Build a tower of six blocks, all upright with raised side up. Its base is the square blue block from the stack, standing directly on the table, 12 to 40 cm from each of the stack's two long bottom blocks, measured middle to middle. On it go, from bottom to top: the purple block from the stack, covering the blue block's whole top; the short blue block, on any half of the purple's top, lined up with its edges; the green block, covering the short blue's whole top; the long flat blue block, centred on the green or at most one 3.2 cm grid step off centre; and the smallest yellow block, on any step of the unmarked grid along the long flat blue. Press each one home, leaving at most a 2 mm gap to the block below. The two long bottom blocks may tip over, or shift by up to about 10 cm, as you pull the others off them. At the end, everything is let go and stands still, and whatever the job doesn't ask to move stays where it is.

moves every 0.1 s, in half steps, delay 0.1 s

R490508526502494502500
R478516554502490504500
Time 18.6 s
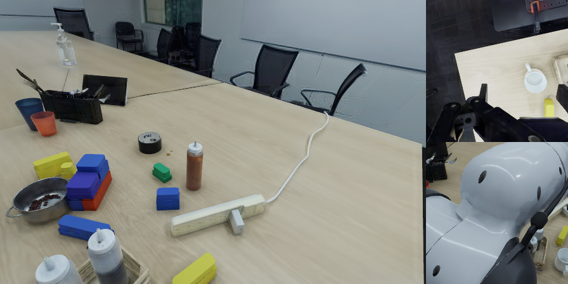C531 R472524253504596472441525577087e368442211

R478516554504490504500
R474524566504486504500
R474530574506486504500
R470538582506484504500
R474532568506488504500
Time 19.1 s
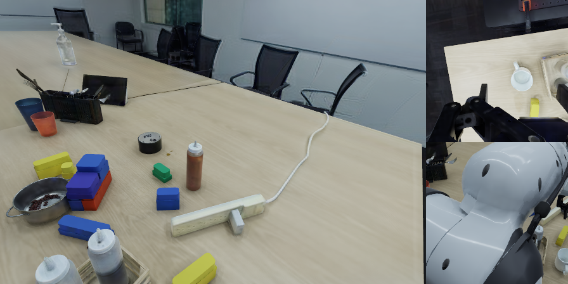C531 R467528265503596474433522571087e370442212

R474534568506488504500
R474536572506488504500
R470540582508486504500
R474534568506488504500
R474536568506488504500
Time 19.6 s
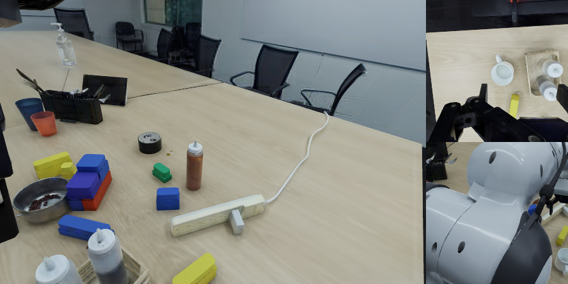C531 R462534277503597477426518565087e374441215

R472538572506486504500
R468542580506484504500
R474534566506486504500
R474536568506486504500
R474538572506486504500
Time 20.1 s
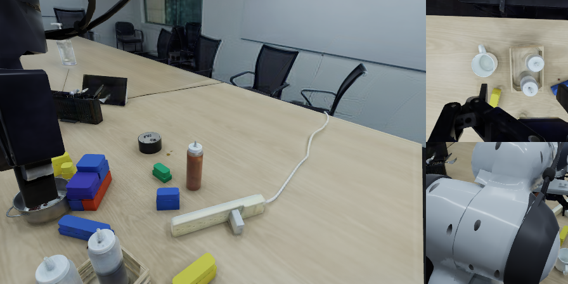C531 R457541289503598479420515559087e378440219

R470542580508484504500
R474534566506486504500
R474536568506486504500
R474538572506484506500
R472540582508482506500
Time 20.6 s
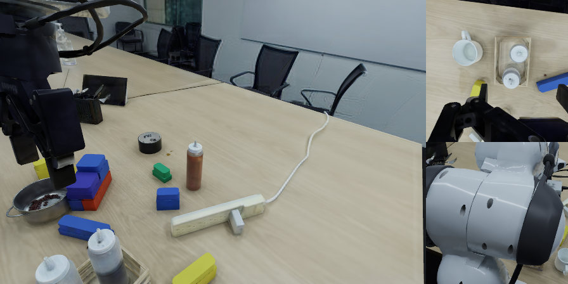C531 R452548301504598482415512552087e382439225

R478532570506486506500
R478532574506484506500
R478534580506484506500
R474538588506482506500
R480530574506484504500
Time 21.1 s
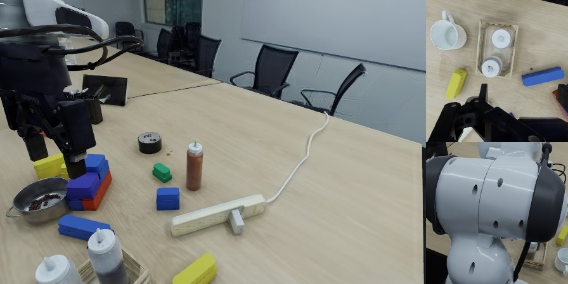C531 R447556313503599486411509544087e386440231

R478532578506484504500
R478534582506482506500
R474538590506482506500
R480532576504484506500
R478534578506484506500
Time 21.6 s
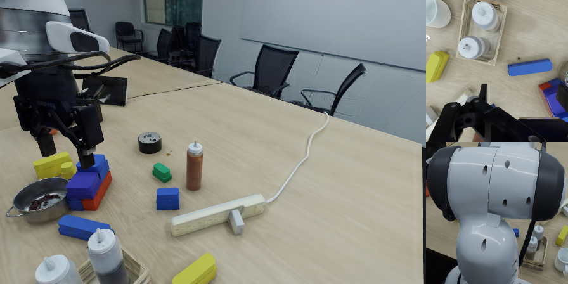C531 R442563326503599488407507535087e391441240

R478536582506484506500
R474540590506482506500
R478532576506484504500
R478536578506484504500
R478538582506482504500
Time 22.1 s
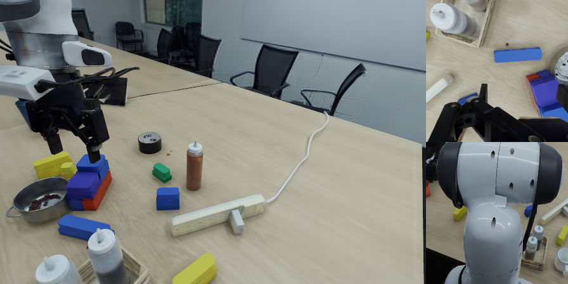C531 R437570338503600491404505527087e395444249

R476540588506480504500
R480534576504484504500
R480536578504484504500
R482538582506482502500
R480542590506480502500
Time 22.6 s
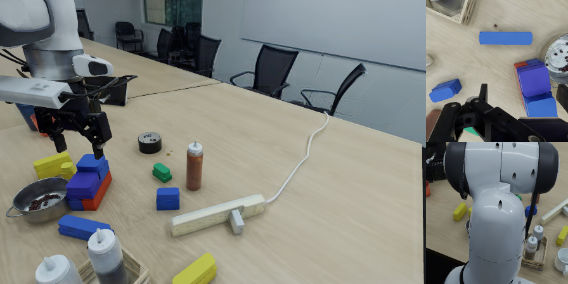C531 R431577350501600494402502518087e399448258

R484534574504482500500
R484536578504482500500
R484538582506480500500
R482540588506480500500
R484536576504482500500
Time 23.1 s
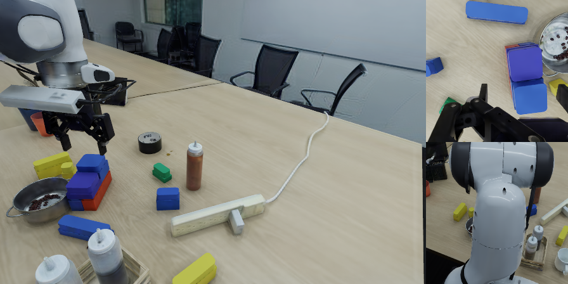C531 R426584362501600497400501508087e402453267

R486534572504484500500
R490528566504486500500
R492524560504486500500
R494520552504488500500
R496516546504490498500
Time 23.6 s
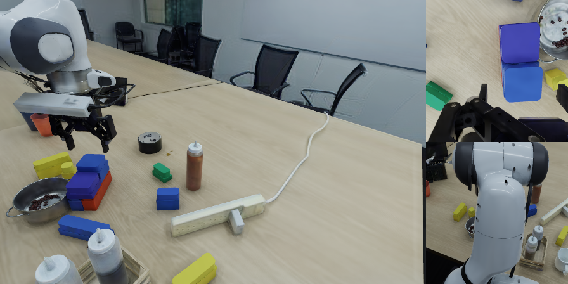C531 R423589371500600499400500501087e404459274

R498512540504490498500
R498510536504490498500
R498508534502492498500
R500508532502492500500
R498508532502492500500
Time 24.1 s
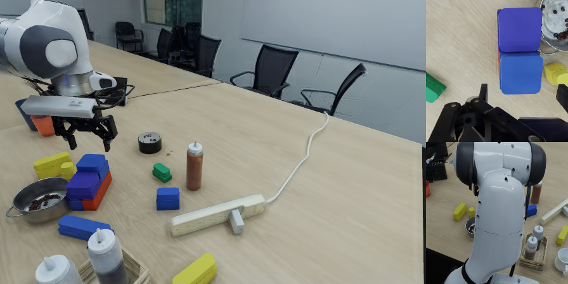C531 R421592376500600500400500498087e405462278

R500506526502492500500
R502504522502494498500
R504500516
R504498514
R504498514
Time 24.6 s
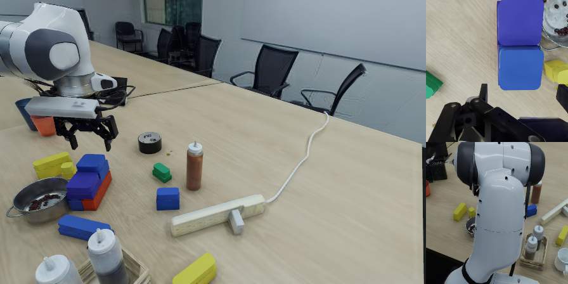C531 R421593377500600500400500496087e405463279

R504498514
R504498512
R502500508
R502502504
hold
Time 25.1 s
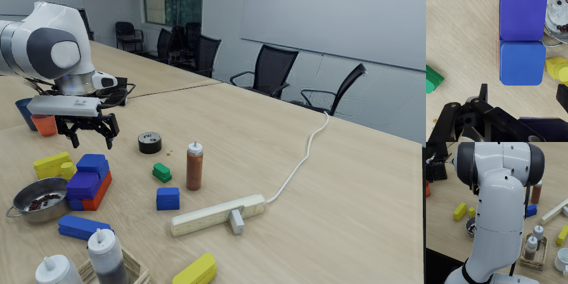C531 R421592379501600501400501495087e405464280

hold
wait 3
R498508492
R496516488
R494524482
R492532478
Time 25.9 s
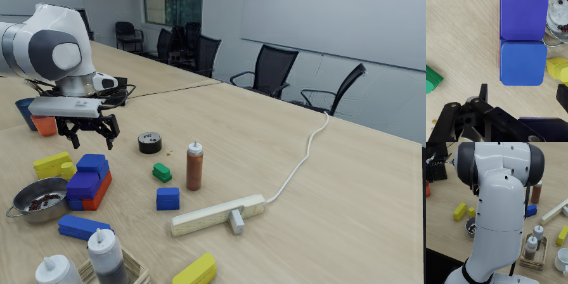C531 R421594379500600501400500494087e406465280

R494544478
R496556480
R498556484
R500554488
R500542490
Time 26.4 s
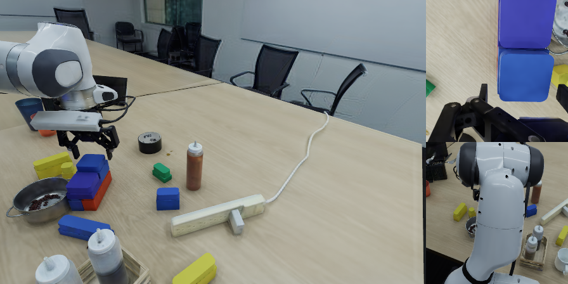C531 R420603377500600501400500493087e407467283

R500530492
R500516494500504498489
R500508496500506498489
R500502496500506498485
R500500496500506498494
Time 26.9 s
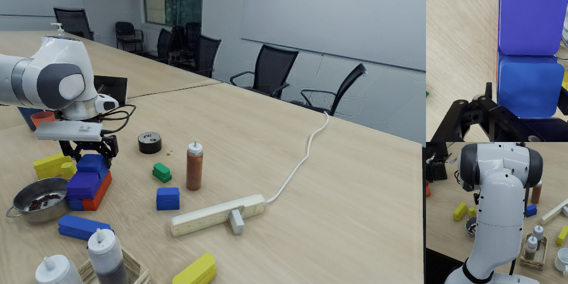C531 R420607377500600501400500493075e407470284

R502500496500506498495
hold
hold
hold
R498500496
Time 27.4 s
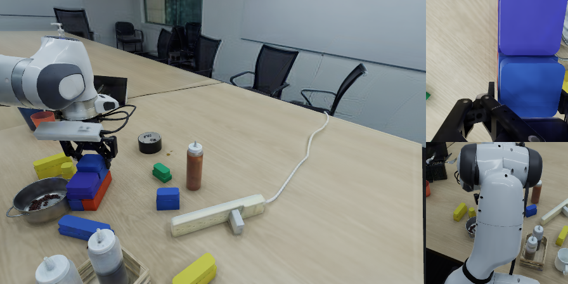C531 R420607377501600501400501495070e407470285

R498498496
R498498496
R500498496
R500498496500500500460
R500498496500500500460
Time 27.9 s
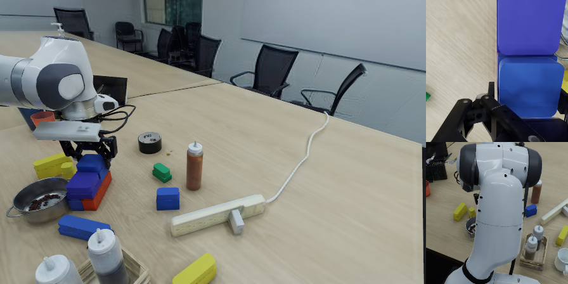C531 R420607377501600501400501495068e407470285

R500498496500500500460
R498500496500500500460
R500498496500500500460
R500498496500500500460
R500498496
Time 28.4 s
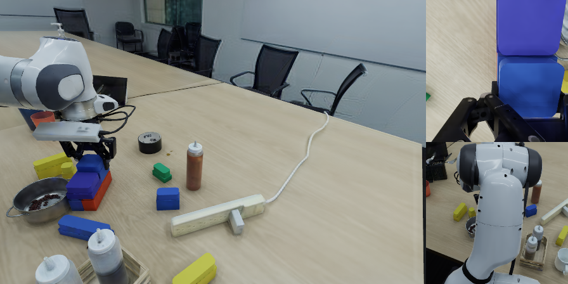C531 R420607377501600501400501495063e407470285

R500498496
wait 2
R500488498
R500480500
R500462500
R500446500
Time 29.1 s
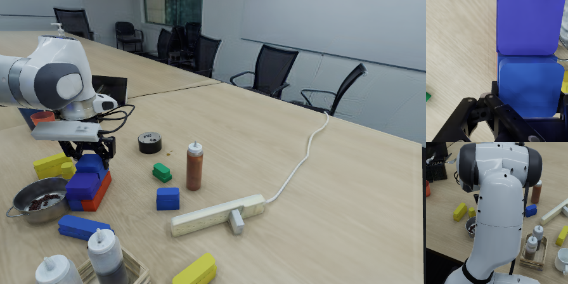C531 R420606377501600502400501495063e406468284

R500454498
R496466496
R494482494
R492492494496500504490
R492496496496500506490
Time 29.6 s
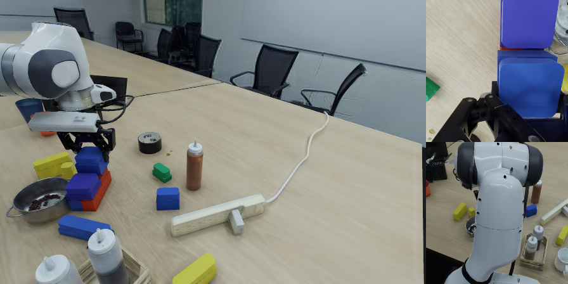C531 R421601377503600502400503495063e405466281

R494496498496500504490
R494494500
R496494504
R498494506
R500496506
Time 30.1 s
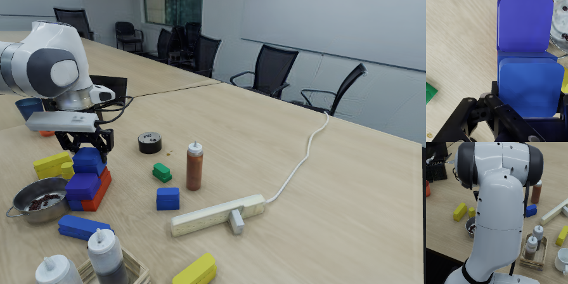C531 R420600376501600501400501496063e405465281

R502500506
R502502504
R500504504
R500504504
R500504502
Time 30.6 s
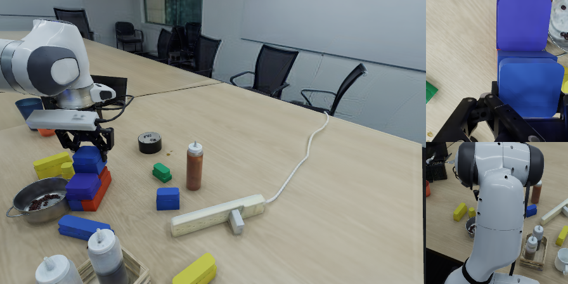C531 R420599376501600501400501496063e406465281

R500504502
R500504502
R500504502
R500504502
R504486512500508502490
R508468520500518502490
R522462546500532500490
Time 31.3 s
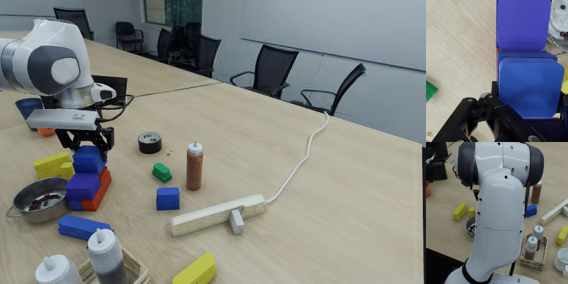C531 R420598377500600501400500497063e406466281

R532464566500544498490
R528478556500536498490
R532500566500540498490
R534516574498544498490
R528522564498538496490
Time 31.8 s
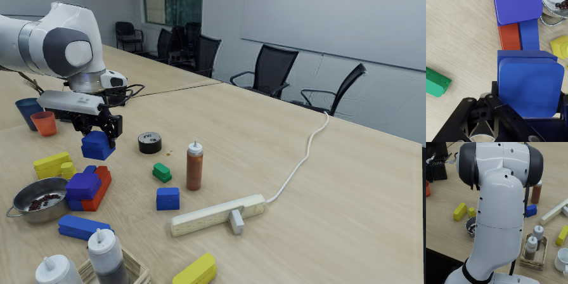C531 R425592386499600501402499519063e407469284

R530532572498540496490
R532540578498546496490
R526536566500540496490
R528548568500542496490
R530558570498546494490
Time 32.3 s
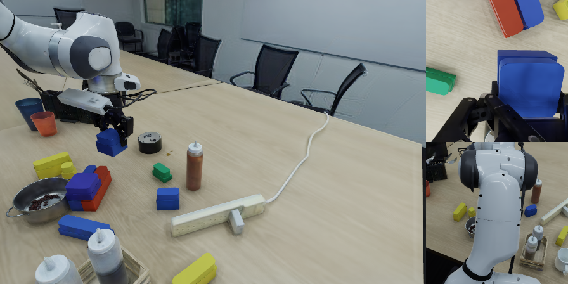C531 R430598397498600501409498541063e408480292

R526548558498538494490
R522558554498538494490
R518562546500540494490
R516562540500538494490
R512546530500530494490
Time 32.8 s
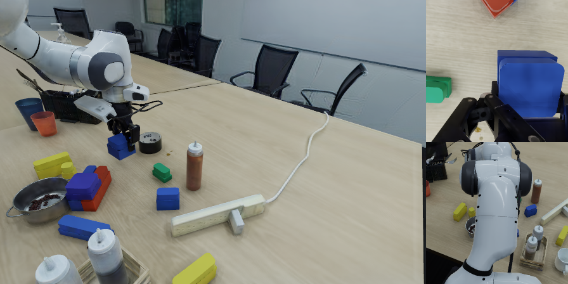C531 R433608404498600500420498560063e408492298

R510540522500520494490
R508534516500512494490
R506530512500508494490
R506526510500508494490
R504524508500506494490
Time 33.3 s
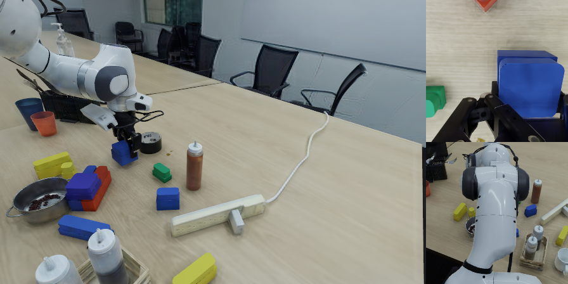C531 R434614406498600500424498565063e408499300

R504522510500506494490
R506520510500506492490
R506520510500506492490
R506522508502506492490
R506516508502506492490
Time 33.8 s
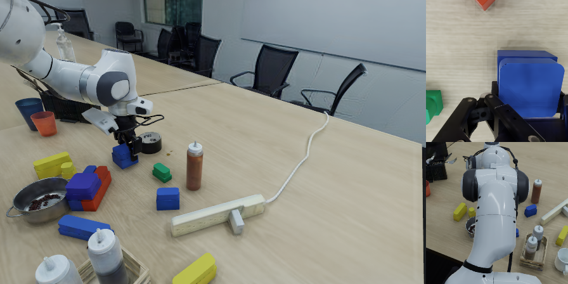C531 R433617406498600499424499565063e408502301

R506512510502506492490
R506506512502506492490
R506506512502506492490
R506506510502506492490
R506506510502506492490
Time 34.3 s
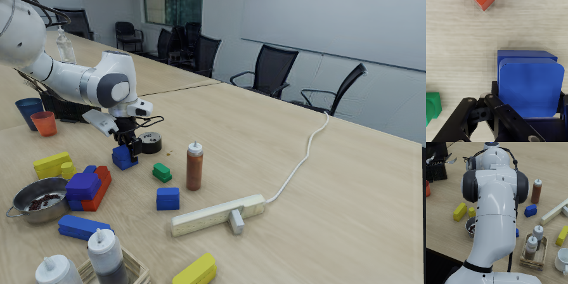C531 R434618406498600499424499565063e408502301

R506506508502504494490
R504506506
R504504504
R504504502
R504504500
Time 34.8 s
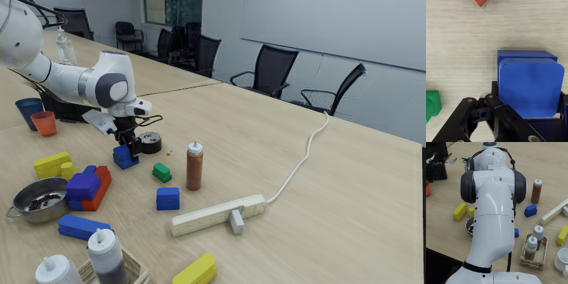C531 R434618407501600500426500567063e407503302

R502504498
R502504498
R502504498
R502504498
R502504498
R502504498
R502504498
R502504498
R500502500500500500521
R500498500500500500521
R500498500500500500521
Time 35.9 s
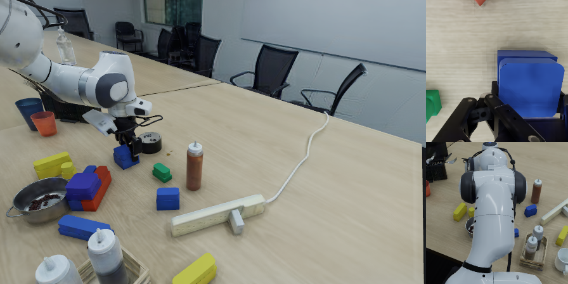C531 R434619407501600500426500567068e407503302

R500496500500500500515
R500444502500500500506
R500392504
R496354494500508500500
R490330474496516502500
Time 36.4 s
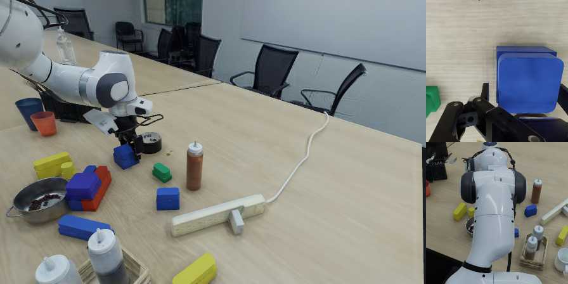C531 R435613410502600503426499567083e407500301

R478332438494528502500
R476378432492524504500
R468392406492530504500
R464414390492532504500
R460422378492534506500
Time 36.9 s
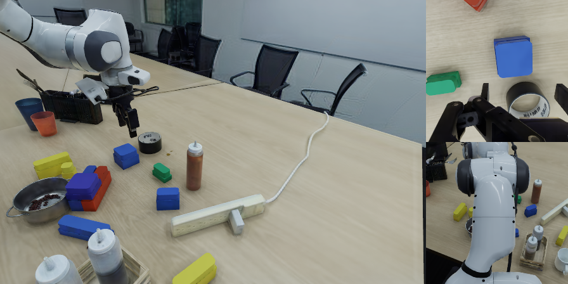C531 R435592405503600502438500578083e405484295

R456426376494532504500
R454438372498532504500
R453448366498532504500
R451458364498532504500
R451474362498534504500
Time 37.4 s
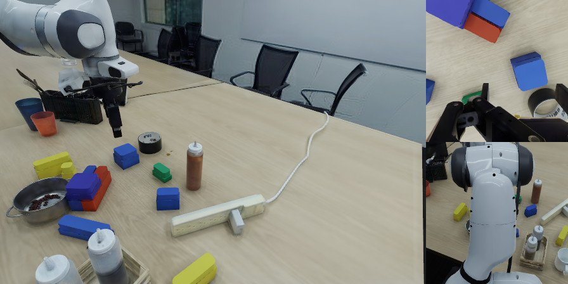C531 R431585389503600500454501589083e402469285

R451484364500534504500
R453494368500532504500
R454510374500532504500
R456522380502534504500
R458526392502532504500
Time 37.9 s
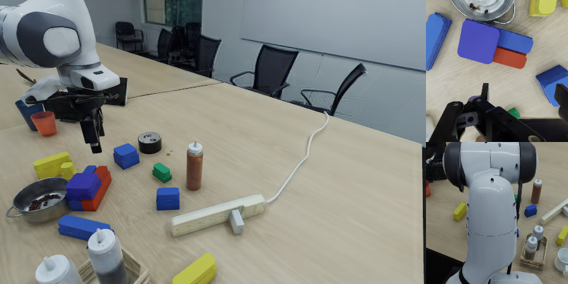C531 R426588372502600499472501596083e398459277

R464516414502524504500
R468514432500520502500
R472512446500520502500
R474512454502518502500
R478510460502516502500
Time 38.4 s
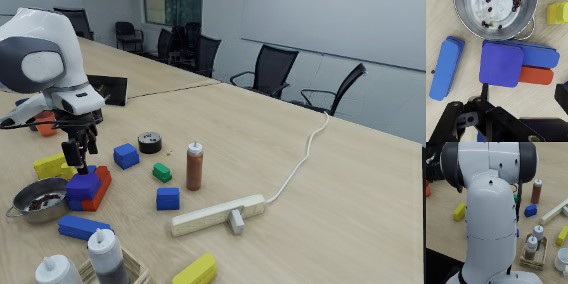C531 R423596363502600499484501599083e397457275

R480508464500514504500
R482506468500512504500
R482506472500510504500
R482508474500510502500
R482510476500510502500
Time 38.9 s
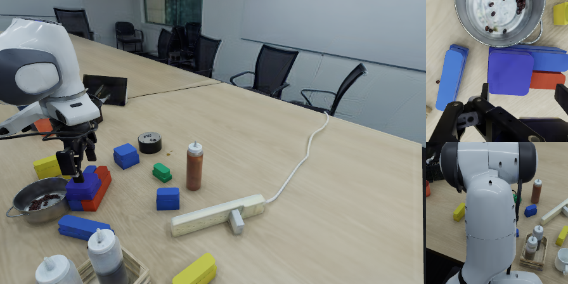C531 R423599360502600499490501599083e397457275

R482510476500510502500
R482504480500508502500
R484498482500506504500
R484494484
R486492484
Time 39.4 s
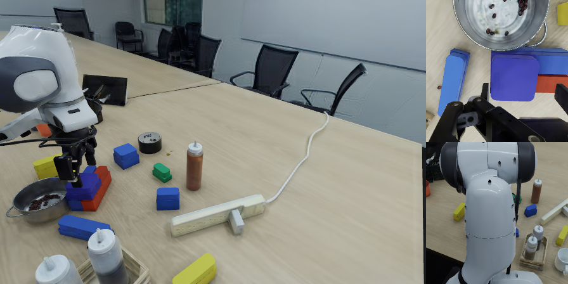C531 R422601359502600499493501600083e397458276

R486492484
R486492484
R488490484
R490490488
R494488490
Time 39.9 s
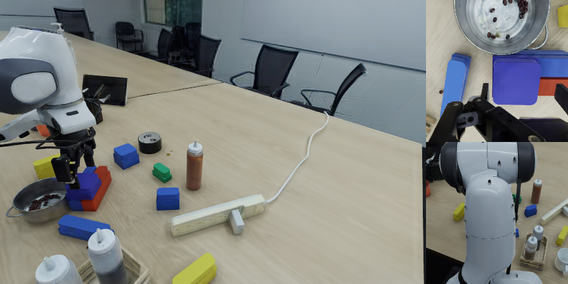C531 R421602358501600499494501600083e397458275

R496488492
R500490496
R500496498
hold
hold
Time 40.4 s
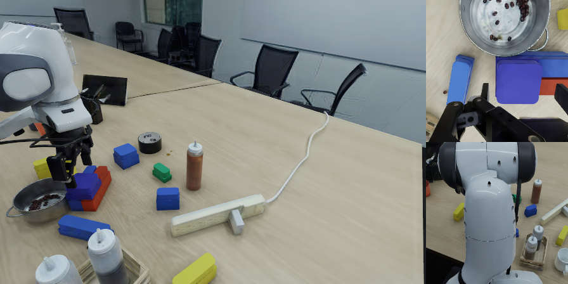C531 R420600357501600500495500600083e396456274

hold
hold
hold
hold
hold
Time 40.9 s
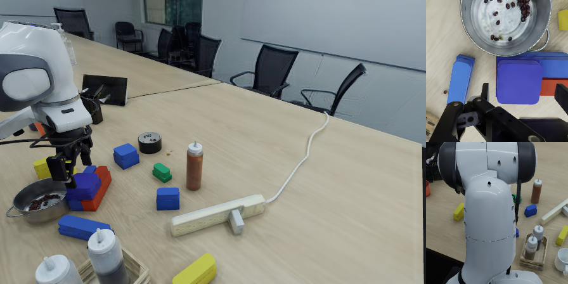C531 R420600357501600499494501600083e396456274

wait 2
R500512500
R496520496500504500500
R498520496
R498518500
R500518502
R500520504
R500518504502502498486
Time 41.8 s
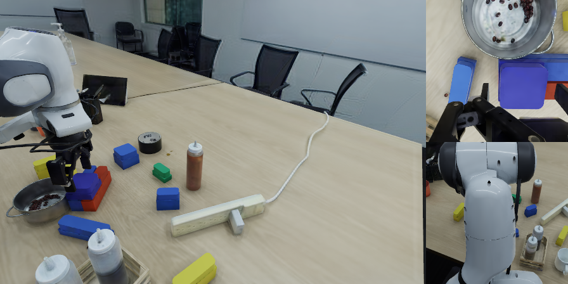C531 R420602356500600499495501600083e396457275

R500516504502502498486
R500510504502502498482
R500508504502502498492
R500504504500502498494
R502504502
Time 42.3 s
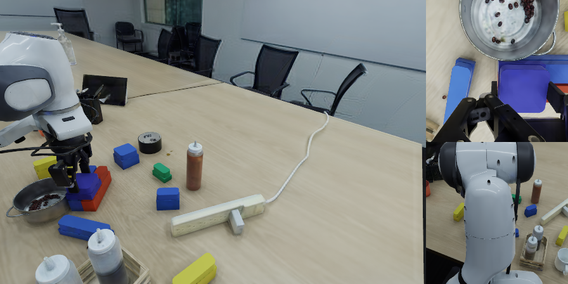C531 R420604356500600499494501600063e396458276

R502504502
R502504502
hold
hold
hold
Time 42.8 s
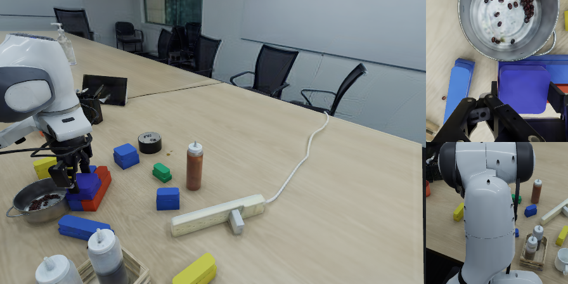C531 R420604356501600499495501600063e396458276

hold
R502498502500500500460
R502498502500500500460
R502498502500500500460
R502498502500500500460
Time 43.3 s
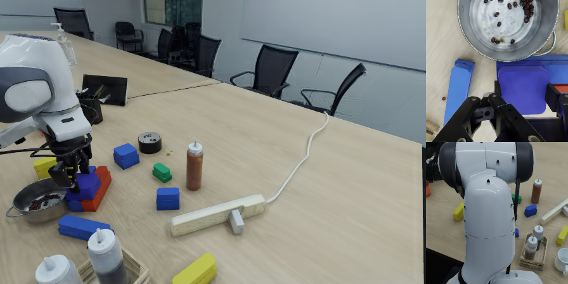C531 R420604356501600499496501600056e396458276

R502498502500500500460
R502500502500500500460
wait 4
R500490500
R500480500
R500464498
R498446496
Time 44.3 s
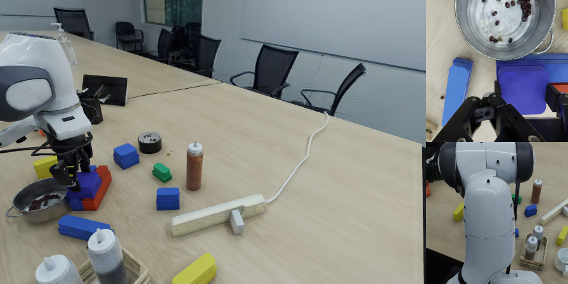C531 R420603358501600500496500600056e396458276

R498450492
R496458488
R494472484
R494482482
R494488482
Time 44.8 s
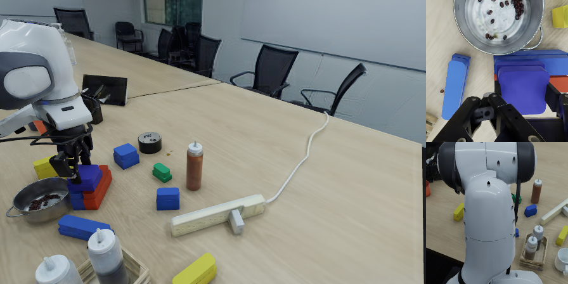C531 R421599359502600501496499600056e396456274

R494488482
R494488484
R496488488
R496492490
R498496492
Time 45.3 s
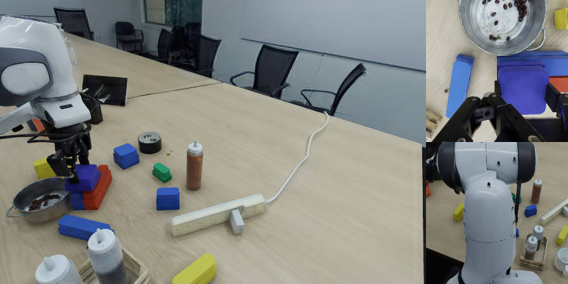C531 R420597357501600499496501600056e395455273

R498500494
hold
hold
R500502504
R500502504
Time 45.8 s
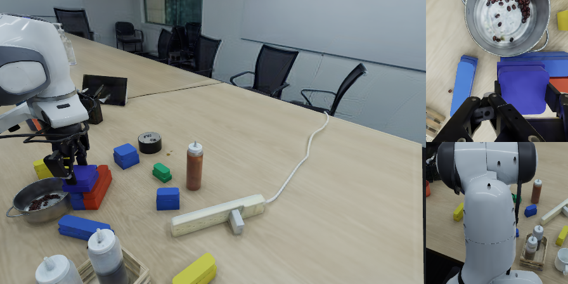C531 R420597356501600499495501600056e395455271

R502502504
R502502504
R500502504
R502502504
R502502504
R504478516502492500490
R506454526502482500490
R512442550502472500490
R514440568500464502490
R516448572498462502490
R518470582496460502490
R522490592496458502490
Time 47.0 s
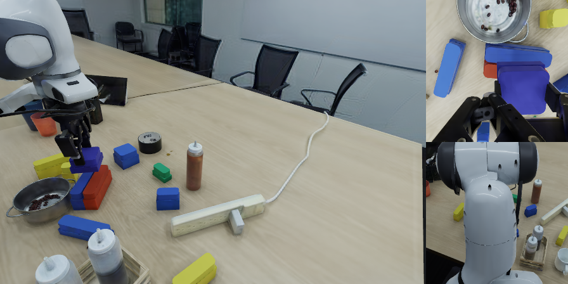C531 R422586366503600502478499598056e396455272

R522508594496460504490
R522526602496460504490
R524536606494458504490
R522538602494460504490
R522546604496458504490
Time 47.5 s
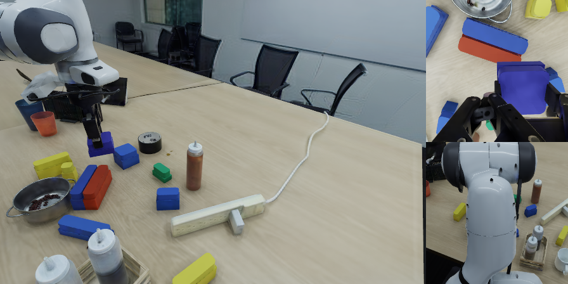C531 R426585381503600501456500590056e399462280

R520550602496460504490
R520550596496462504490
R514544576496470504490
R510544564498474504490
R508542554498476504490
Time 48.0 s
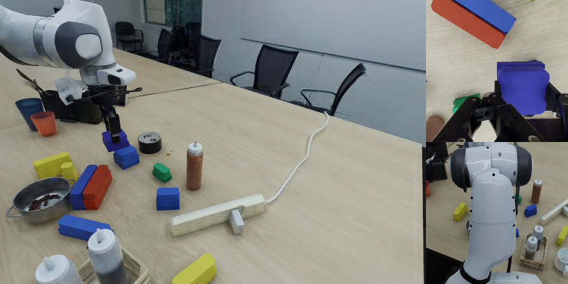C531 R430591395503600501440501580056e402474289

R506540546498476504490
R506538540498480504490
R504536536498482506490
R502532530496484506490
R502530528496484506490
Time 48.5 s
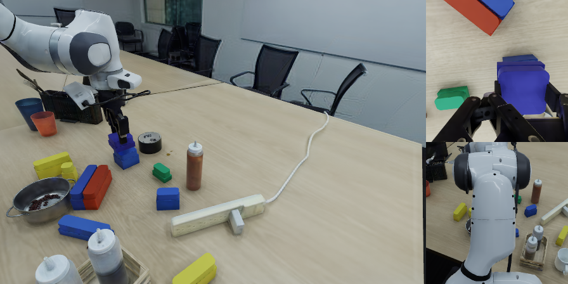C531 R431596400503600501433501574056e404480293

R500528528498486504490
R500528526498486504490
R498526522498488504490
R498522518498490504490
R498520514498490504490
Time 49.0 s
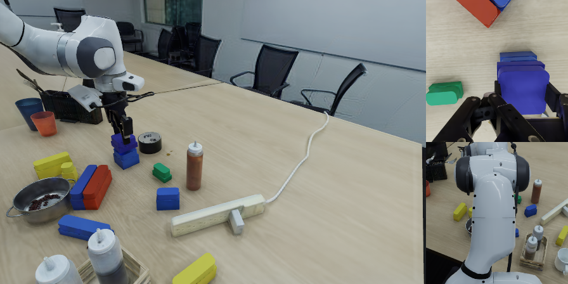C531 R432598403503600501430501571056e405484295

R496516510498492504490
R496514508498492506490
R494514506498494506490
R496514506498494506490
R496514506498496504490
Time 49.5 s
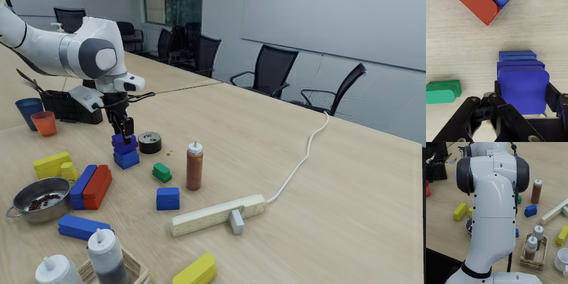C531 R432598403502600501428501569056e405486296

R498510506
R496506506
R496502504
hold
R498496498
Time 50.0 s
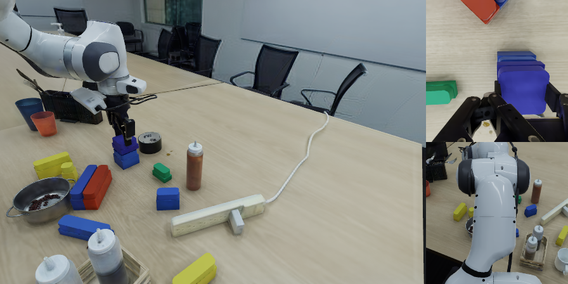C531 R432600404501600500427501568056e406488297

R498496498
R498498496
R498498496
R498498496
R498498496
R498498496
R498498496
R498500498
R496502500
R496504500
R498506500
R498506500
R498508500
R498510500
R498512500
R498512500
R498514500
R498514500
R498514500
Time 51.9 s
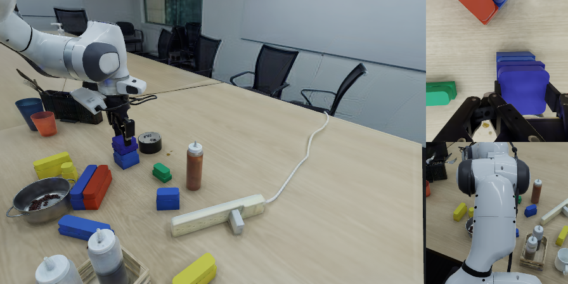C531 R431601404501600500427500569056e406489297

R498514502
R498514502
R498516502
R498518504
R498520504
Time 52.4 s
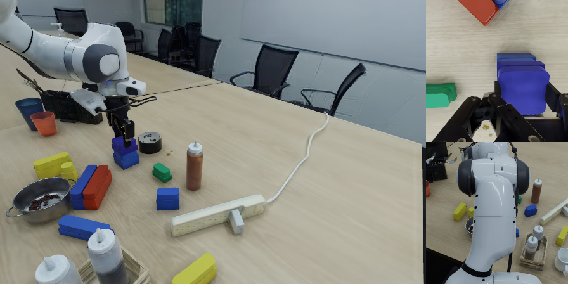C531 R431602404500600500427501569056e406489297

R498524504
R500528506
R500530506
R500530508
R500534506
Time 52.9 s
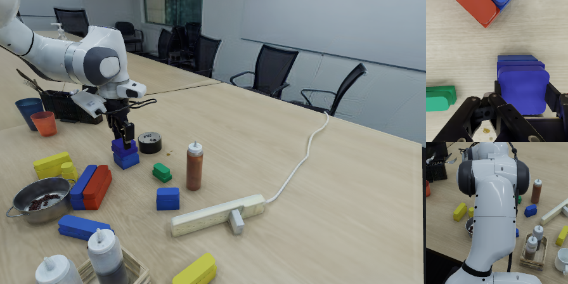C531 R431603403500600499427501569056e406490298

R500538506
R500542506
R500538508
R502532508
R502526508
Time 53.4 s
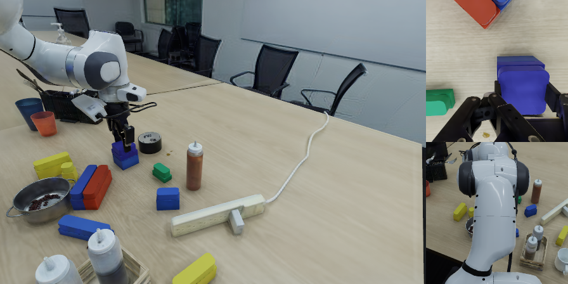C531 R431606403500600499427501569056e406491298

R502520510
R502518510
R502518510
R502518510
R502518508
R502518508
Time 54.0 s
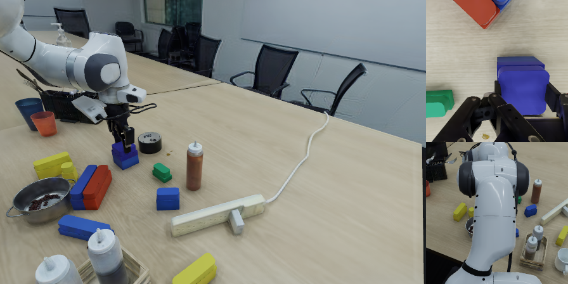C531 R431607403500600499427501569056e406491298

R502518506
R502518504
R502518504
R502518504
R502518504
R502518504
R502518504
R502518504
R500508502500500498525
R500498500500500498525
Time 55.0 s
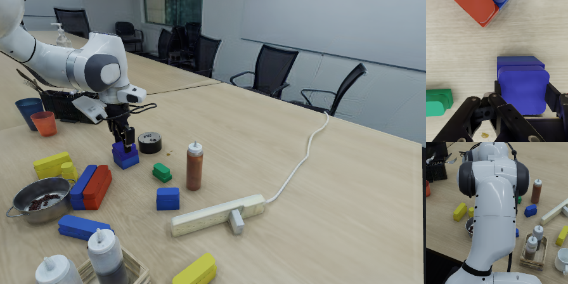C531 R431607404500600500427500569056e406491298

R500498500500500498526
R500496500500500498519
R506462494500498498513
R512428490500494498500
R532394468500482498500
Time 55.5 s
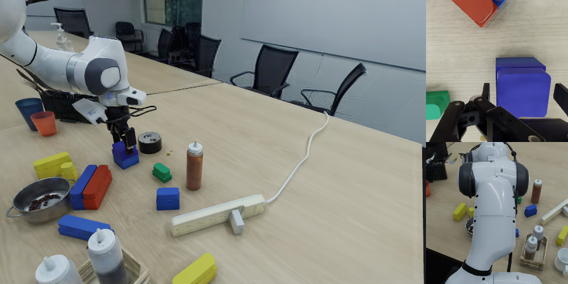C531 R431608404500600501427500568084e407490297

R550366444498470498500
R568360412496464500500
R550390414494472500500
R548396400492470502500
R540414400492470502500
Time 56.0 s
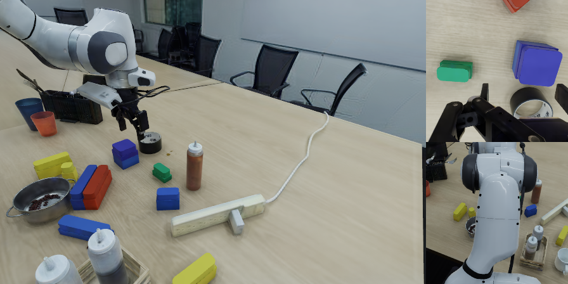C531 R443591399501600504416499555084e410480291

R542422398492468500500
R544424398492470500500
R526438418494478500500
R528446416494478500500
R532450414494474500500
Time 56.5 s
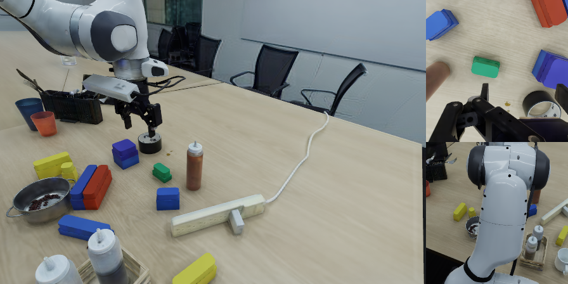C531 R453583388501600503409500541084e413471283

R544452406494472500500
R532456422494478500500
R536466420496478500500
R536476418496476500500
R544482412496472500500
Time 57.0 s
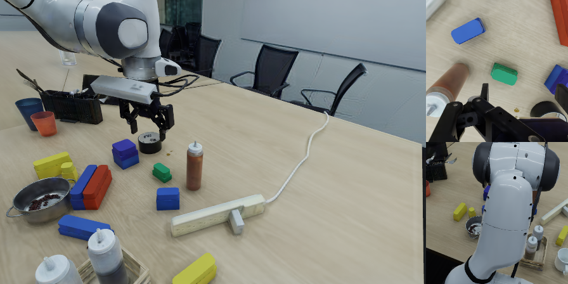C531 R462581377500600501404500528084e416467278

R548500414498472498500
R546514418500470498500
R542526422500470498500
R532542434500470498500
R526552444498470498500
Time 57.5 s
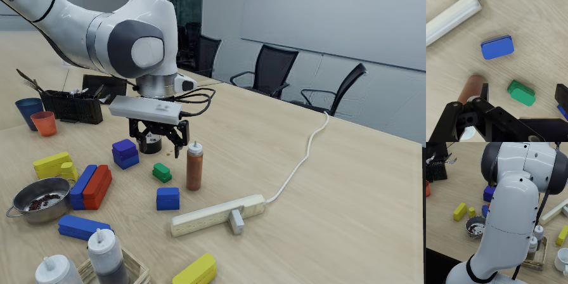C531 R473588365500600501401499512084e420466274

R520556456498470498500
R512542472500476498500
R508536482500480498500
R506528488500482498500
R506524490500482498500
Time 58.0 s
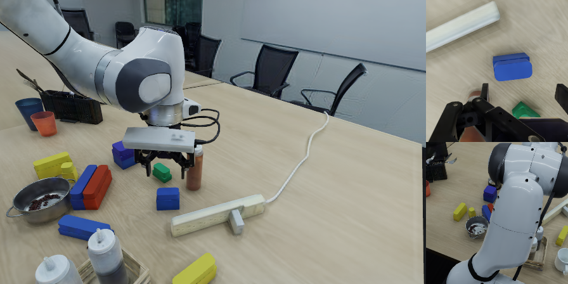C531 R476599360500600501400500499084e424469274

R504520490500484498500
R506514490500486498500
R504508492500490498500
R504504492500490500500
R504502492500490500500
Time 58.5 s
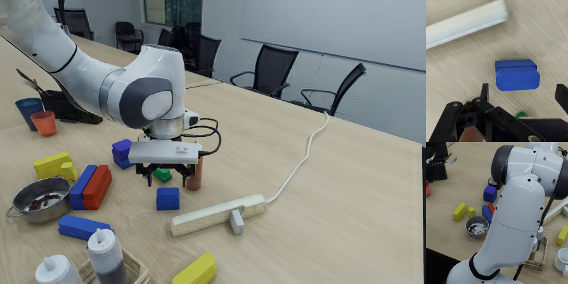C531 R476606359500600501400500493084e426472275

R506502494500490498500
R506502494500492498500
R504496496500492498500
R504490496
R504486498
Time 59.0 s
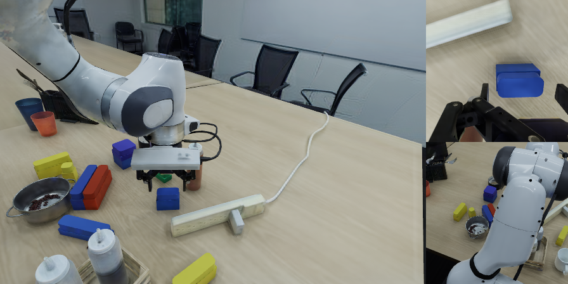C531 R477609358500600501401500490084e427474276

R504482498
R504482498
R504482498
R502484498
R502486498
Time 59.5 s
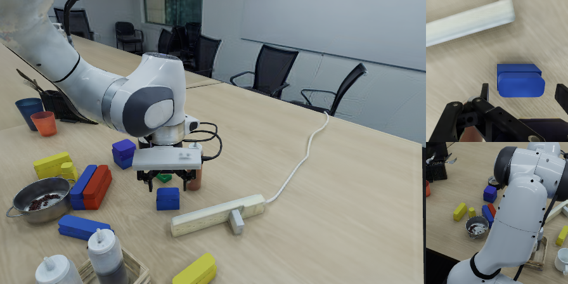C531 R477608358500600501401501488084e428474275

R498490496
R496494496
R496498494
R494500492
R496500492
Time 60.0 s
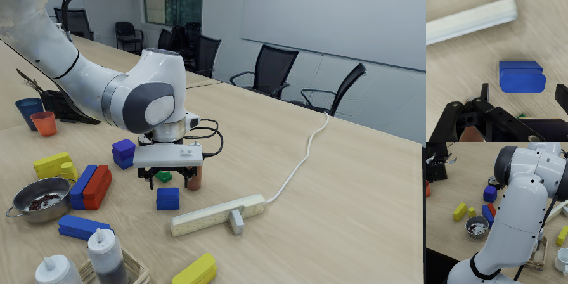C531 R478606359501600502401501488084e428473275

R496500492
R496500494
R498500496
hold
hold
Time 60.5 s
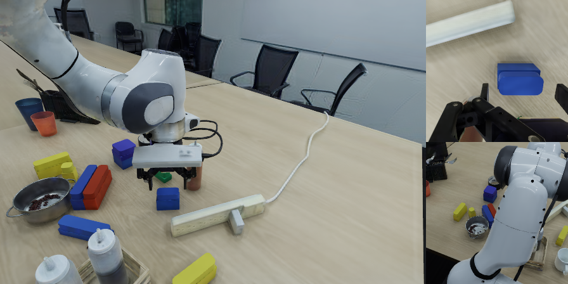C531 R477607358500600501401500488084e428473275

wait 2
R500518500
R500532500
R500542500
R504540504
R508542510
R512542514
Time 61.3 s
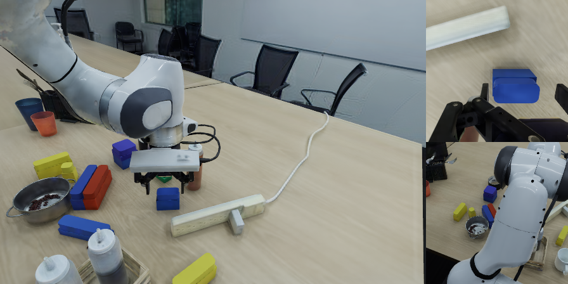C531 R476610356499600499401499487084e428474275

R512542516
R514540516
R514536518
R514536520
R514536520
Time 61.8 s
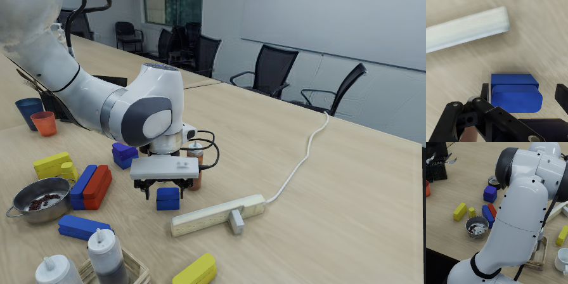C531 R475613355499600499401499487084e429475276

R516532520504502496492
R516530520504502496492
R516526522504502496487
R516522522504502496494
R516520524504502496495
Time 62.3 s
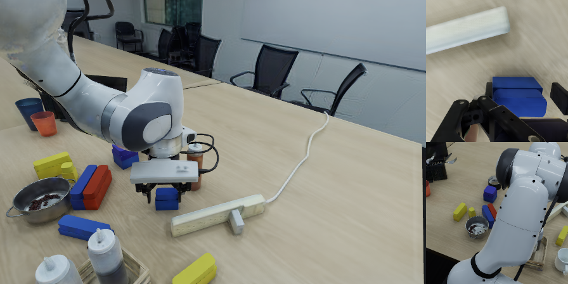C531 R475615355499600499401499487070e429476276

R516520524
R516520524
R514518520
R510514514
R506508510
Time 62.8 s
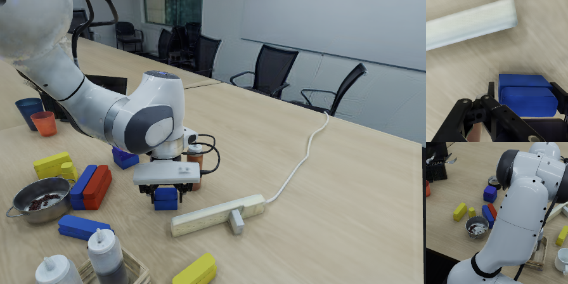C531 R477617357500600501401500487070e430478277

R502502506
hold
R500496498500500500460
R500496496500500500460
R498496494500500500460
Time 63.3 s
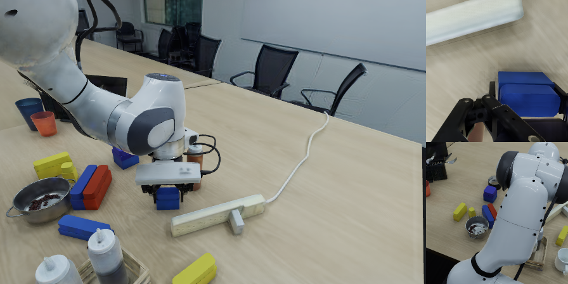C531 R477618358501600501401501487063e430480278

R498498494500500500460
R496498496500500502460
R496498496500500502460
R496498496
R496498496
R496498496
R496498496
R496498496
R496498496
R496498496
R496498496
R496498496
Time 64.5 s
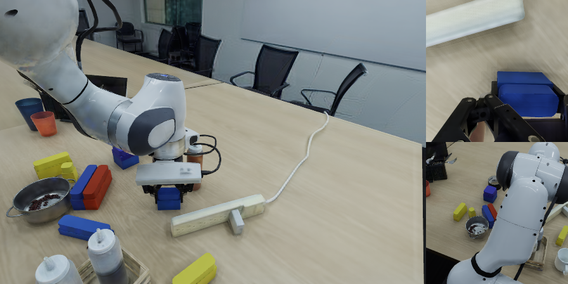C531 R478618358501600501401501488063e430480278

R496498496
R496498496
R496498498
R496498498
hold
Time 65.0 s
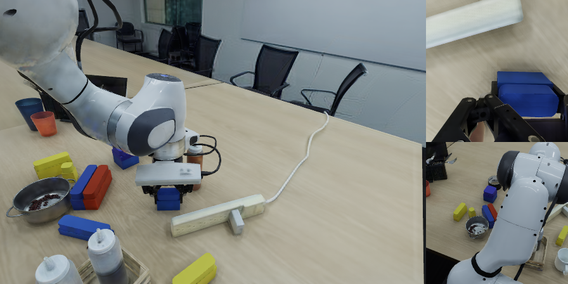C531 R477618358500600501401500488063e430479278

hold
hold
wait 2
R498464506500506500490
R494432508500514500490
R478394522500526498490
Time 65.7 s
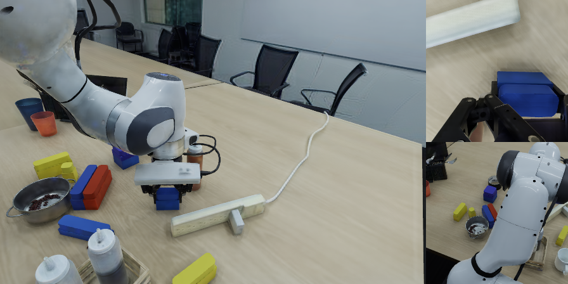C531 R477615358499600501401500489063e429477277

R464370532500538498490
R440368548498546498490
R422378560498550498490
R418410564498546498490
R424440562498542498490
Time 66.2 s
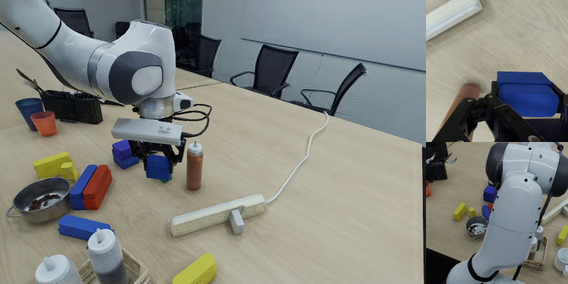C531 R466592367499600502401499513063e421468275

R436460560498538498490
R464480546498530496490
R468486552498530496490
R466490558498532496490
R456490570498534496490
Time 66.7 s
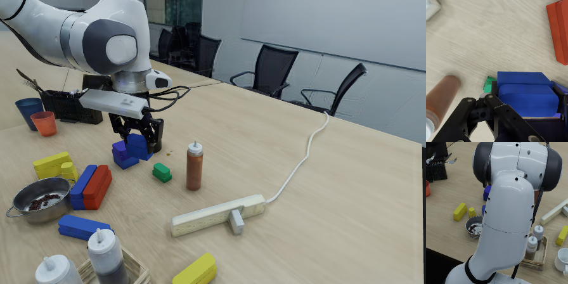C531 R454586375499600502405499530063e414465277

R466494562498528496490
R464504568498528496490
R462512574498530498490
R454518582498534498490
R468520572498528498490
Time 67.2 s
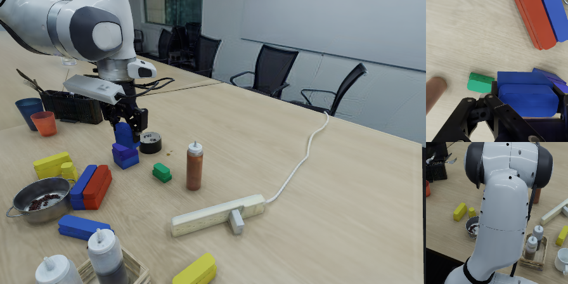C531 R442583384499600501410499544063e410467280

R466526574498528496490
R464532576498530496490
R462534578498532496490
R466532572500528496490
R478542560500522496490
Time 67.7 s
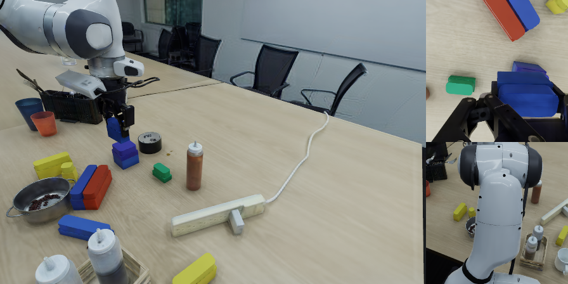C531 R432585393499600501418499557063e407472286

R490546548498518496490
R500550540498516496490
R504548538500514496490
R504542536500512496490
R502536534500512496490
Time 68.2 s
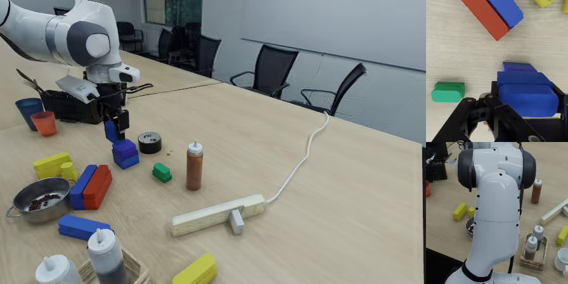C531 R429591396498600500421499562063e406476290

R502534534502510494490
R502532534502510494490
R502534534502510494490
R504530534502510494490
R508526532502508494490
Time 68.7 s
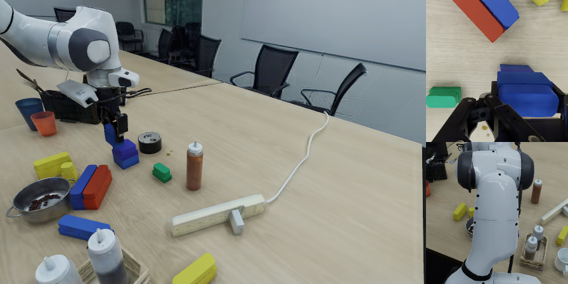C531 R428594398498600499423499564063e406479292

R510522530502508494490
R510520528502508494490
R510518528502506494490
R510518526502506494490
R508516524502504496490
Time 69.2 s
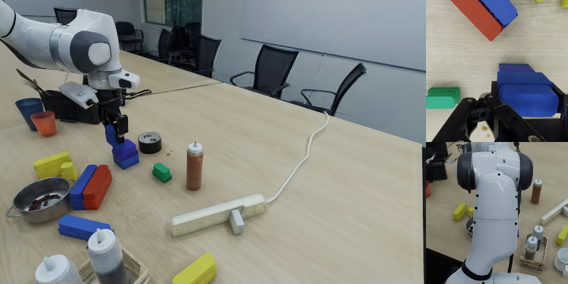C531 R428595399499600499424500565063e405481293

R506512520
R506504514
R506498508
R504496502
R502496498
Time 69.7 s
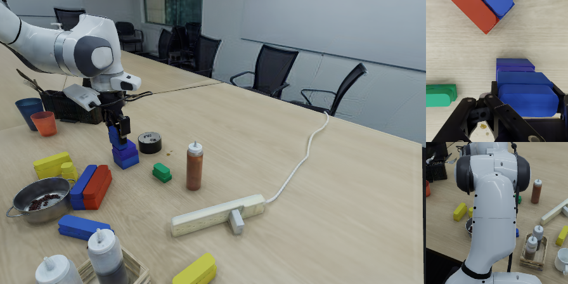C531 R429597402501600500425500566063e405484295

R500498496
R498498494
R498498494
R498498494
R498498494
R498498494
R498498494
R498498494
R498502496
R498506498500496500490
R500506498
R500508498
R500508500
R500508500
R500508502
R500510502
R500510504
R502512504
R502512504
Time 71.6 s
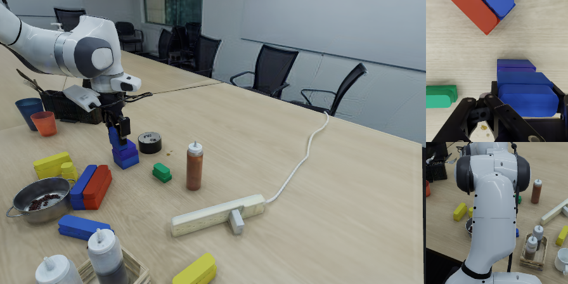C531 R429598401500600500425501566063e405484295

R502512504
R502514504
R502514504
R502516506
R502516506
R502520506
R502522506
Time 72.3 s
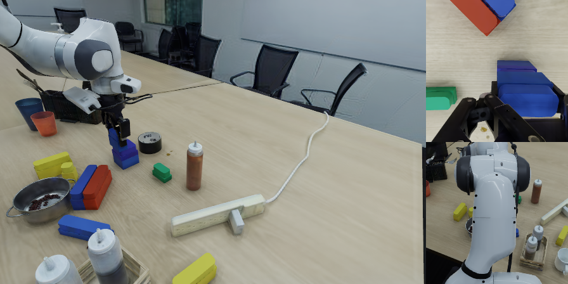C531 R428599401500600500425500566063e405484295

R502526506
R504528506
R504528506
R504530506
R504532506
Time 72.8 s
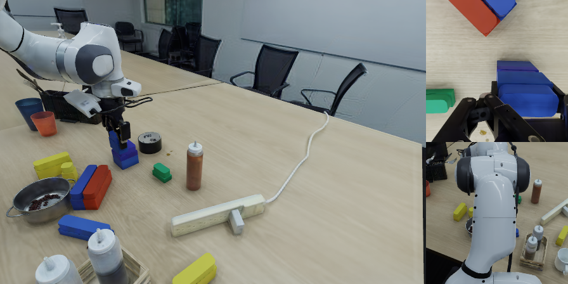C531 R428602401500600500425500566063e405485296

R504532506
R504528506
R504522506
R506516508
R506516508
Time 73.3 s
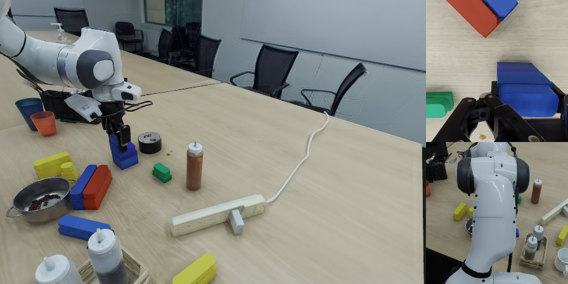C531 R428604401500600500425500566063e405486296

R504516508
R506516508
R504516508
R504516508
R504516506
R504516506
R504516506
R504516506
R504516506
R504516506
R502506504500498500521
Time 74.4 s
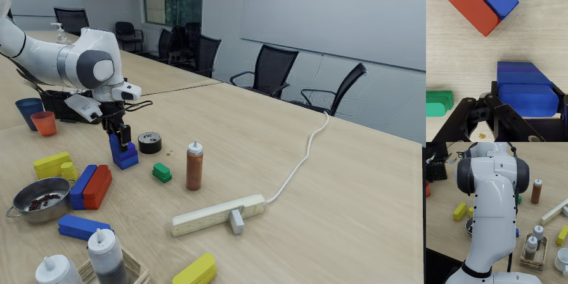C531 R428604401501600500424500565063e405487296

R500498500500498500521
R500498500500498500521
R500496502500498500515
R500450502502498500506
R500404502
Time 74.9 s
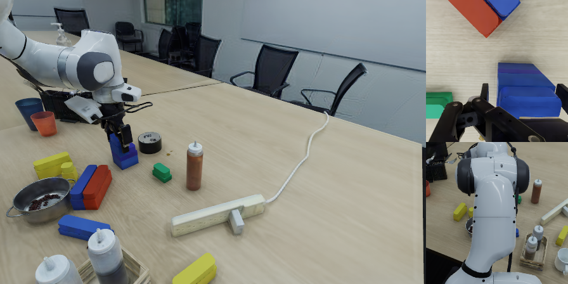C531 R428605401501600500424501565084e405486296

R510368496
R520342486
R544368468
R562404456
R570440450494498504500
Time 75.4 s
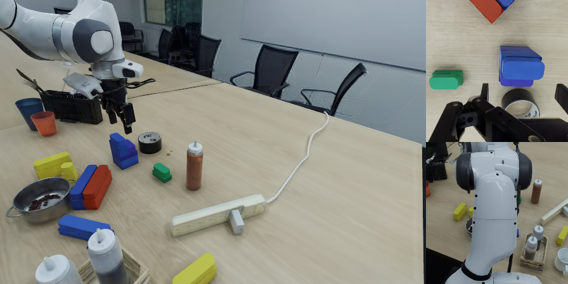C531 R435585402503600503424501565084e406479292

R572480446494498504500
R568504448494498506500
R562512450496498506500
R560528456
R558540464
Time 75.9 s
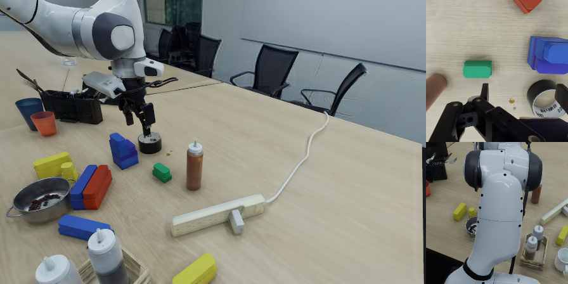C531 R451586394503600500423502564084e412479289

R554548470
R548558476
R544564480
R538562484
R526542492
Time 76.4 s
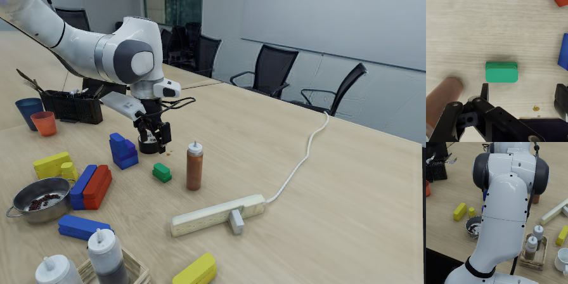C531 R462599389502600499423502564084e417483290

R518534498
R512526504
R510522506
R510520506
R510518506
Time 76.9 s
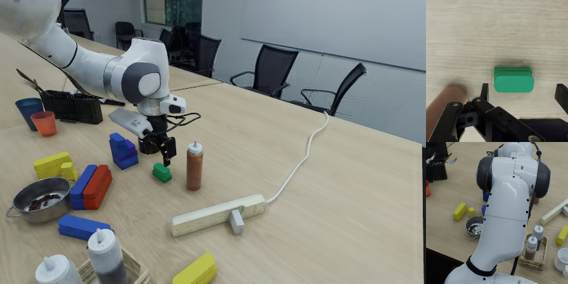C531 R464607387502600499423502564084e419487291

R512512508
R510510508
R510508508
R510508508
R510506508
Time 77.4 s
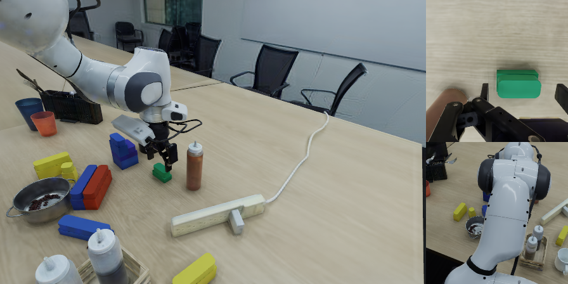C531 R465611387501600499423502564084e420490292

R508500508
R508494508
R506490508
R506488508
R504488508
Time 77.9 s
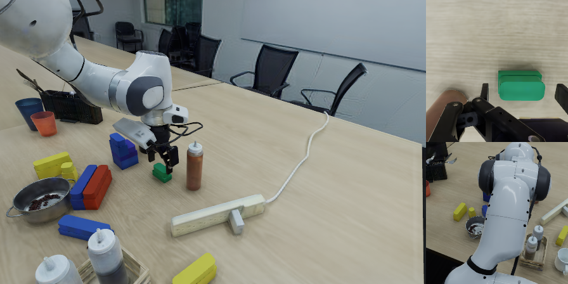C531 R466613387502600500423501564084e420491292

R502490506
R500494502
hold
hold
hold
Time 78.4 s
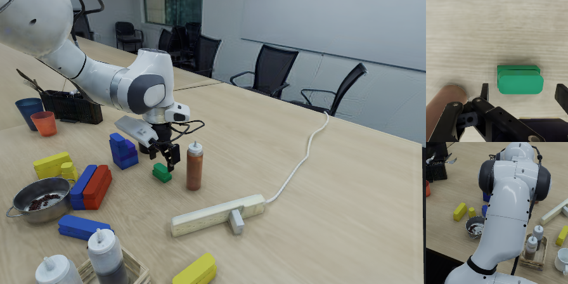C531 R466611388501600501423500564084e421491292

hold
hold
hold
hold
hold
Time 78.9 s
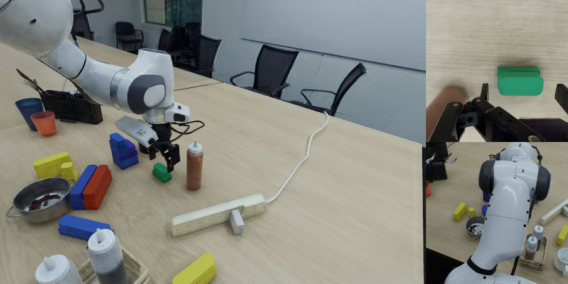C531 R466612388500600501423500564084e421491292

hold
R500514500
R498526502
R498534502
R500530504
R502528506
R502524510
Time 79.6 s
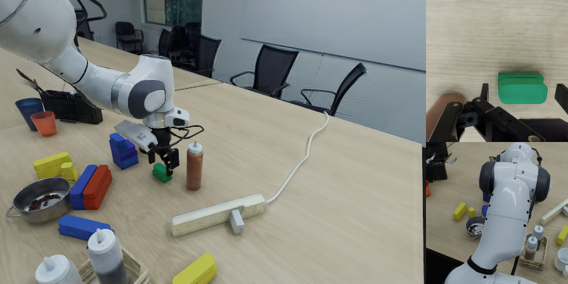C531 R465616387500600499423500564084e421493293

R504522510
R504520510
R504522512
R504524512
R504520512504500496492
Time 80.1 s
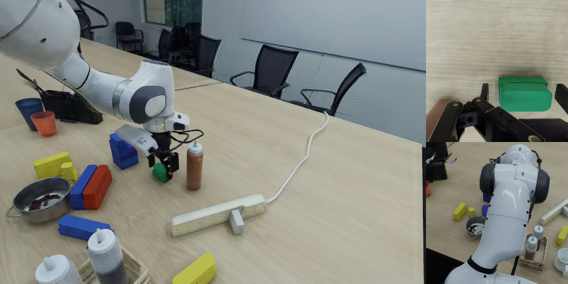C531 R465619386499600498423500564084e421495293

R504516512504498496492
R504510512504498496487
R506506512504500496494
R504504512504500496495
R504504512504500496500
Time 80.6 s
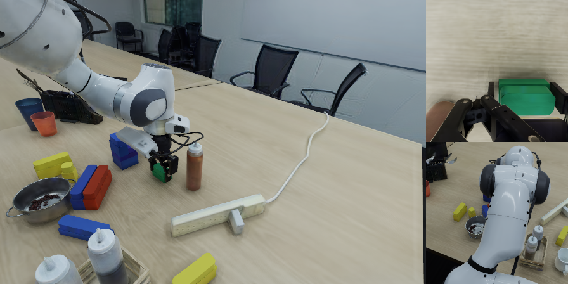C531 R465620387499600499423500564070e421497294

R504504508
R502504506
R502504502
hold
hold
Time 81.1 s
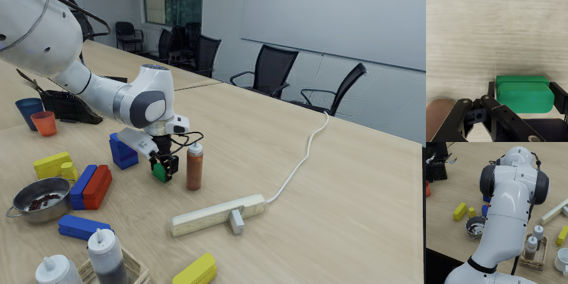C531 R466621388500600500423500564070e421497294

hold
R502498498500500498460
R500498498500500500460
R500498498500500500460
R500500498500500500460
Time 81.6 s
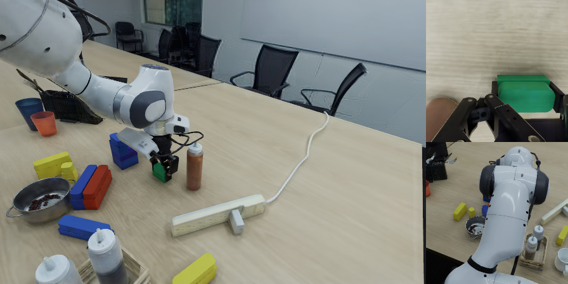C531 R466621388501600501423500564063e421497294

R500500498500500500460
R500500498500500500460
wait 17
R494472500
R490446500
R478406504
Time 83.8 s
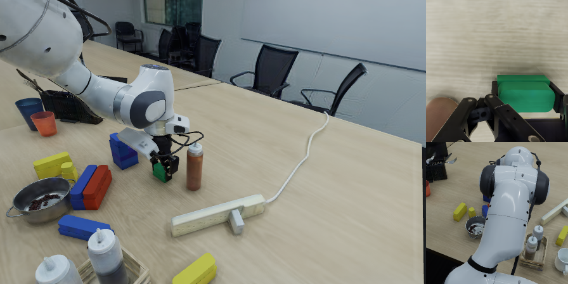C531 R466620389501600501423500564062e421495293

R466374504498502500490
R448356502
R434352500494502500490
R420360500492502500490
R412370502492502500490
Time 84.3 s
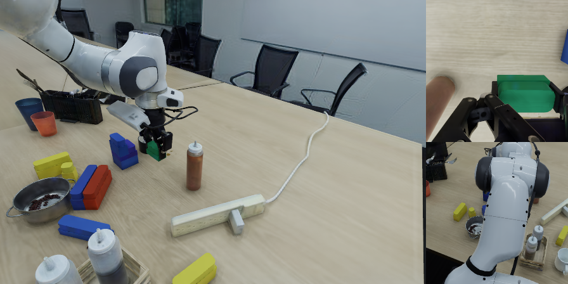C531 R458598394501600503424498565062e417485291

R402386506492502500490
R396400510494502500490
R396434512494502500490
R402462510494502500490
R416484508494502500490
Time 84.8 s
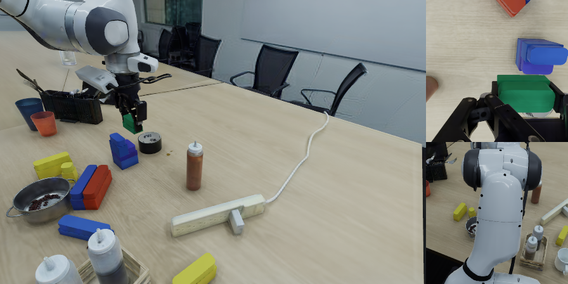C531 R439581399500600503424498565062e409476289

R446494500494502500490
R466510496
R482520494
R486526496
R488528500
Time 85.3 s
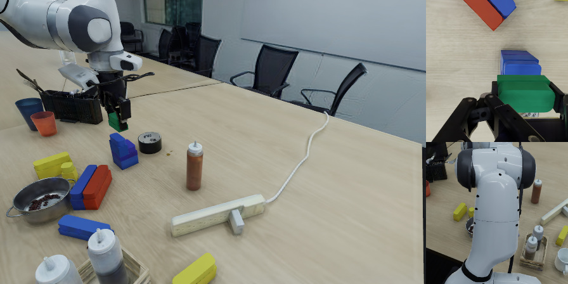C531 R431584399500600501425500566062e405476290

R488526506
R490522510
R490520510
R490518510
R492516512
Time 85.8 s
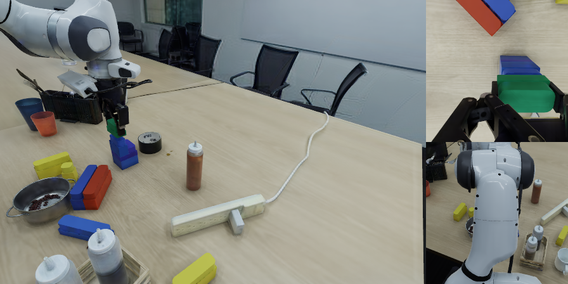C531 R429588399500600500425500566062e405478291

R492514510
R496510510
R498504510
R498502508
R500500508
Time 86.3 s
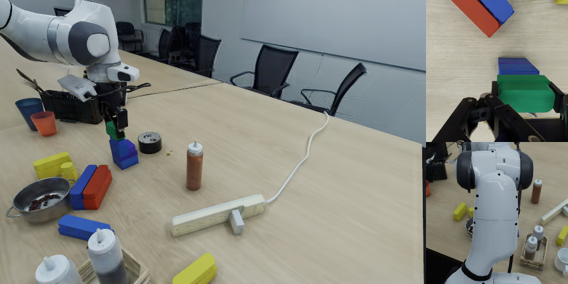C531 R428590400500600500425500566062e405478292

R500500508
R500500508
R500500508
R502500508
R504500506
R504500506
R504500506
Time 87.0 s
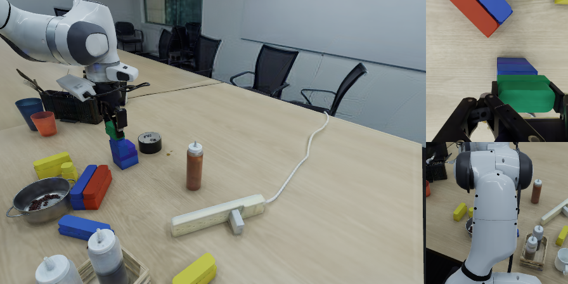C531 R428590400501600500425500566062e405479292

R502500504
hold
hold
hold
hold
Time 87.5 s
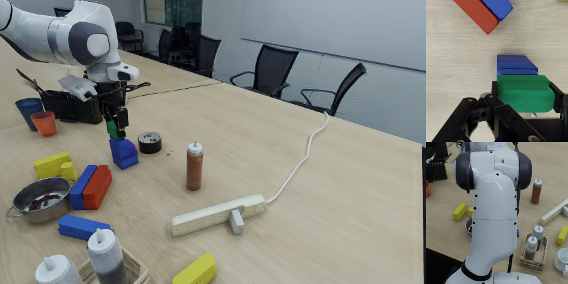C531 R428590401501600501425500566062e405479293

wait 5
R498500502
R500502504500498500490
R500504504
R500506504
R500506502
R500506502
R502506502
R502506502
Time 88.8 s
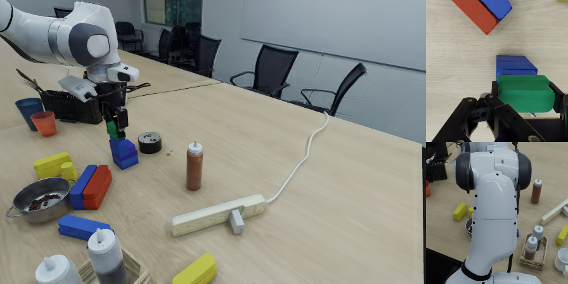C531 R428591401501600500425500566062e404480293

R502506502
R502508504
R502508504
R502508504
R502508504
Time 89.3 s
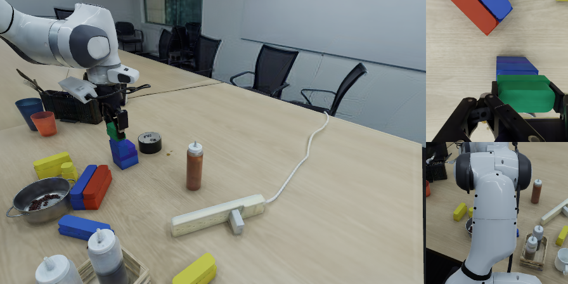C531 R428592401501600500425501566062e405480293

R502508504
R502508506
R504508506
R504512506
R504516506
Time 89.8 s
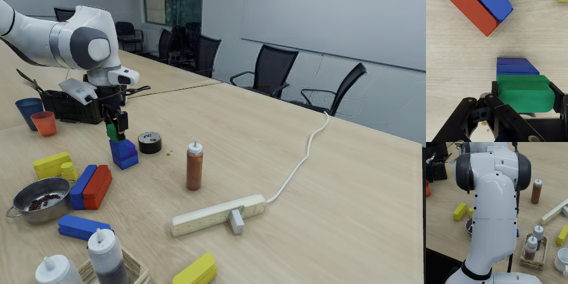C531 R428593401500600499425501566062e405481293

R504520506
R504524508
R504524508
R504526508
R504526508
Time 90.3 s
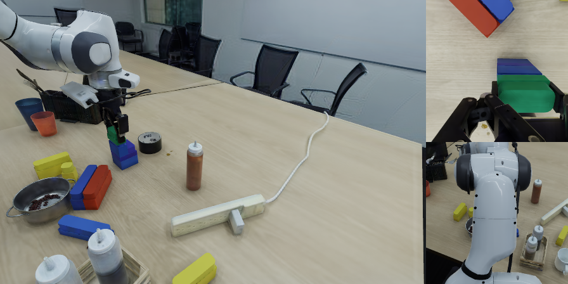C531 R428596401500600499425501566062e405482294

R502526508
R502520508
R504516508
R504516508
R504516508
R504516508
R504516506
R504514506
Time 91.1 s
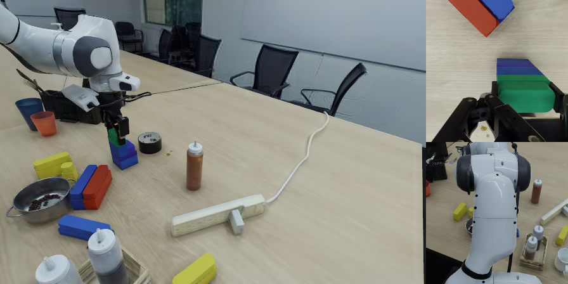C531 R428598401500600500425500566062e405483295

R502514504
R502514504
R502514502
R502514502
R502514502
R502514502
R502514502
R502514502
R502514502
R500506500500498500522
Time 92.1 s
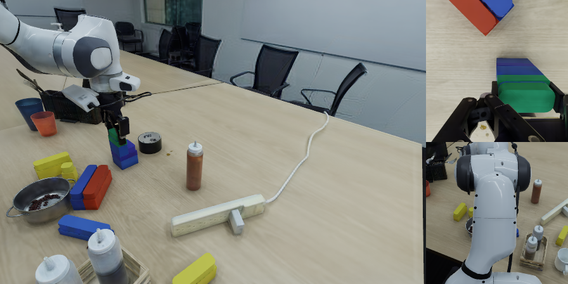C531 R428598401501600500425500566062e405483295

R500498500500498500522
R500498500500498500522
R500496500500498500516
R500444502500498498506
R502392502
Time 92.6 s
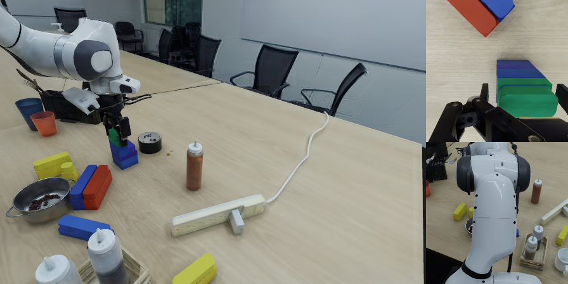C531 R428599402500600500425500566084e405482294

R502362476500508500500
R502348442498520500500
R502378406496530502468
R500418376494536502468
R497450358494538504471
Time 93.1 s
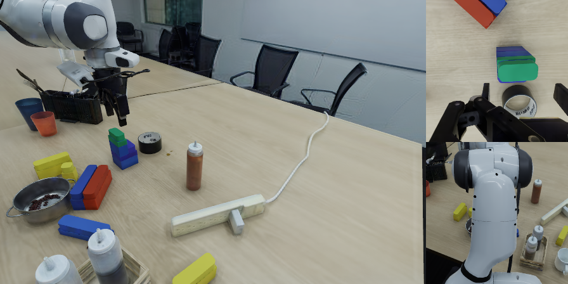C531 R430579399503600503432500573071e403473288

R497476352494538504481
R495488354498538504491
R495494356500538504500
R493500358500538504500
R493502360500540502500
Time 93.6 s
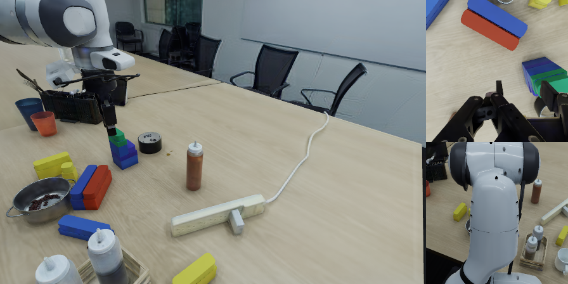C531 R433579380502600500450501587052e401461278

R491506364502540502500
R491510368502538502500
R490516370502538502500
R490518372502538502500
R490524376502538504500
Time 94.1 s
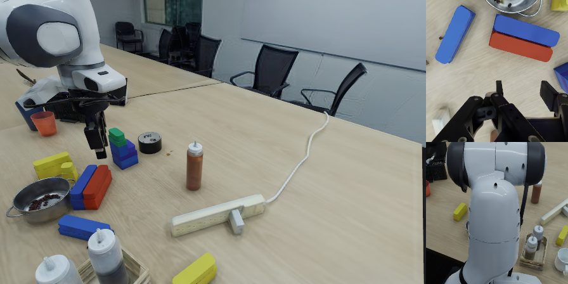C531 R434585362502600499471502596052e400455270

R488528380502538504500
R490532384502540502500
R490538390502540502500
R488544396502538502500
R488542404502536502500
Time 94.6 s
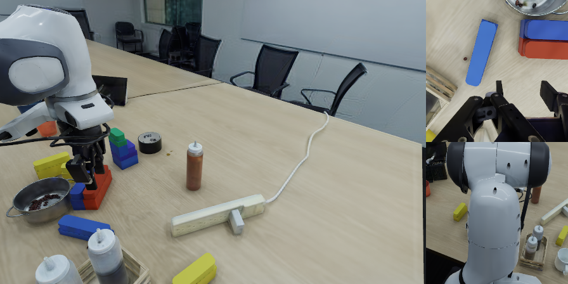C531 R436595345502600499494502600052e400452266

R486528424502528502500
R486526440502524502500
R486524454502522502500
R488526460502522502500
R490526464502518502500
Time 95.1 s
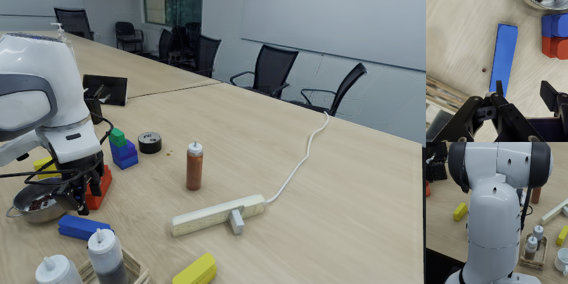C531 R435602337502600499508501600052e401452266

R490524466502516502500
R490520470500514502500
R490516472500512502500
R490514474500512502500
R490514476502512502500
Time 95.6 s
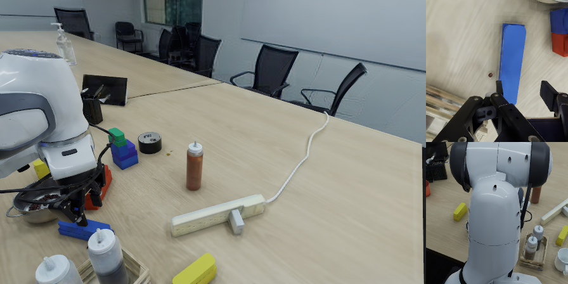C531 R436607334502600499515501599052e402454268

R488514474502512502500
R488508476500508502500
R488502478500506502500
R490498482
R490494484
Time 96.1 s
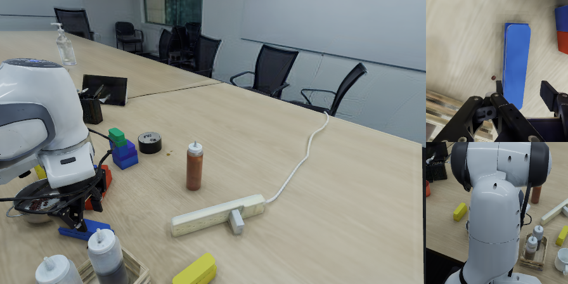C531 R436609333502600499518501598052e402455270

R488494484
R488494484
R488494484
R490492488
R492490492
R494488496
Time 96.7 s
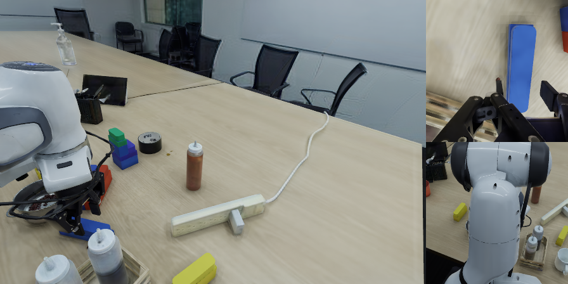C531 R435610331502600499520501598052e402455269

R496490500
R498494500
hold
hold
hold
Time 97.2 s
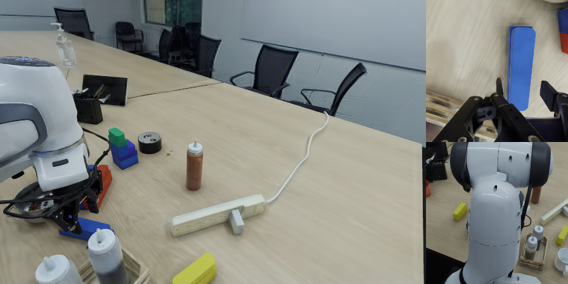C531 R434608331501600500520500598052e402454268

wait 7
R490506506
R478510510
R480524510
R486536508
R494542506
R500536510
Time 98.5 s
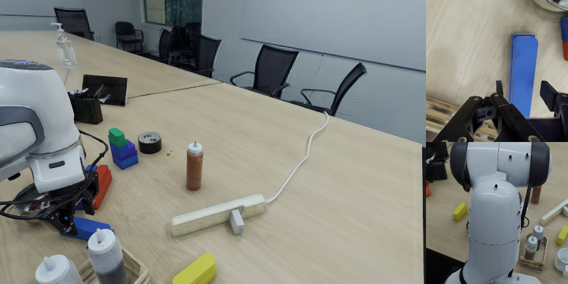C531 R431611330500600498519502598052e402455269

R502534514
R504530516
R504528518
R506526518
R506526518
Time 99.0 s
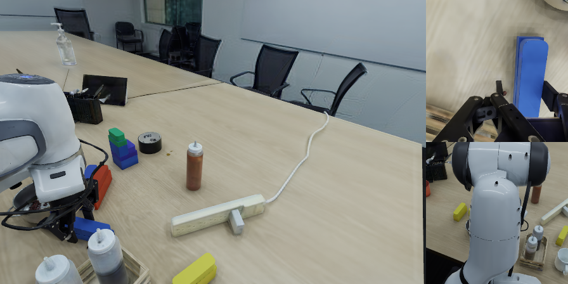C531 R431616330500600498519502598052e403457272

R506526518
R506524518504500498492
R506520518504500498492
R506514518504500498487
R508510516502500498494
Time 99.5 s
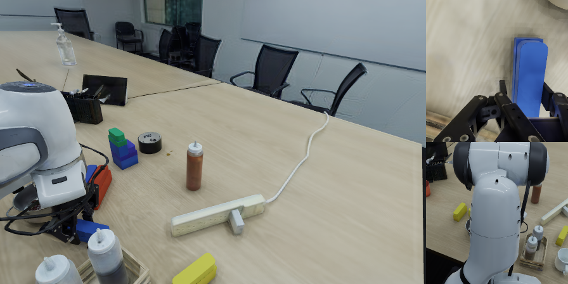C531 R431618330500600498519502598043e404459274

R508508516502500498495
R508508516
R506508512
R504506508
R502504504
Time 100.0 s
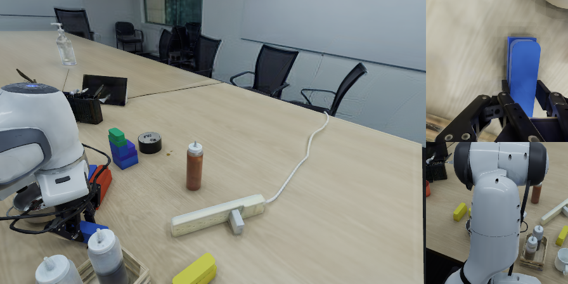C531 R431619332501600499519501598038e404460275

hold
hold
hold
R500498500500500500461
R500498500500500500461
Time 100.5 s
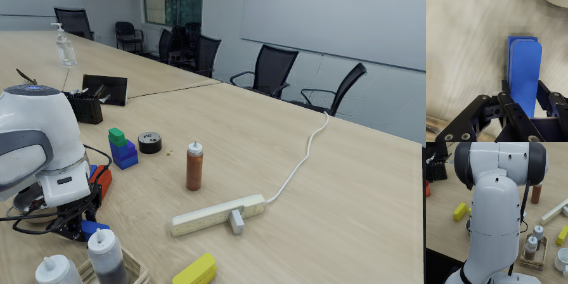C531 R432619332501600499519501598036e404460276

R500498498500500500464
R500498498500500500468
R500498498500500500468
R500498498500500500468
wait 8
R498480500500494500490
R498462500500486500490
R498446502500474500490
R498436500498466500490
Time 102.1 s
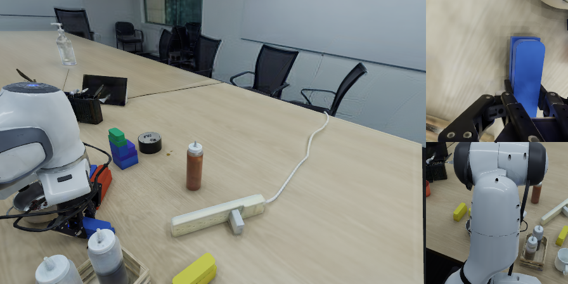C531 R432617334501600500516499599031e403459274

R498428498498456500490
R496424496496450502490
R494424498496446502490
R496424500496444502490
R498424504496442500490
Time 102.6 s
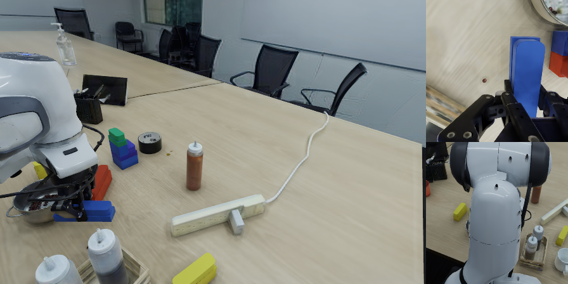C531 R431605337501600501488499599031e401453267

R500426508496442500490
R502428514496442500490
R504430520496442500490
R508434524496442500490
R508436528496442498490
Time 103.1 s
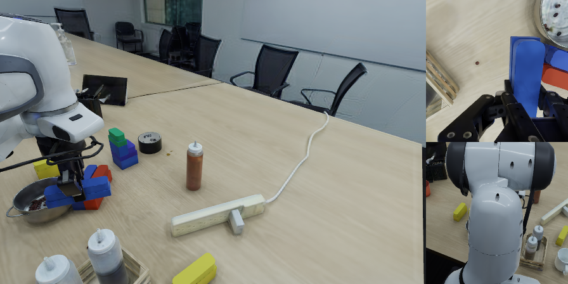C531 R430593341500600501455499589031e399449261

R508440532496442498490
R508442536496444498490
R508444540496444498490
R510446544496444498490
R512452546496442498490
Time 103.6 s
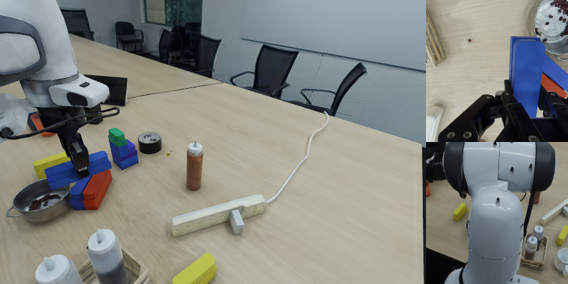C531 R429583349500600502428499569031e398448259

R512456550496442498490
R512462554496442498490
R512468558496444498490
R514476562494444498490
R514484566494444498490
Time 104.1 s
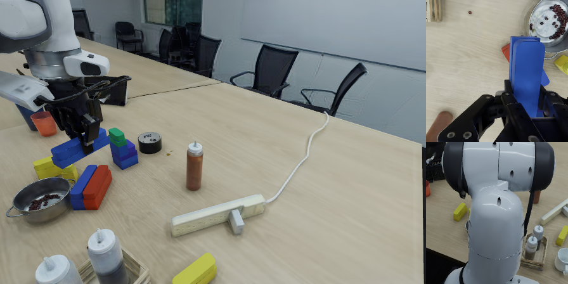C531 R428574358500600503409499540031e398449260

R516490570494444498490
R516496572494444498490
R516500574496444500490
R516502576496444500490
R518506578496444500490
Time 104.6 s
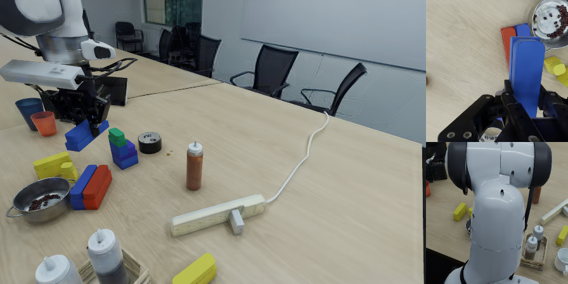C531 R427572371500600503400500507031e400452266

R518508578496444498490
R518512578496444498490
R518516578496444498490
R518520578496444500490
R518524578496444500490
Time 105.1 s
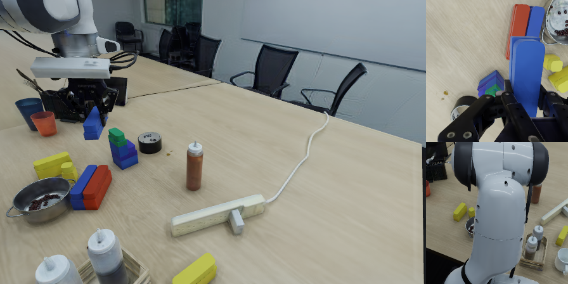C531 R426572383500600503404501473031e404459274

R520530578496444500490
R520534576496446500490
R520528558498462500490
R520530552498464500490
R522530546498466498490
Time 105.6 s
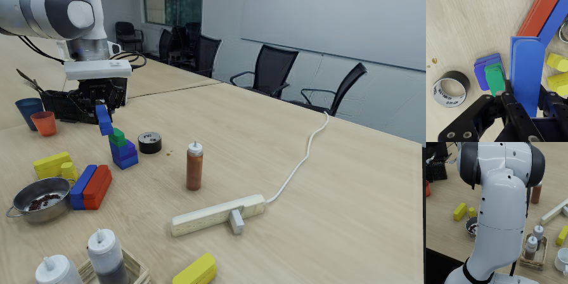C531 R426577394499600502416500446031e407468282

R520528542498466498490
R520522534498476498490
R520522528498478498490
R520520524498480498490
R518520522498480498490
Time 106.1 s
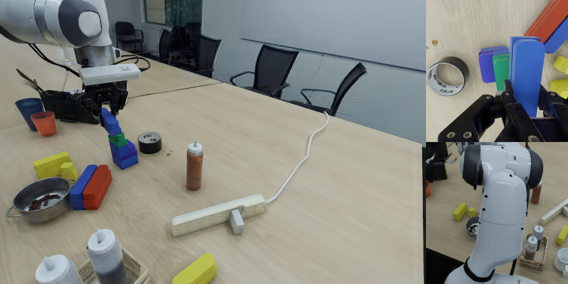C531 R426581399499600502425501434031e409473287

R518520520498482500490
R518520520498482500490
R518522520498482498490
R520518518498484498490
R518514514498490498490
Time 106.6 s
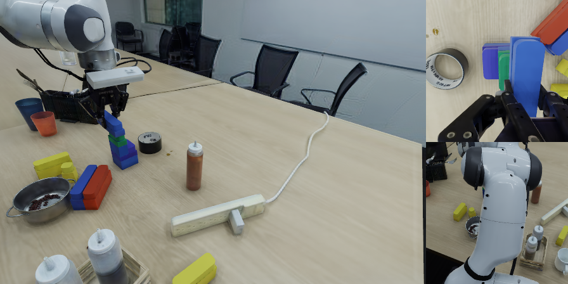C531 R425583401499600502432501426031e410476288

R518510510498494498490
R518506508
R518504506
R518504506
R516504506
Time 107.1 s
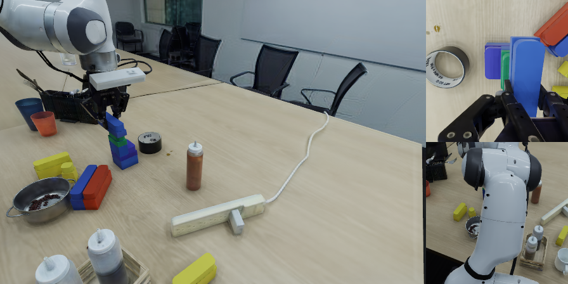C531 R426584402500600501434501425031e410478289

R512504504
R508504502
hold
hold
R498498498
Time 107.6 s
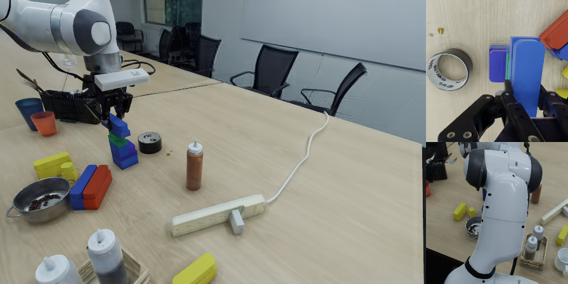C531 R428585403500600501434501425031e411479290

R496496498
R498498498
hold
R500498496
R500498496
R500498496
R500498496
R502502496
R502504498500502500490
R502506498
R502508498
R502508498
R502510498
R502512498
R500514498
R500514498
R502514498
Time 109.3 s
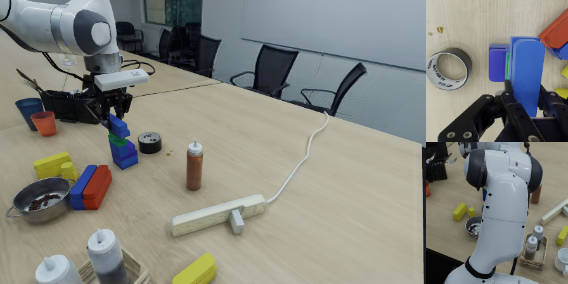C531 R428585403499600501434500425031e411480290

R502514498
R502514498
R502514500
R502514500
R502514502
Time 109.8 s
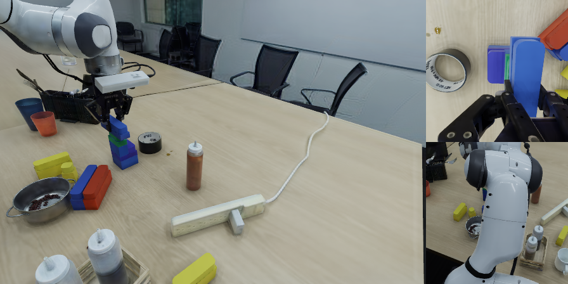C531 R428587402499600500434500425031e412480290

R502514502
R502516504
R502520504
R502524504
R504528506
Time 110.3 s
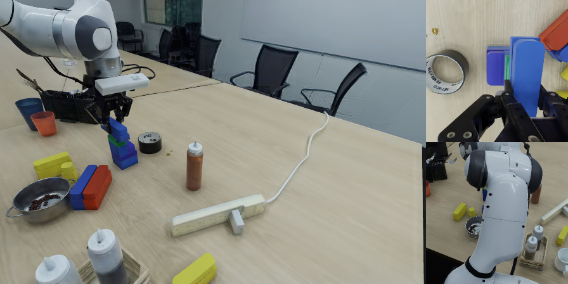C531 R428588402499600500434499425031e412481291

R502528506
R502530506
R502530506
R502532506
R502528506
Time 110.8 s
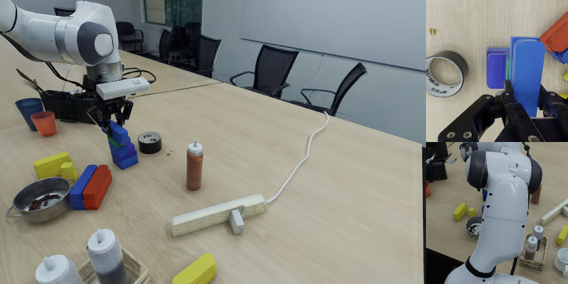C531 R428592402499600500434499424031e412482291

R500520506
R500518506
R500518506
R500518506
R500518506
R500518506
R500518504
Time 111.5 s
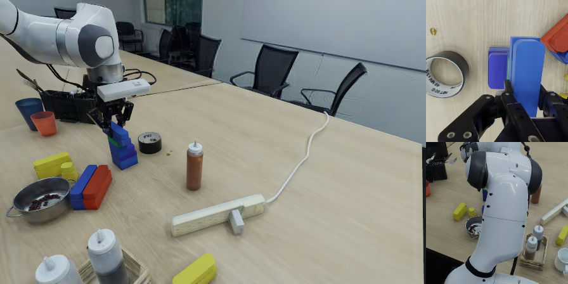C531 R428592402499600501434500425031e412482292

R498518502
R498518502
R498518502
R498518502
R498518502
R498518502
R500508500500502498521
R500500500500502498521
R500500500500502498521
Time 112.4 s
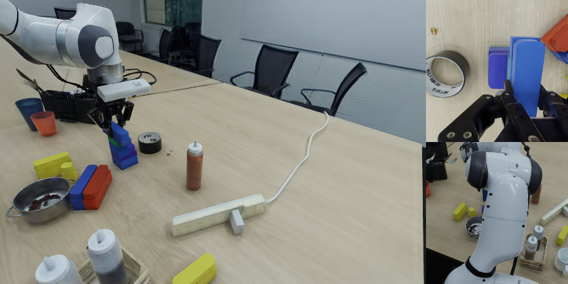C531 R428592402499600501434500425037e412482292

R500496500500502498515
R498446502500502498506
R498400502
R492358496500510498500
R482332484498516500500
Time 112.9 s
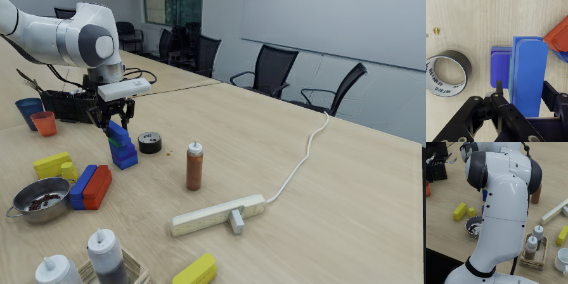C531 R429587404500600502434502425052e411480290

R456362462496524502500
R432404442496528504500
R424448432496526504500
R422492426494526504500
R426520428496528502500
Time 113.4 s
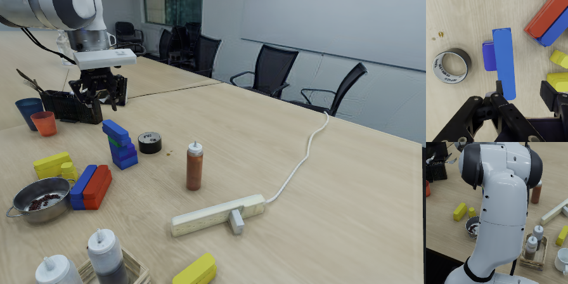C531 R421573399501600502424502435052e407470285

R432534432498528502500
R436542434500530502500
R442544438500530502500
R446542440500530500500
R450544444500528500500
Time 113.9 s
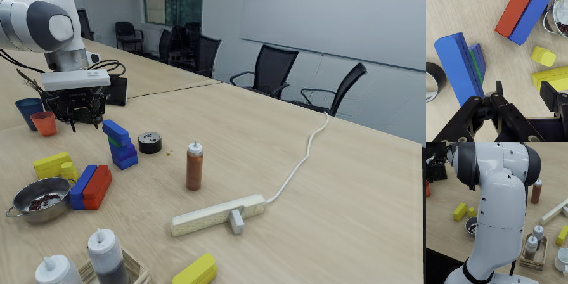C531 R409586390500600501414500449052e404467283

R454544446500528500500
R458542452500528498500
R472522462500522498500
R478518470500518498500
R482512478502516498500
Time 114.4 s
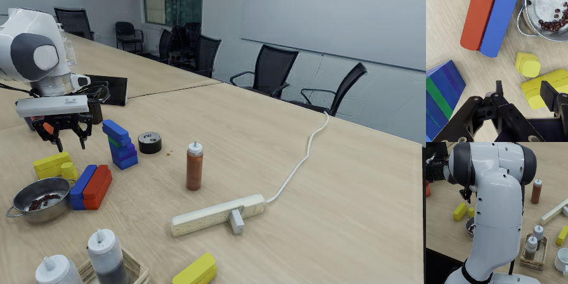C531 R402597383499600500408500462052e402467284

R486512480502514498500
R486512484500514498500
R488510486500512498500
R490506490500510498500
R492506494500508498500
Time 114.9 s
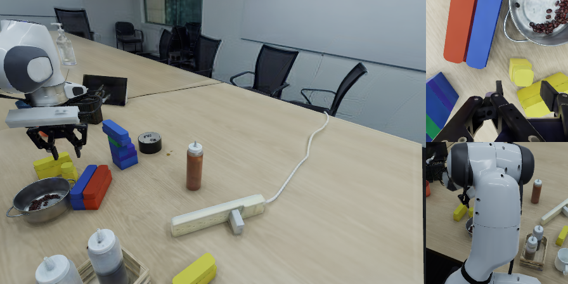C531 R399602380499600501405500468052e401467284

R492506494500508498500
R494506496500508498500
R494506496500506498500
R496500498
R498494500
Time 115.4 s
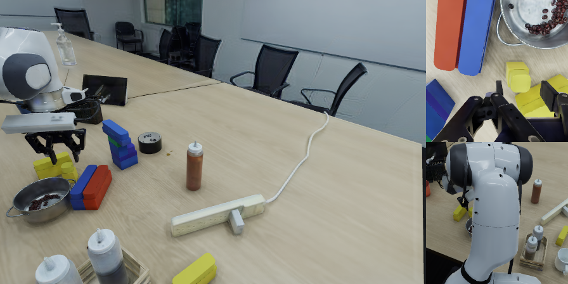C531 R398605379499600500404499471052e401468285

R498490500
R500488500
R500488500
R500488500
R502488500
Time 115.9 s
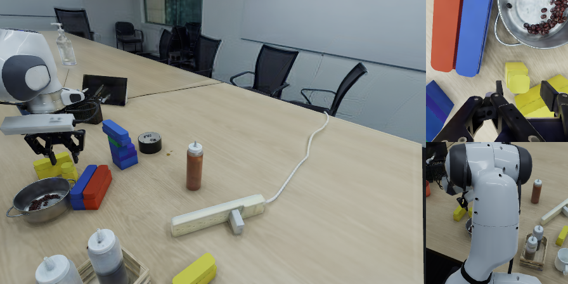C531 R398605379500600501404500472052e400468285

R502490500
R502492498
R502496496
R500500494
R500502494
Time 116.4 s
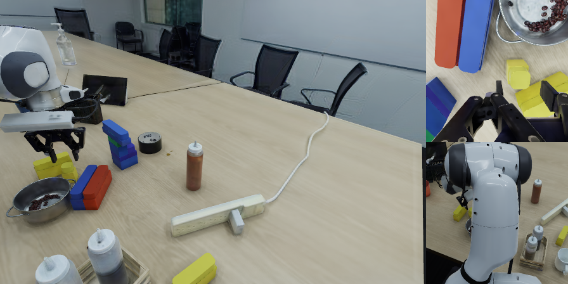C531 R398604380500600502404501473052e400468285

R500502494
R500502494
R500500494
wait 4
R500516500
R500530498500498500500
R500540500
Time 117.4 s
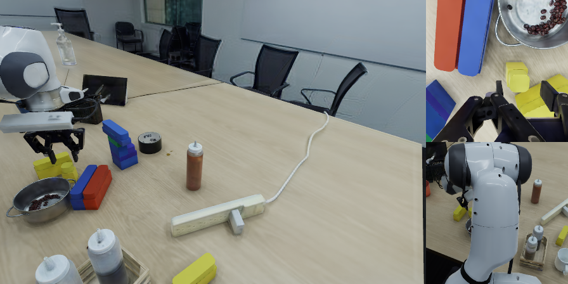C531 R398604378501600500404501472052e400468285

R498536504
R496540512
R496540516
R496540518506500502500
R496540520506500502500
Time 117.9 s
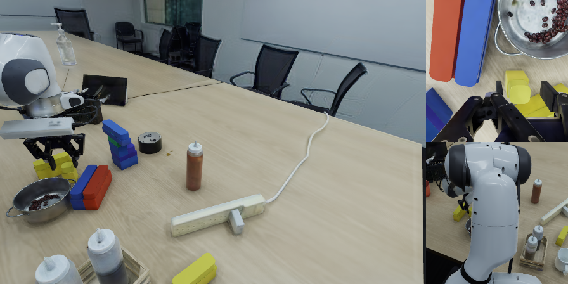C531 R398608376501600498404501471052e400469286

R496534520506500502500
R496534520
R496534520
R496530522506500502492
R496528522504500502492
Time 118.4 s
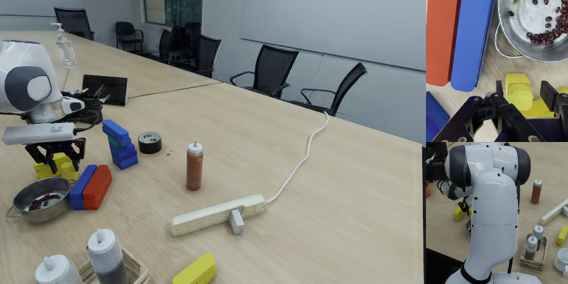C531 R398611376501600499404501471051e400470287

R496524522504500502488
R498522522506500502494
R498520524506500502495
R498520524
R498520522
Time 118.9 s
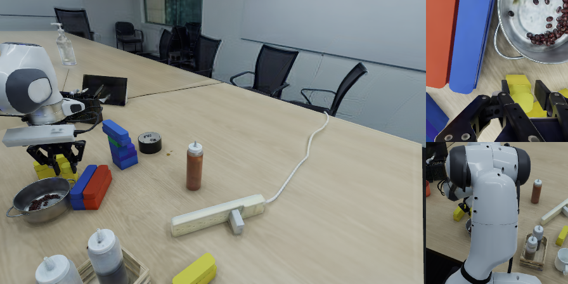C531 R398612376501600499404501471038e400471288

R498520522
R498518520
R498512516
R500506514
R500500508
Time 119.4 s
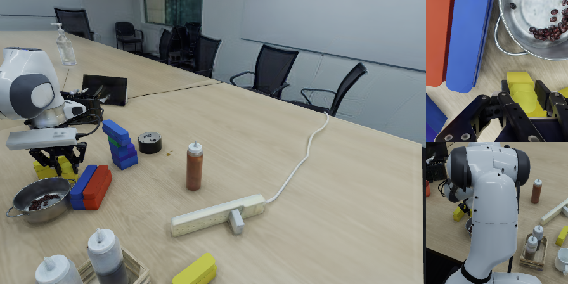C531 R398615378500600501404500471038e401473289

R500498504500500500461
R500496500500500500461
R498496498498500500463
R498498496498500500468
R498498496498500500469
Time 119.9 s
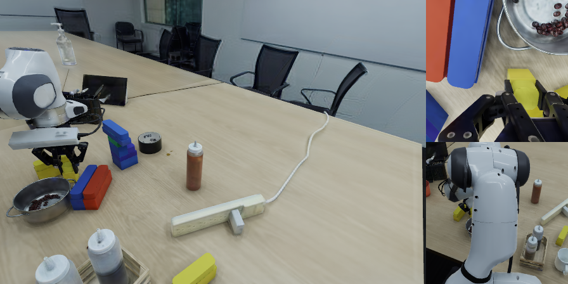C531 R398615379500600501404501471031e401473290

R500498494498500500469
R500498494
R500498494
R500498494
R500498496
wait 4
R504464504500496500490
R510430508500490500490
R524388520500480500490
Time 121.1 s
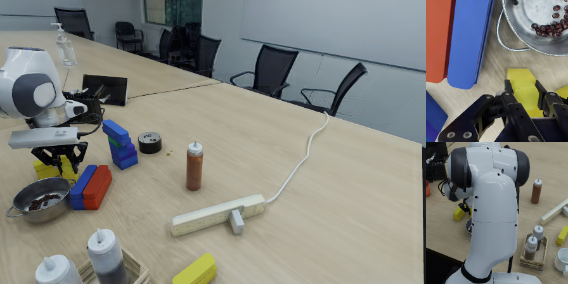C531 R398613379501600500404501470031e401472288

R536358530502470502490
R548344538502464502490
R552346540502462504490
R552354544500462506490
R552364550500460506490
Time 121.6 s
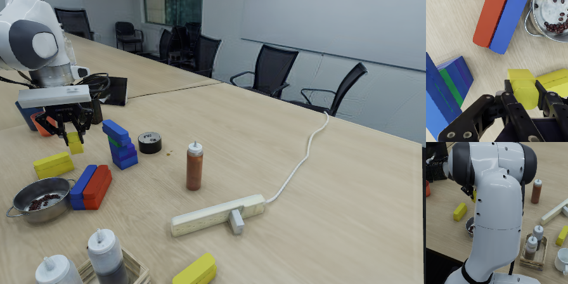C531 R407585387503600501412503453031e402465282

R556372558500460506490
R560378566500460508490
R562414572502464508490
R562452578502466510490
R556488578502470510490
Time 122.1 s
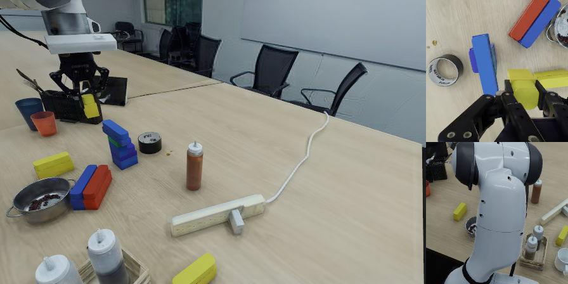C531 R420561396504600500424503435031e405465281

R540532564502476510490
R524556550502482508490
R514562536502486506490
R510556528502488504490
R508542528504490504490
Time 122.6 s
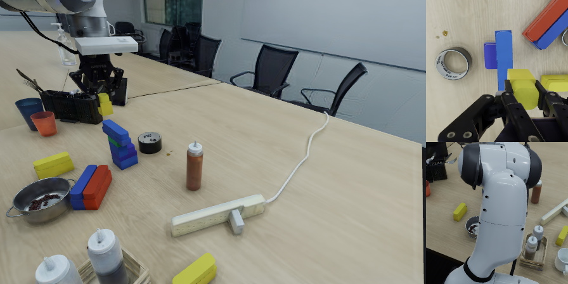C531 R424568401501600498430499429031e408472286

R506532528506490504490
R506528528506492502490
R506528526508492502490
R506528528508492502490
R506530526508492502490
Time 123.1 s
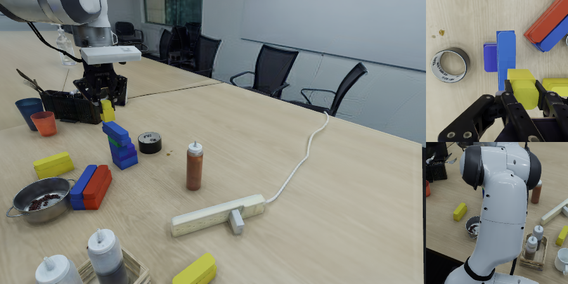C531 R425572401500600498431499428031e409475288

R506526526508492502490
R506520524508492502490
R506514524508492502490
R506510522506494502490
R508510522506494500490
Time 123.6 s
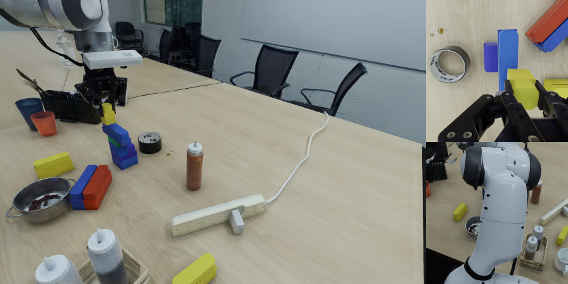C531 R425573402500600498432498427031e409476289

R506510522506494502490
R506510520506494502490
R504510514
R502506508
hold
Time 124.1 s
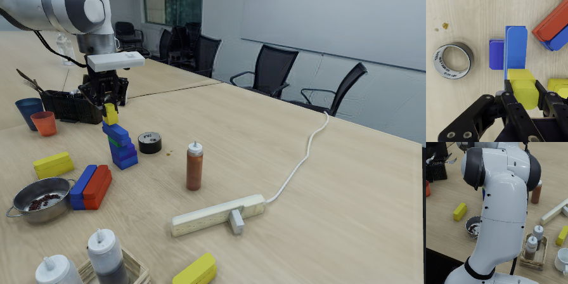C531 R426575405500600501434500425031e410477289

hold
R498496498
R498496498
R500498496
R500498496
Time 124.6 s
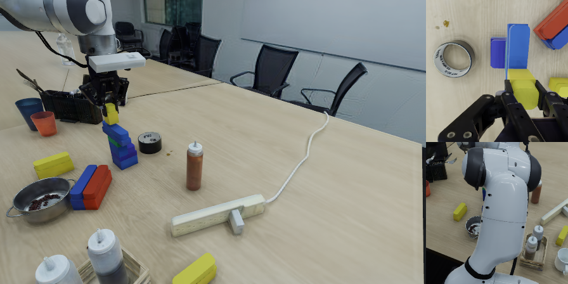C531 R426575405499600501434500425031e410478290

R500498496
R500498496
R500498496
R500498496
R500502498
R498504500
R498506500
R498506500
R498508500
R498510500
R498512500
R498512500
R498514500
R498514500
R498514500
R498514502
R498514502
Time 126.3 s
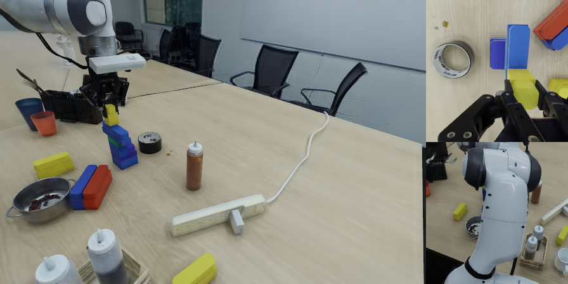C531 R425576405499600501434500425031e410478290

R498514502
R498516502
R498516502
R498520504
R498522502
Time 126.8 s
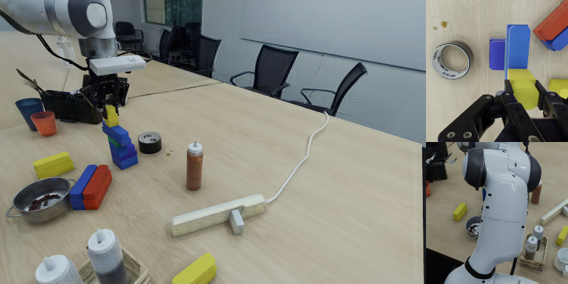C531 R425577405499600500434500425031e410479290

R498528502
R498530502
R500528502
R500528500
R500528500
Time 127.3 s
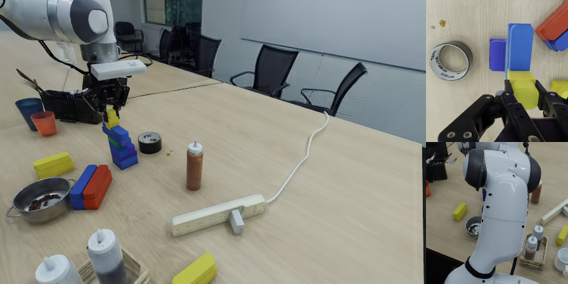C531 R425580405499600500435499424031e411480291

R500528500
R500530500
R500524500
R500518500
R500518498
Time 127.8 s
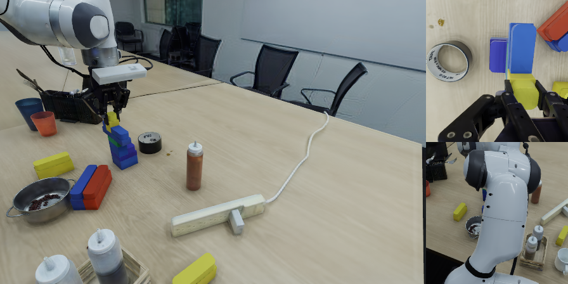C531 R425582405499600501435500424031e411481291

R500518498
R500518498
R500518498
R500518498
R500518498
R500518498
R500516498
R500516498
R500516498
R500516498
R500508500500502498522
R500498500500502498522
R500498500500502498522
R500496500500502498515
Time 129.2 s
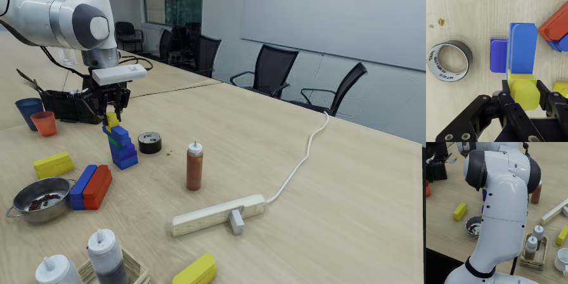C531 R425583405499600501435500424047e411481291

R498468502500502498505
R498440502
R498400500
R498366498
R494348494
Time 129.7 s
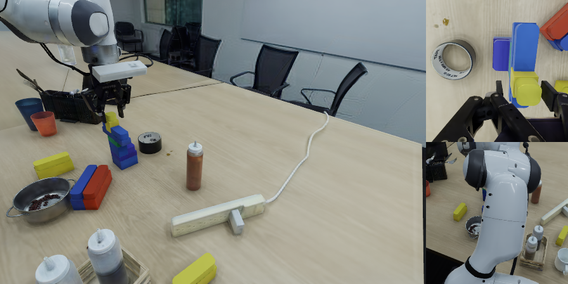C531 R426577407500600503435502424052e410479290

R490346490
R486388490
R484430490496500504500
R484466490496500506500
R484482490494500506500
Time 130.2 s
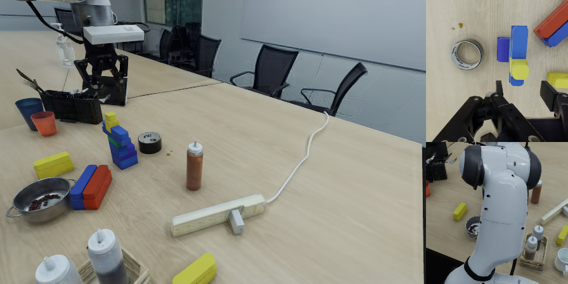C531 R427559407502600503434504425052e408474287

R486484490494500506500
R486482492496500506500
R488482498
R492484500
R496490500
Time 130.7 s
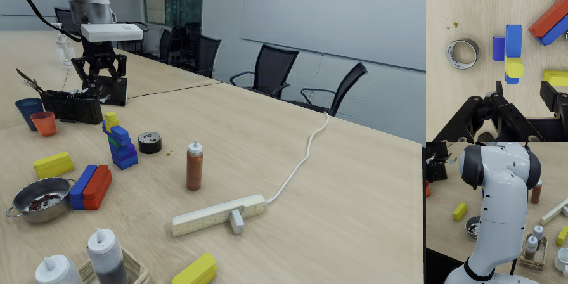C531 R425558406500600501434501425052e408474287

R500494498
hold
hold
hold
hold
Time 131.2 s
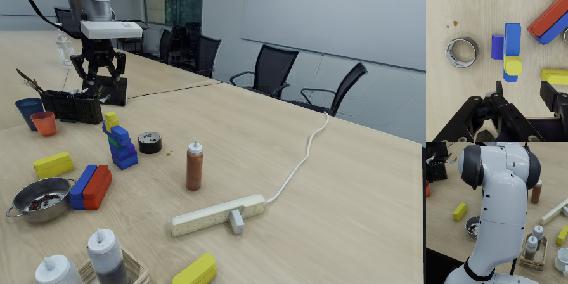C531 R425557406500600501434500425052e408474287

hold
hold
hold
hold
hold
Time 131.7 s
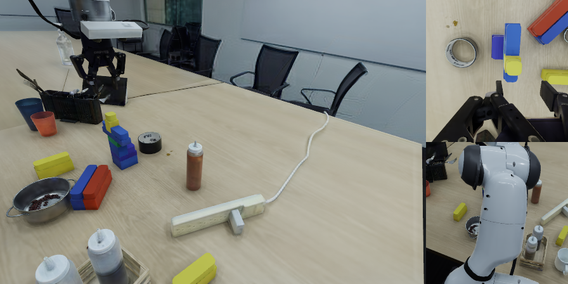C531 R425557406500600501434500425052e408474287

hold
hold
hold
hold
hold
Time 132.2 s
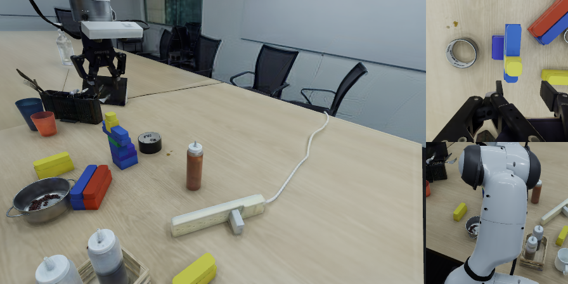C531 R425557406500600501434500425052e408474287

done
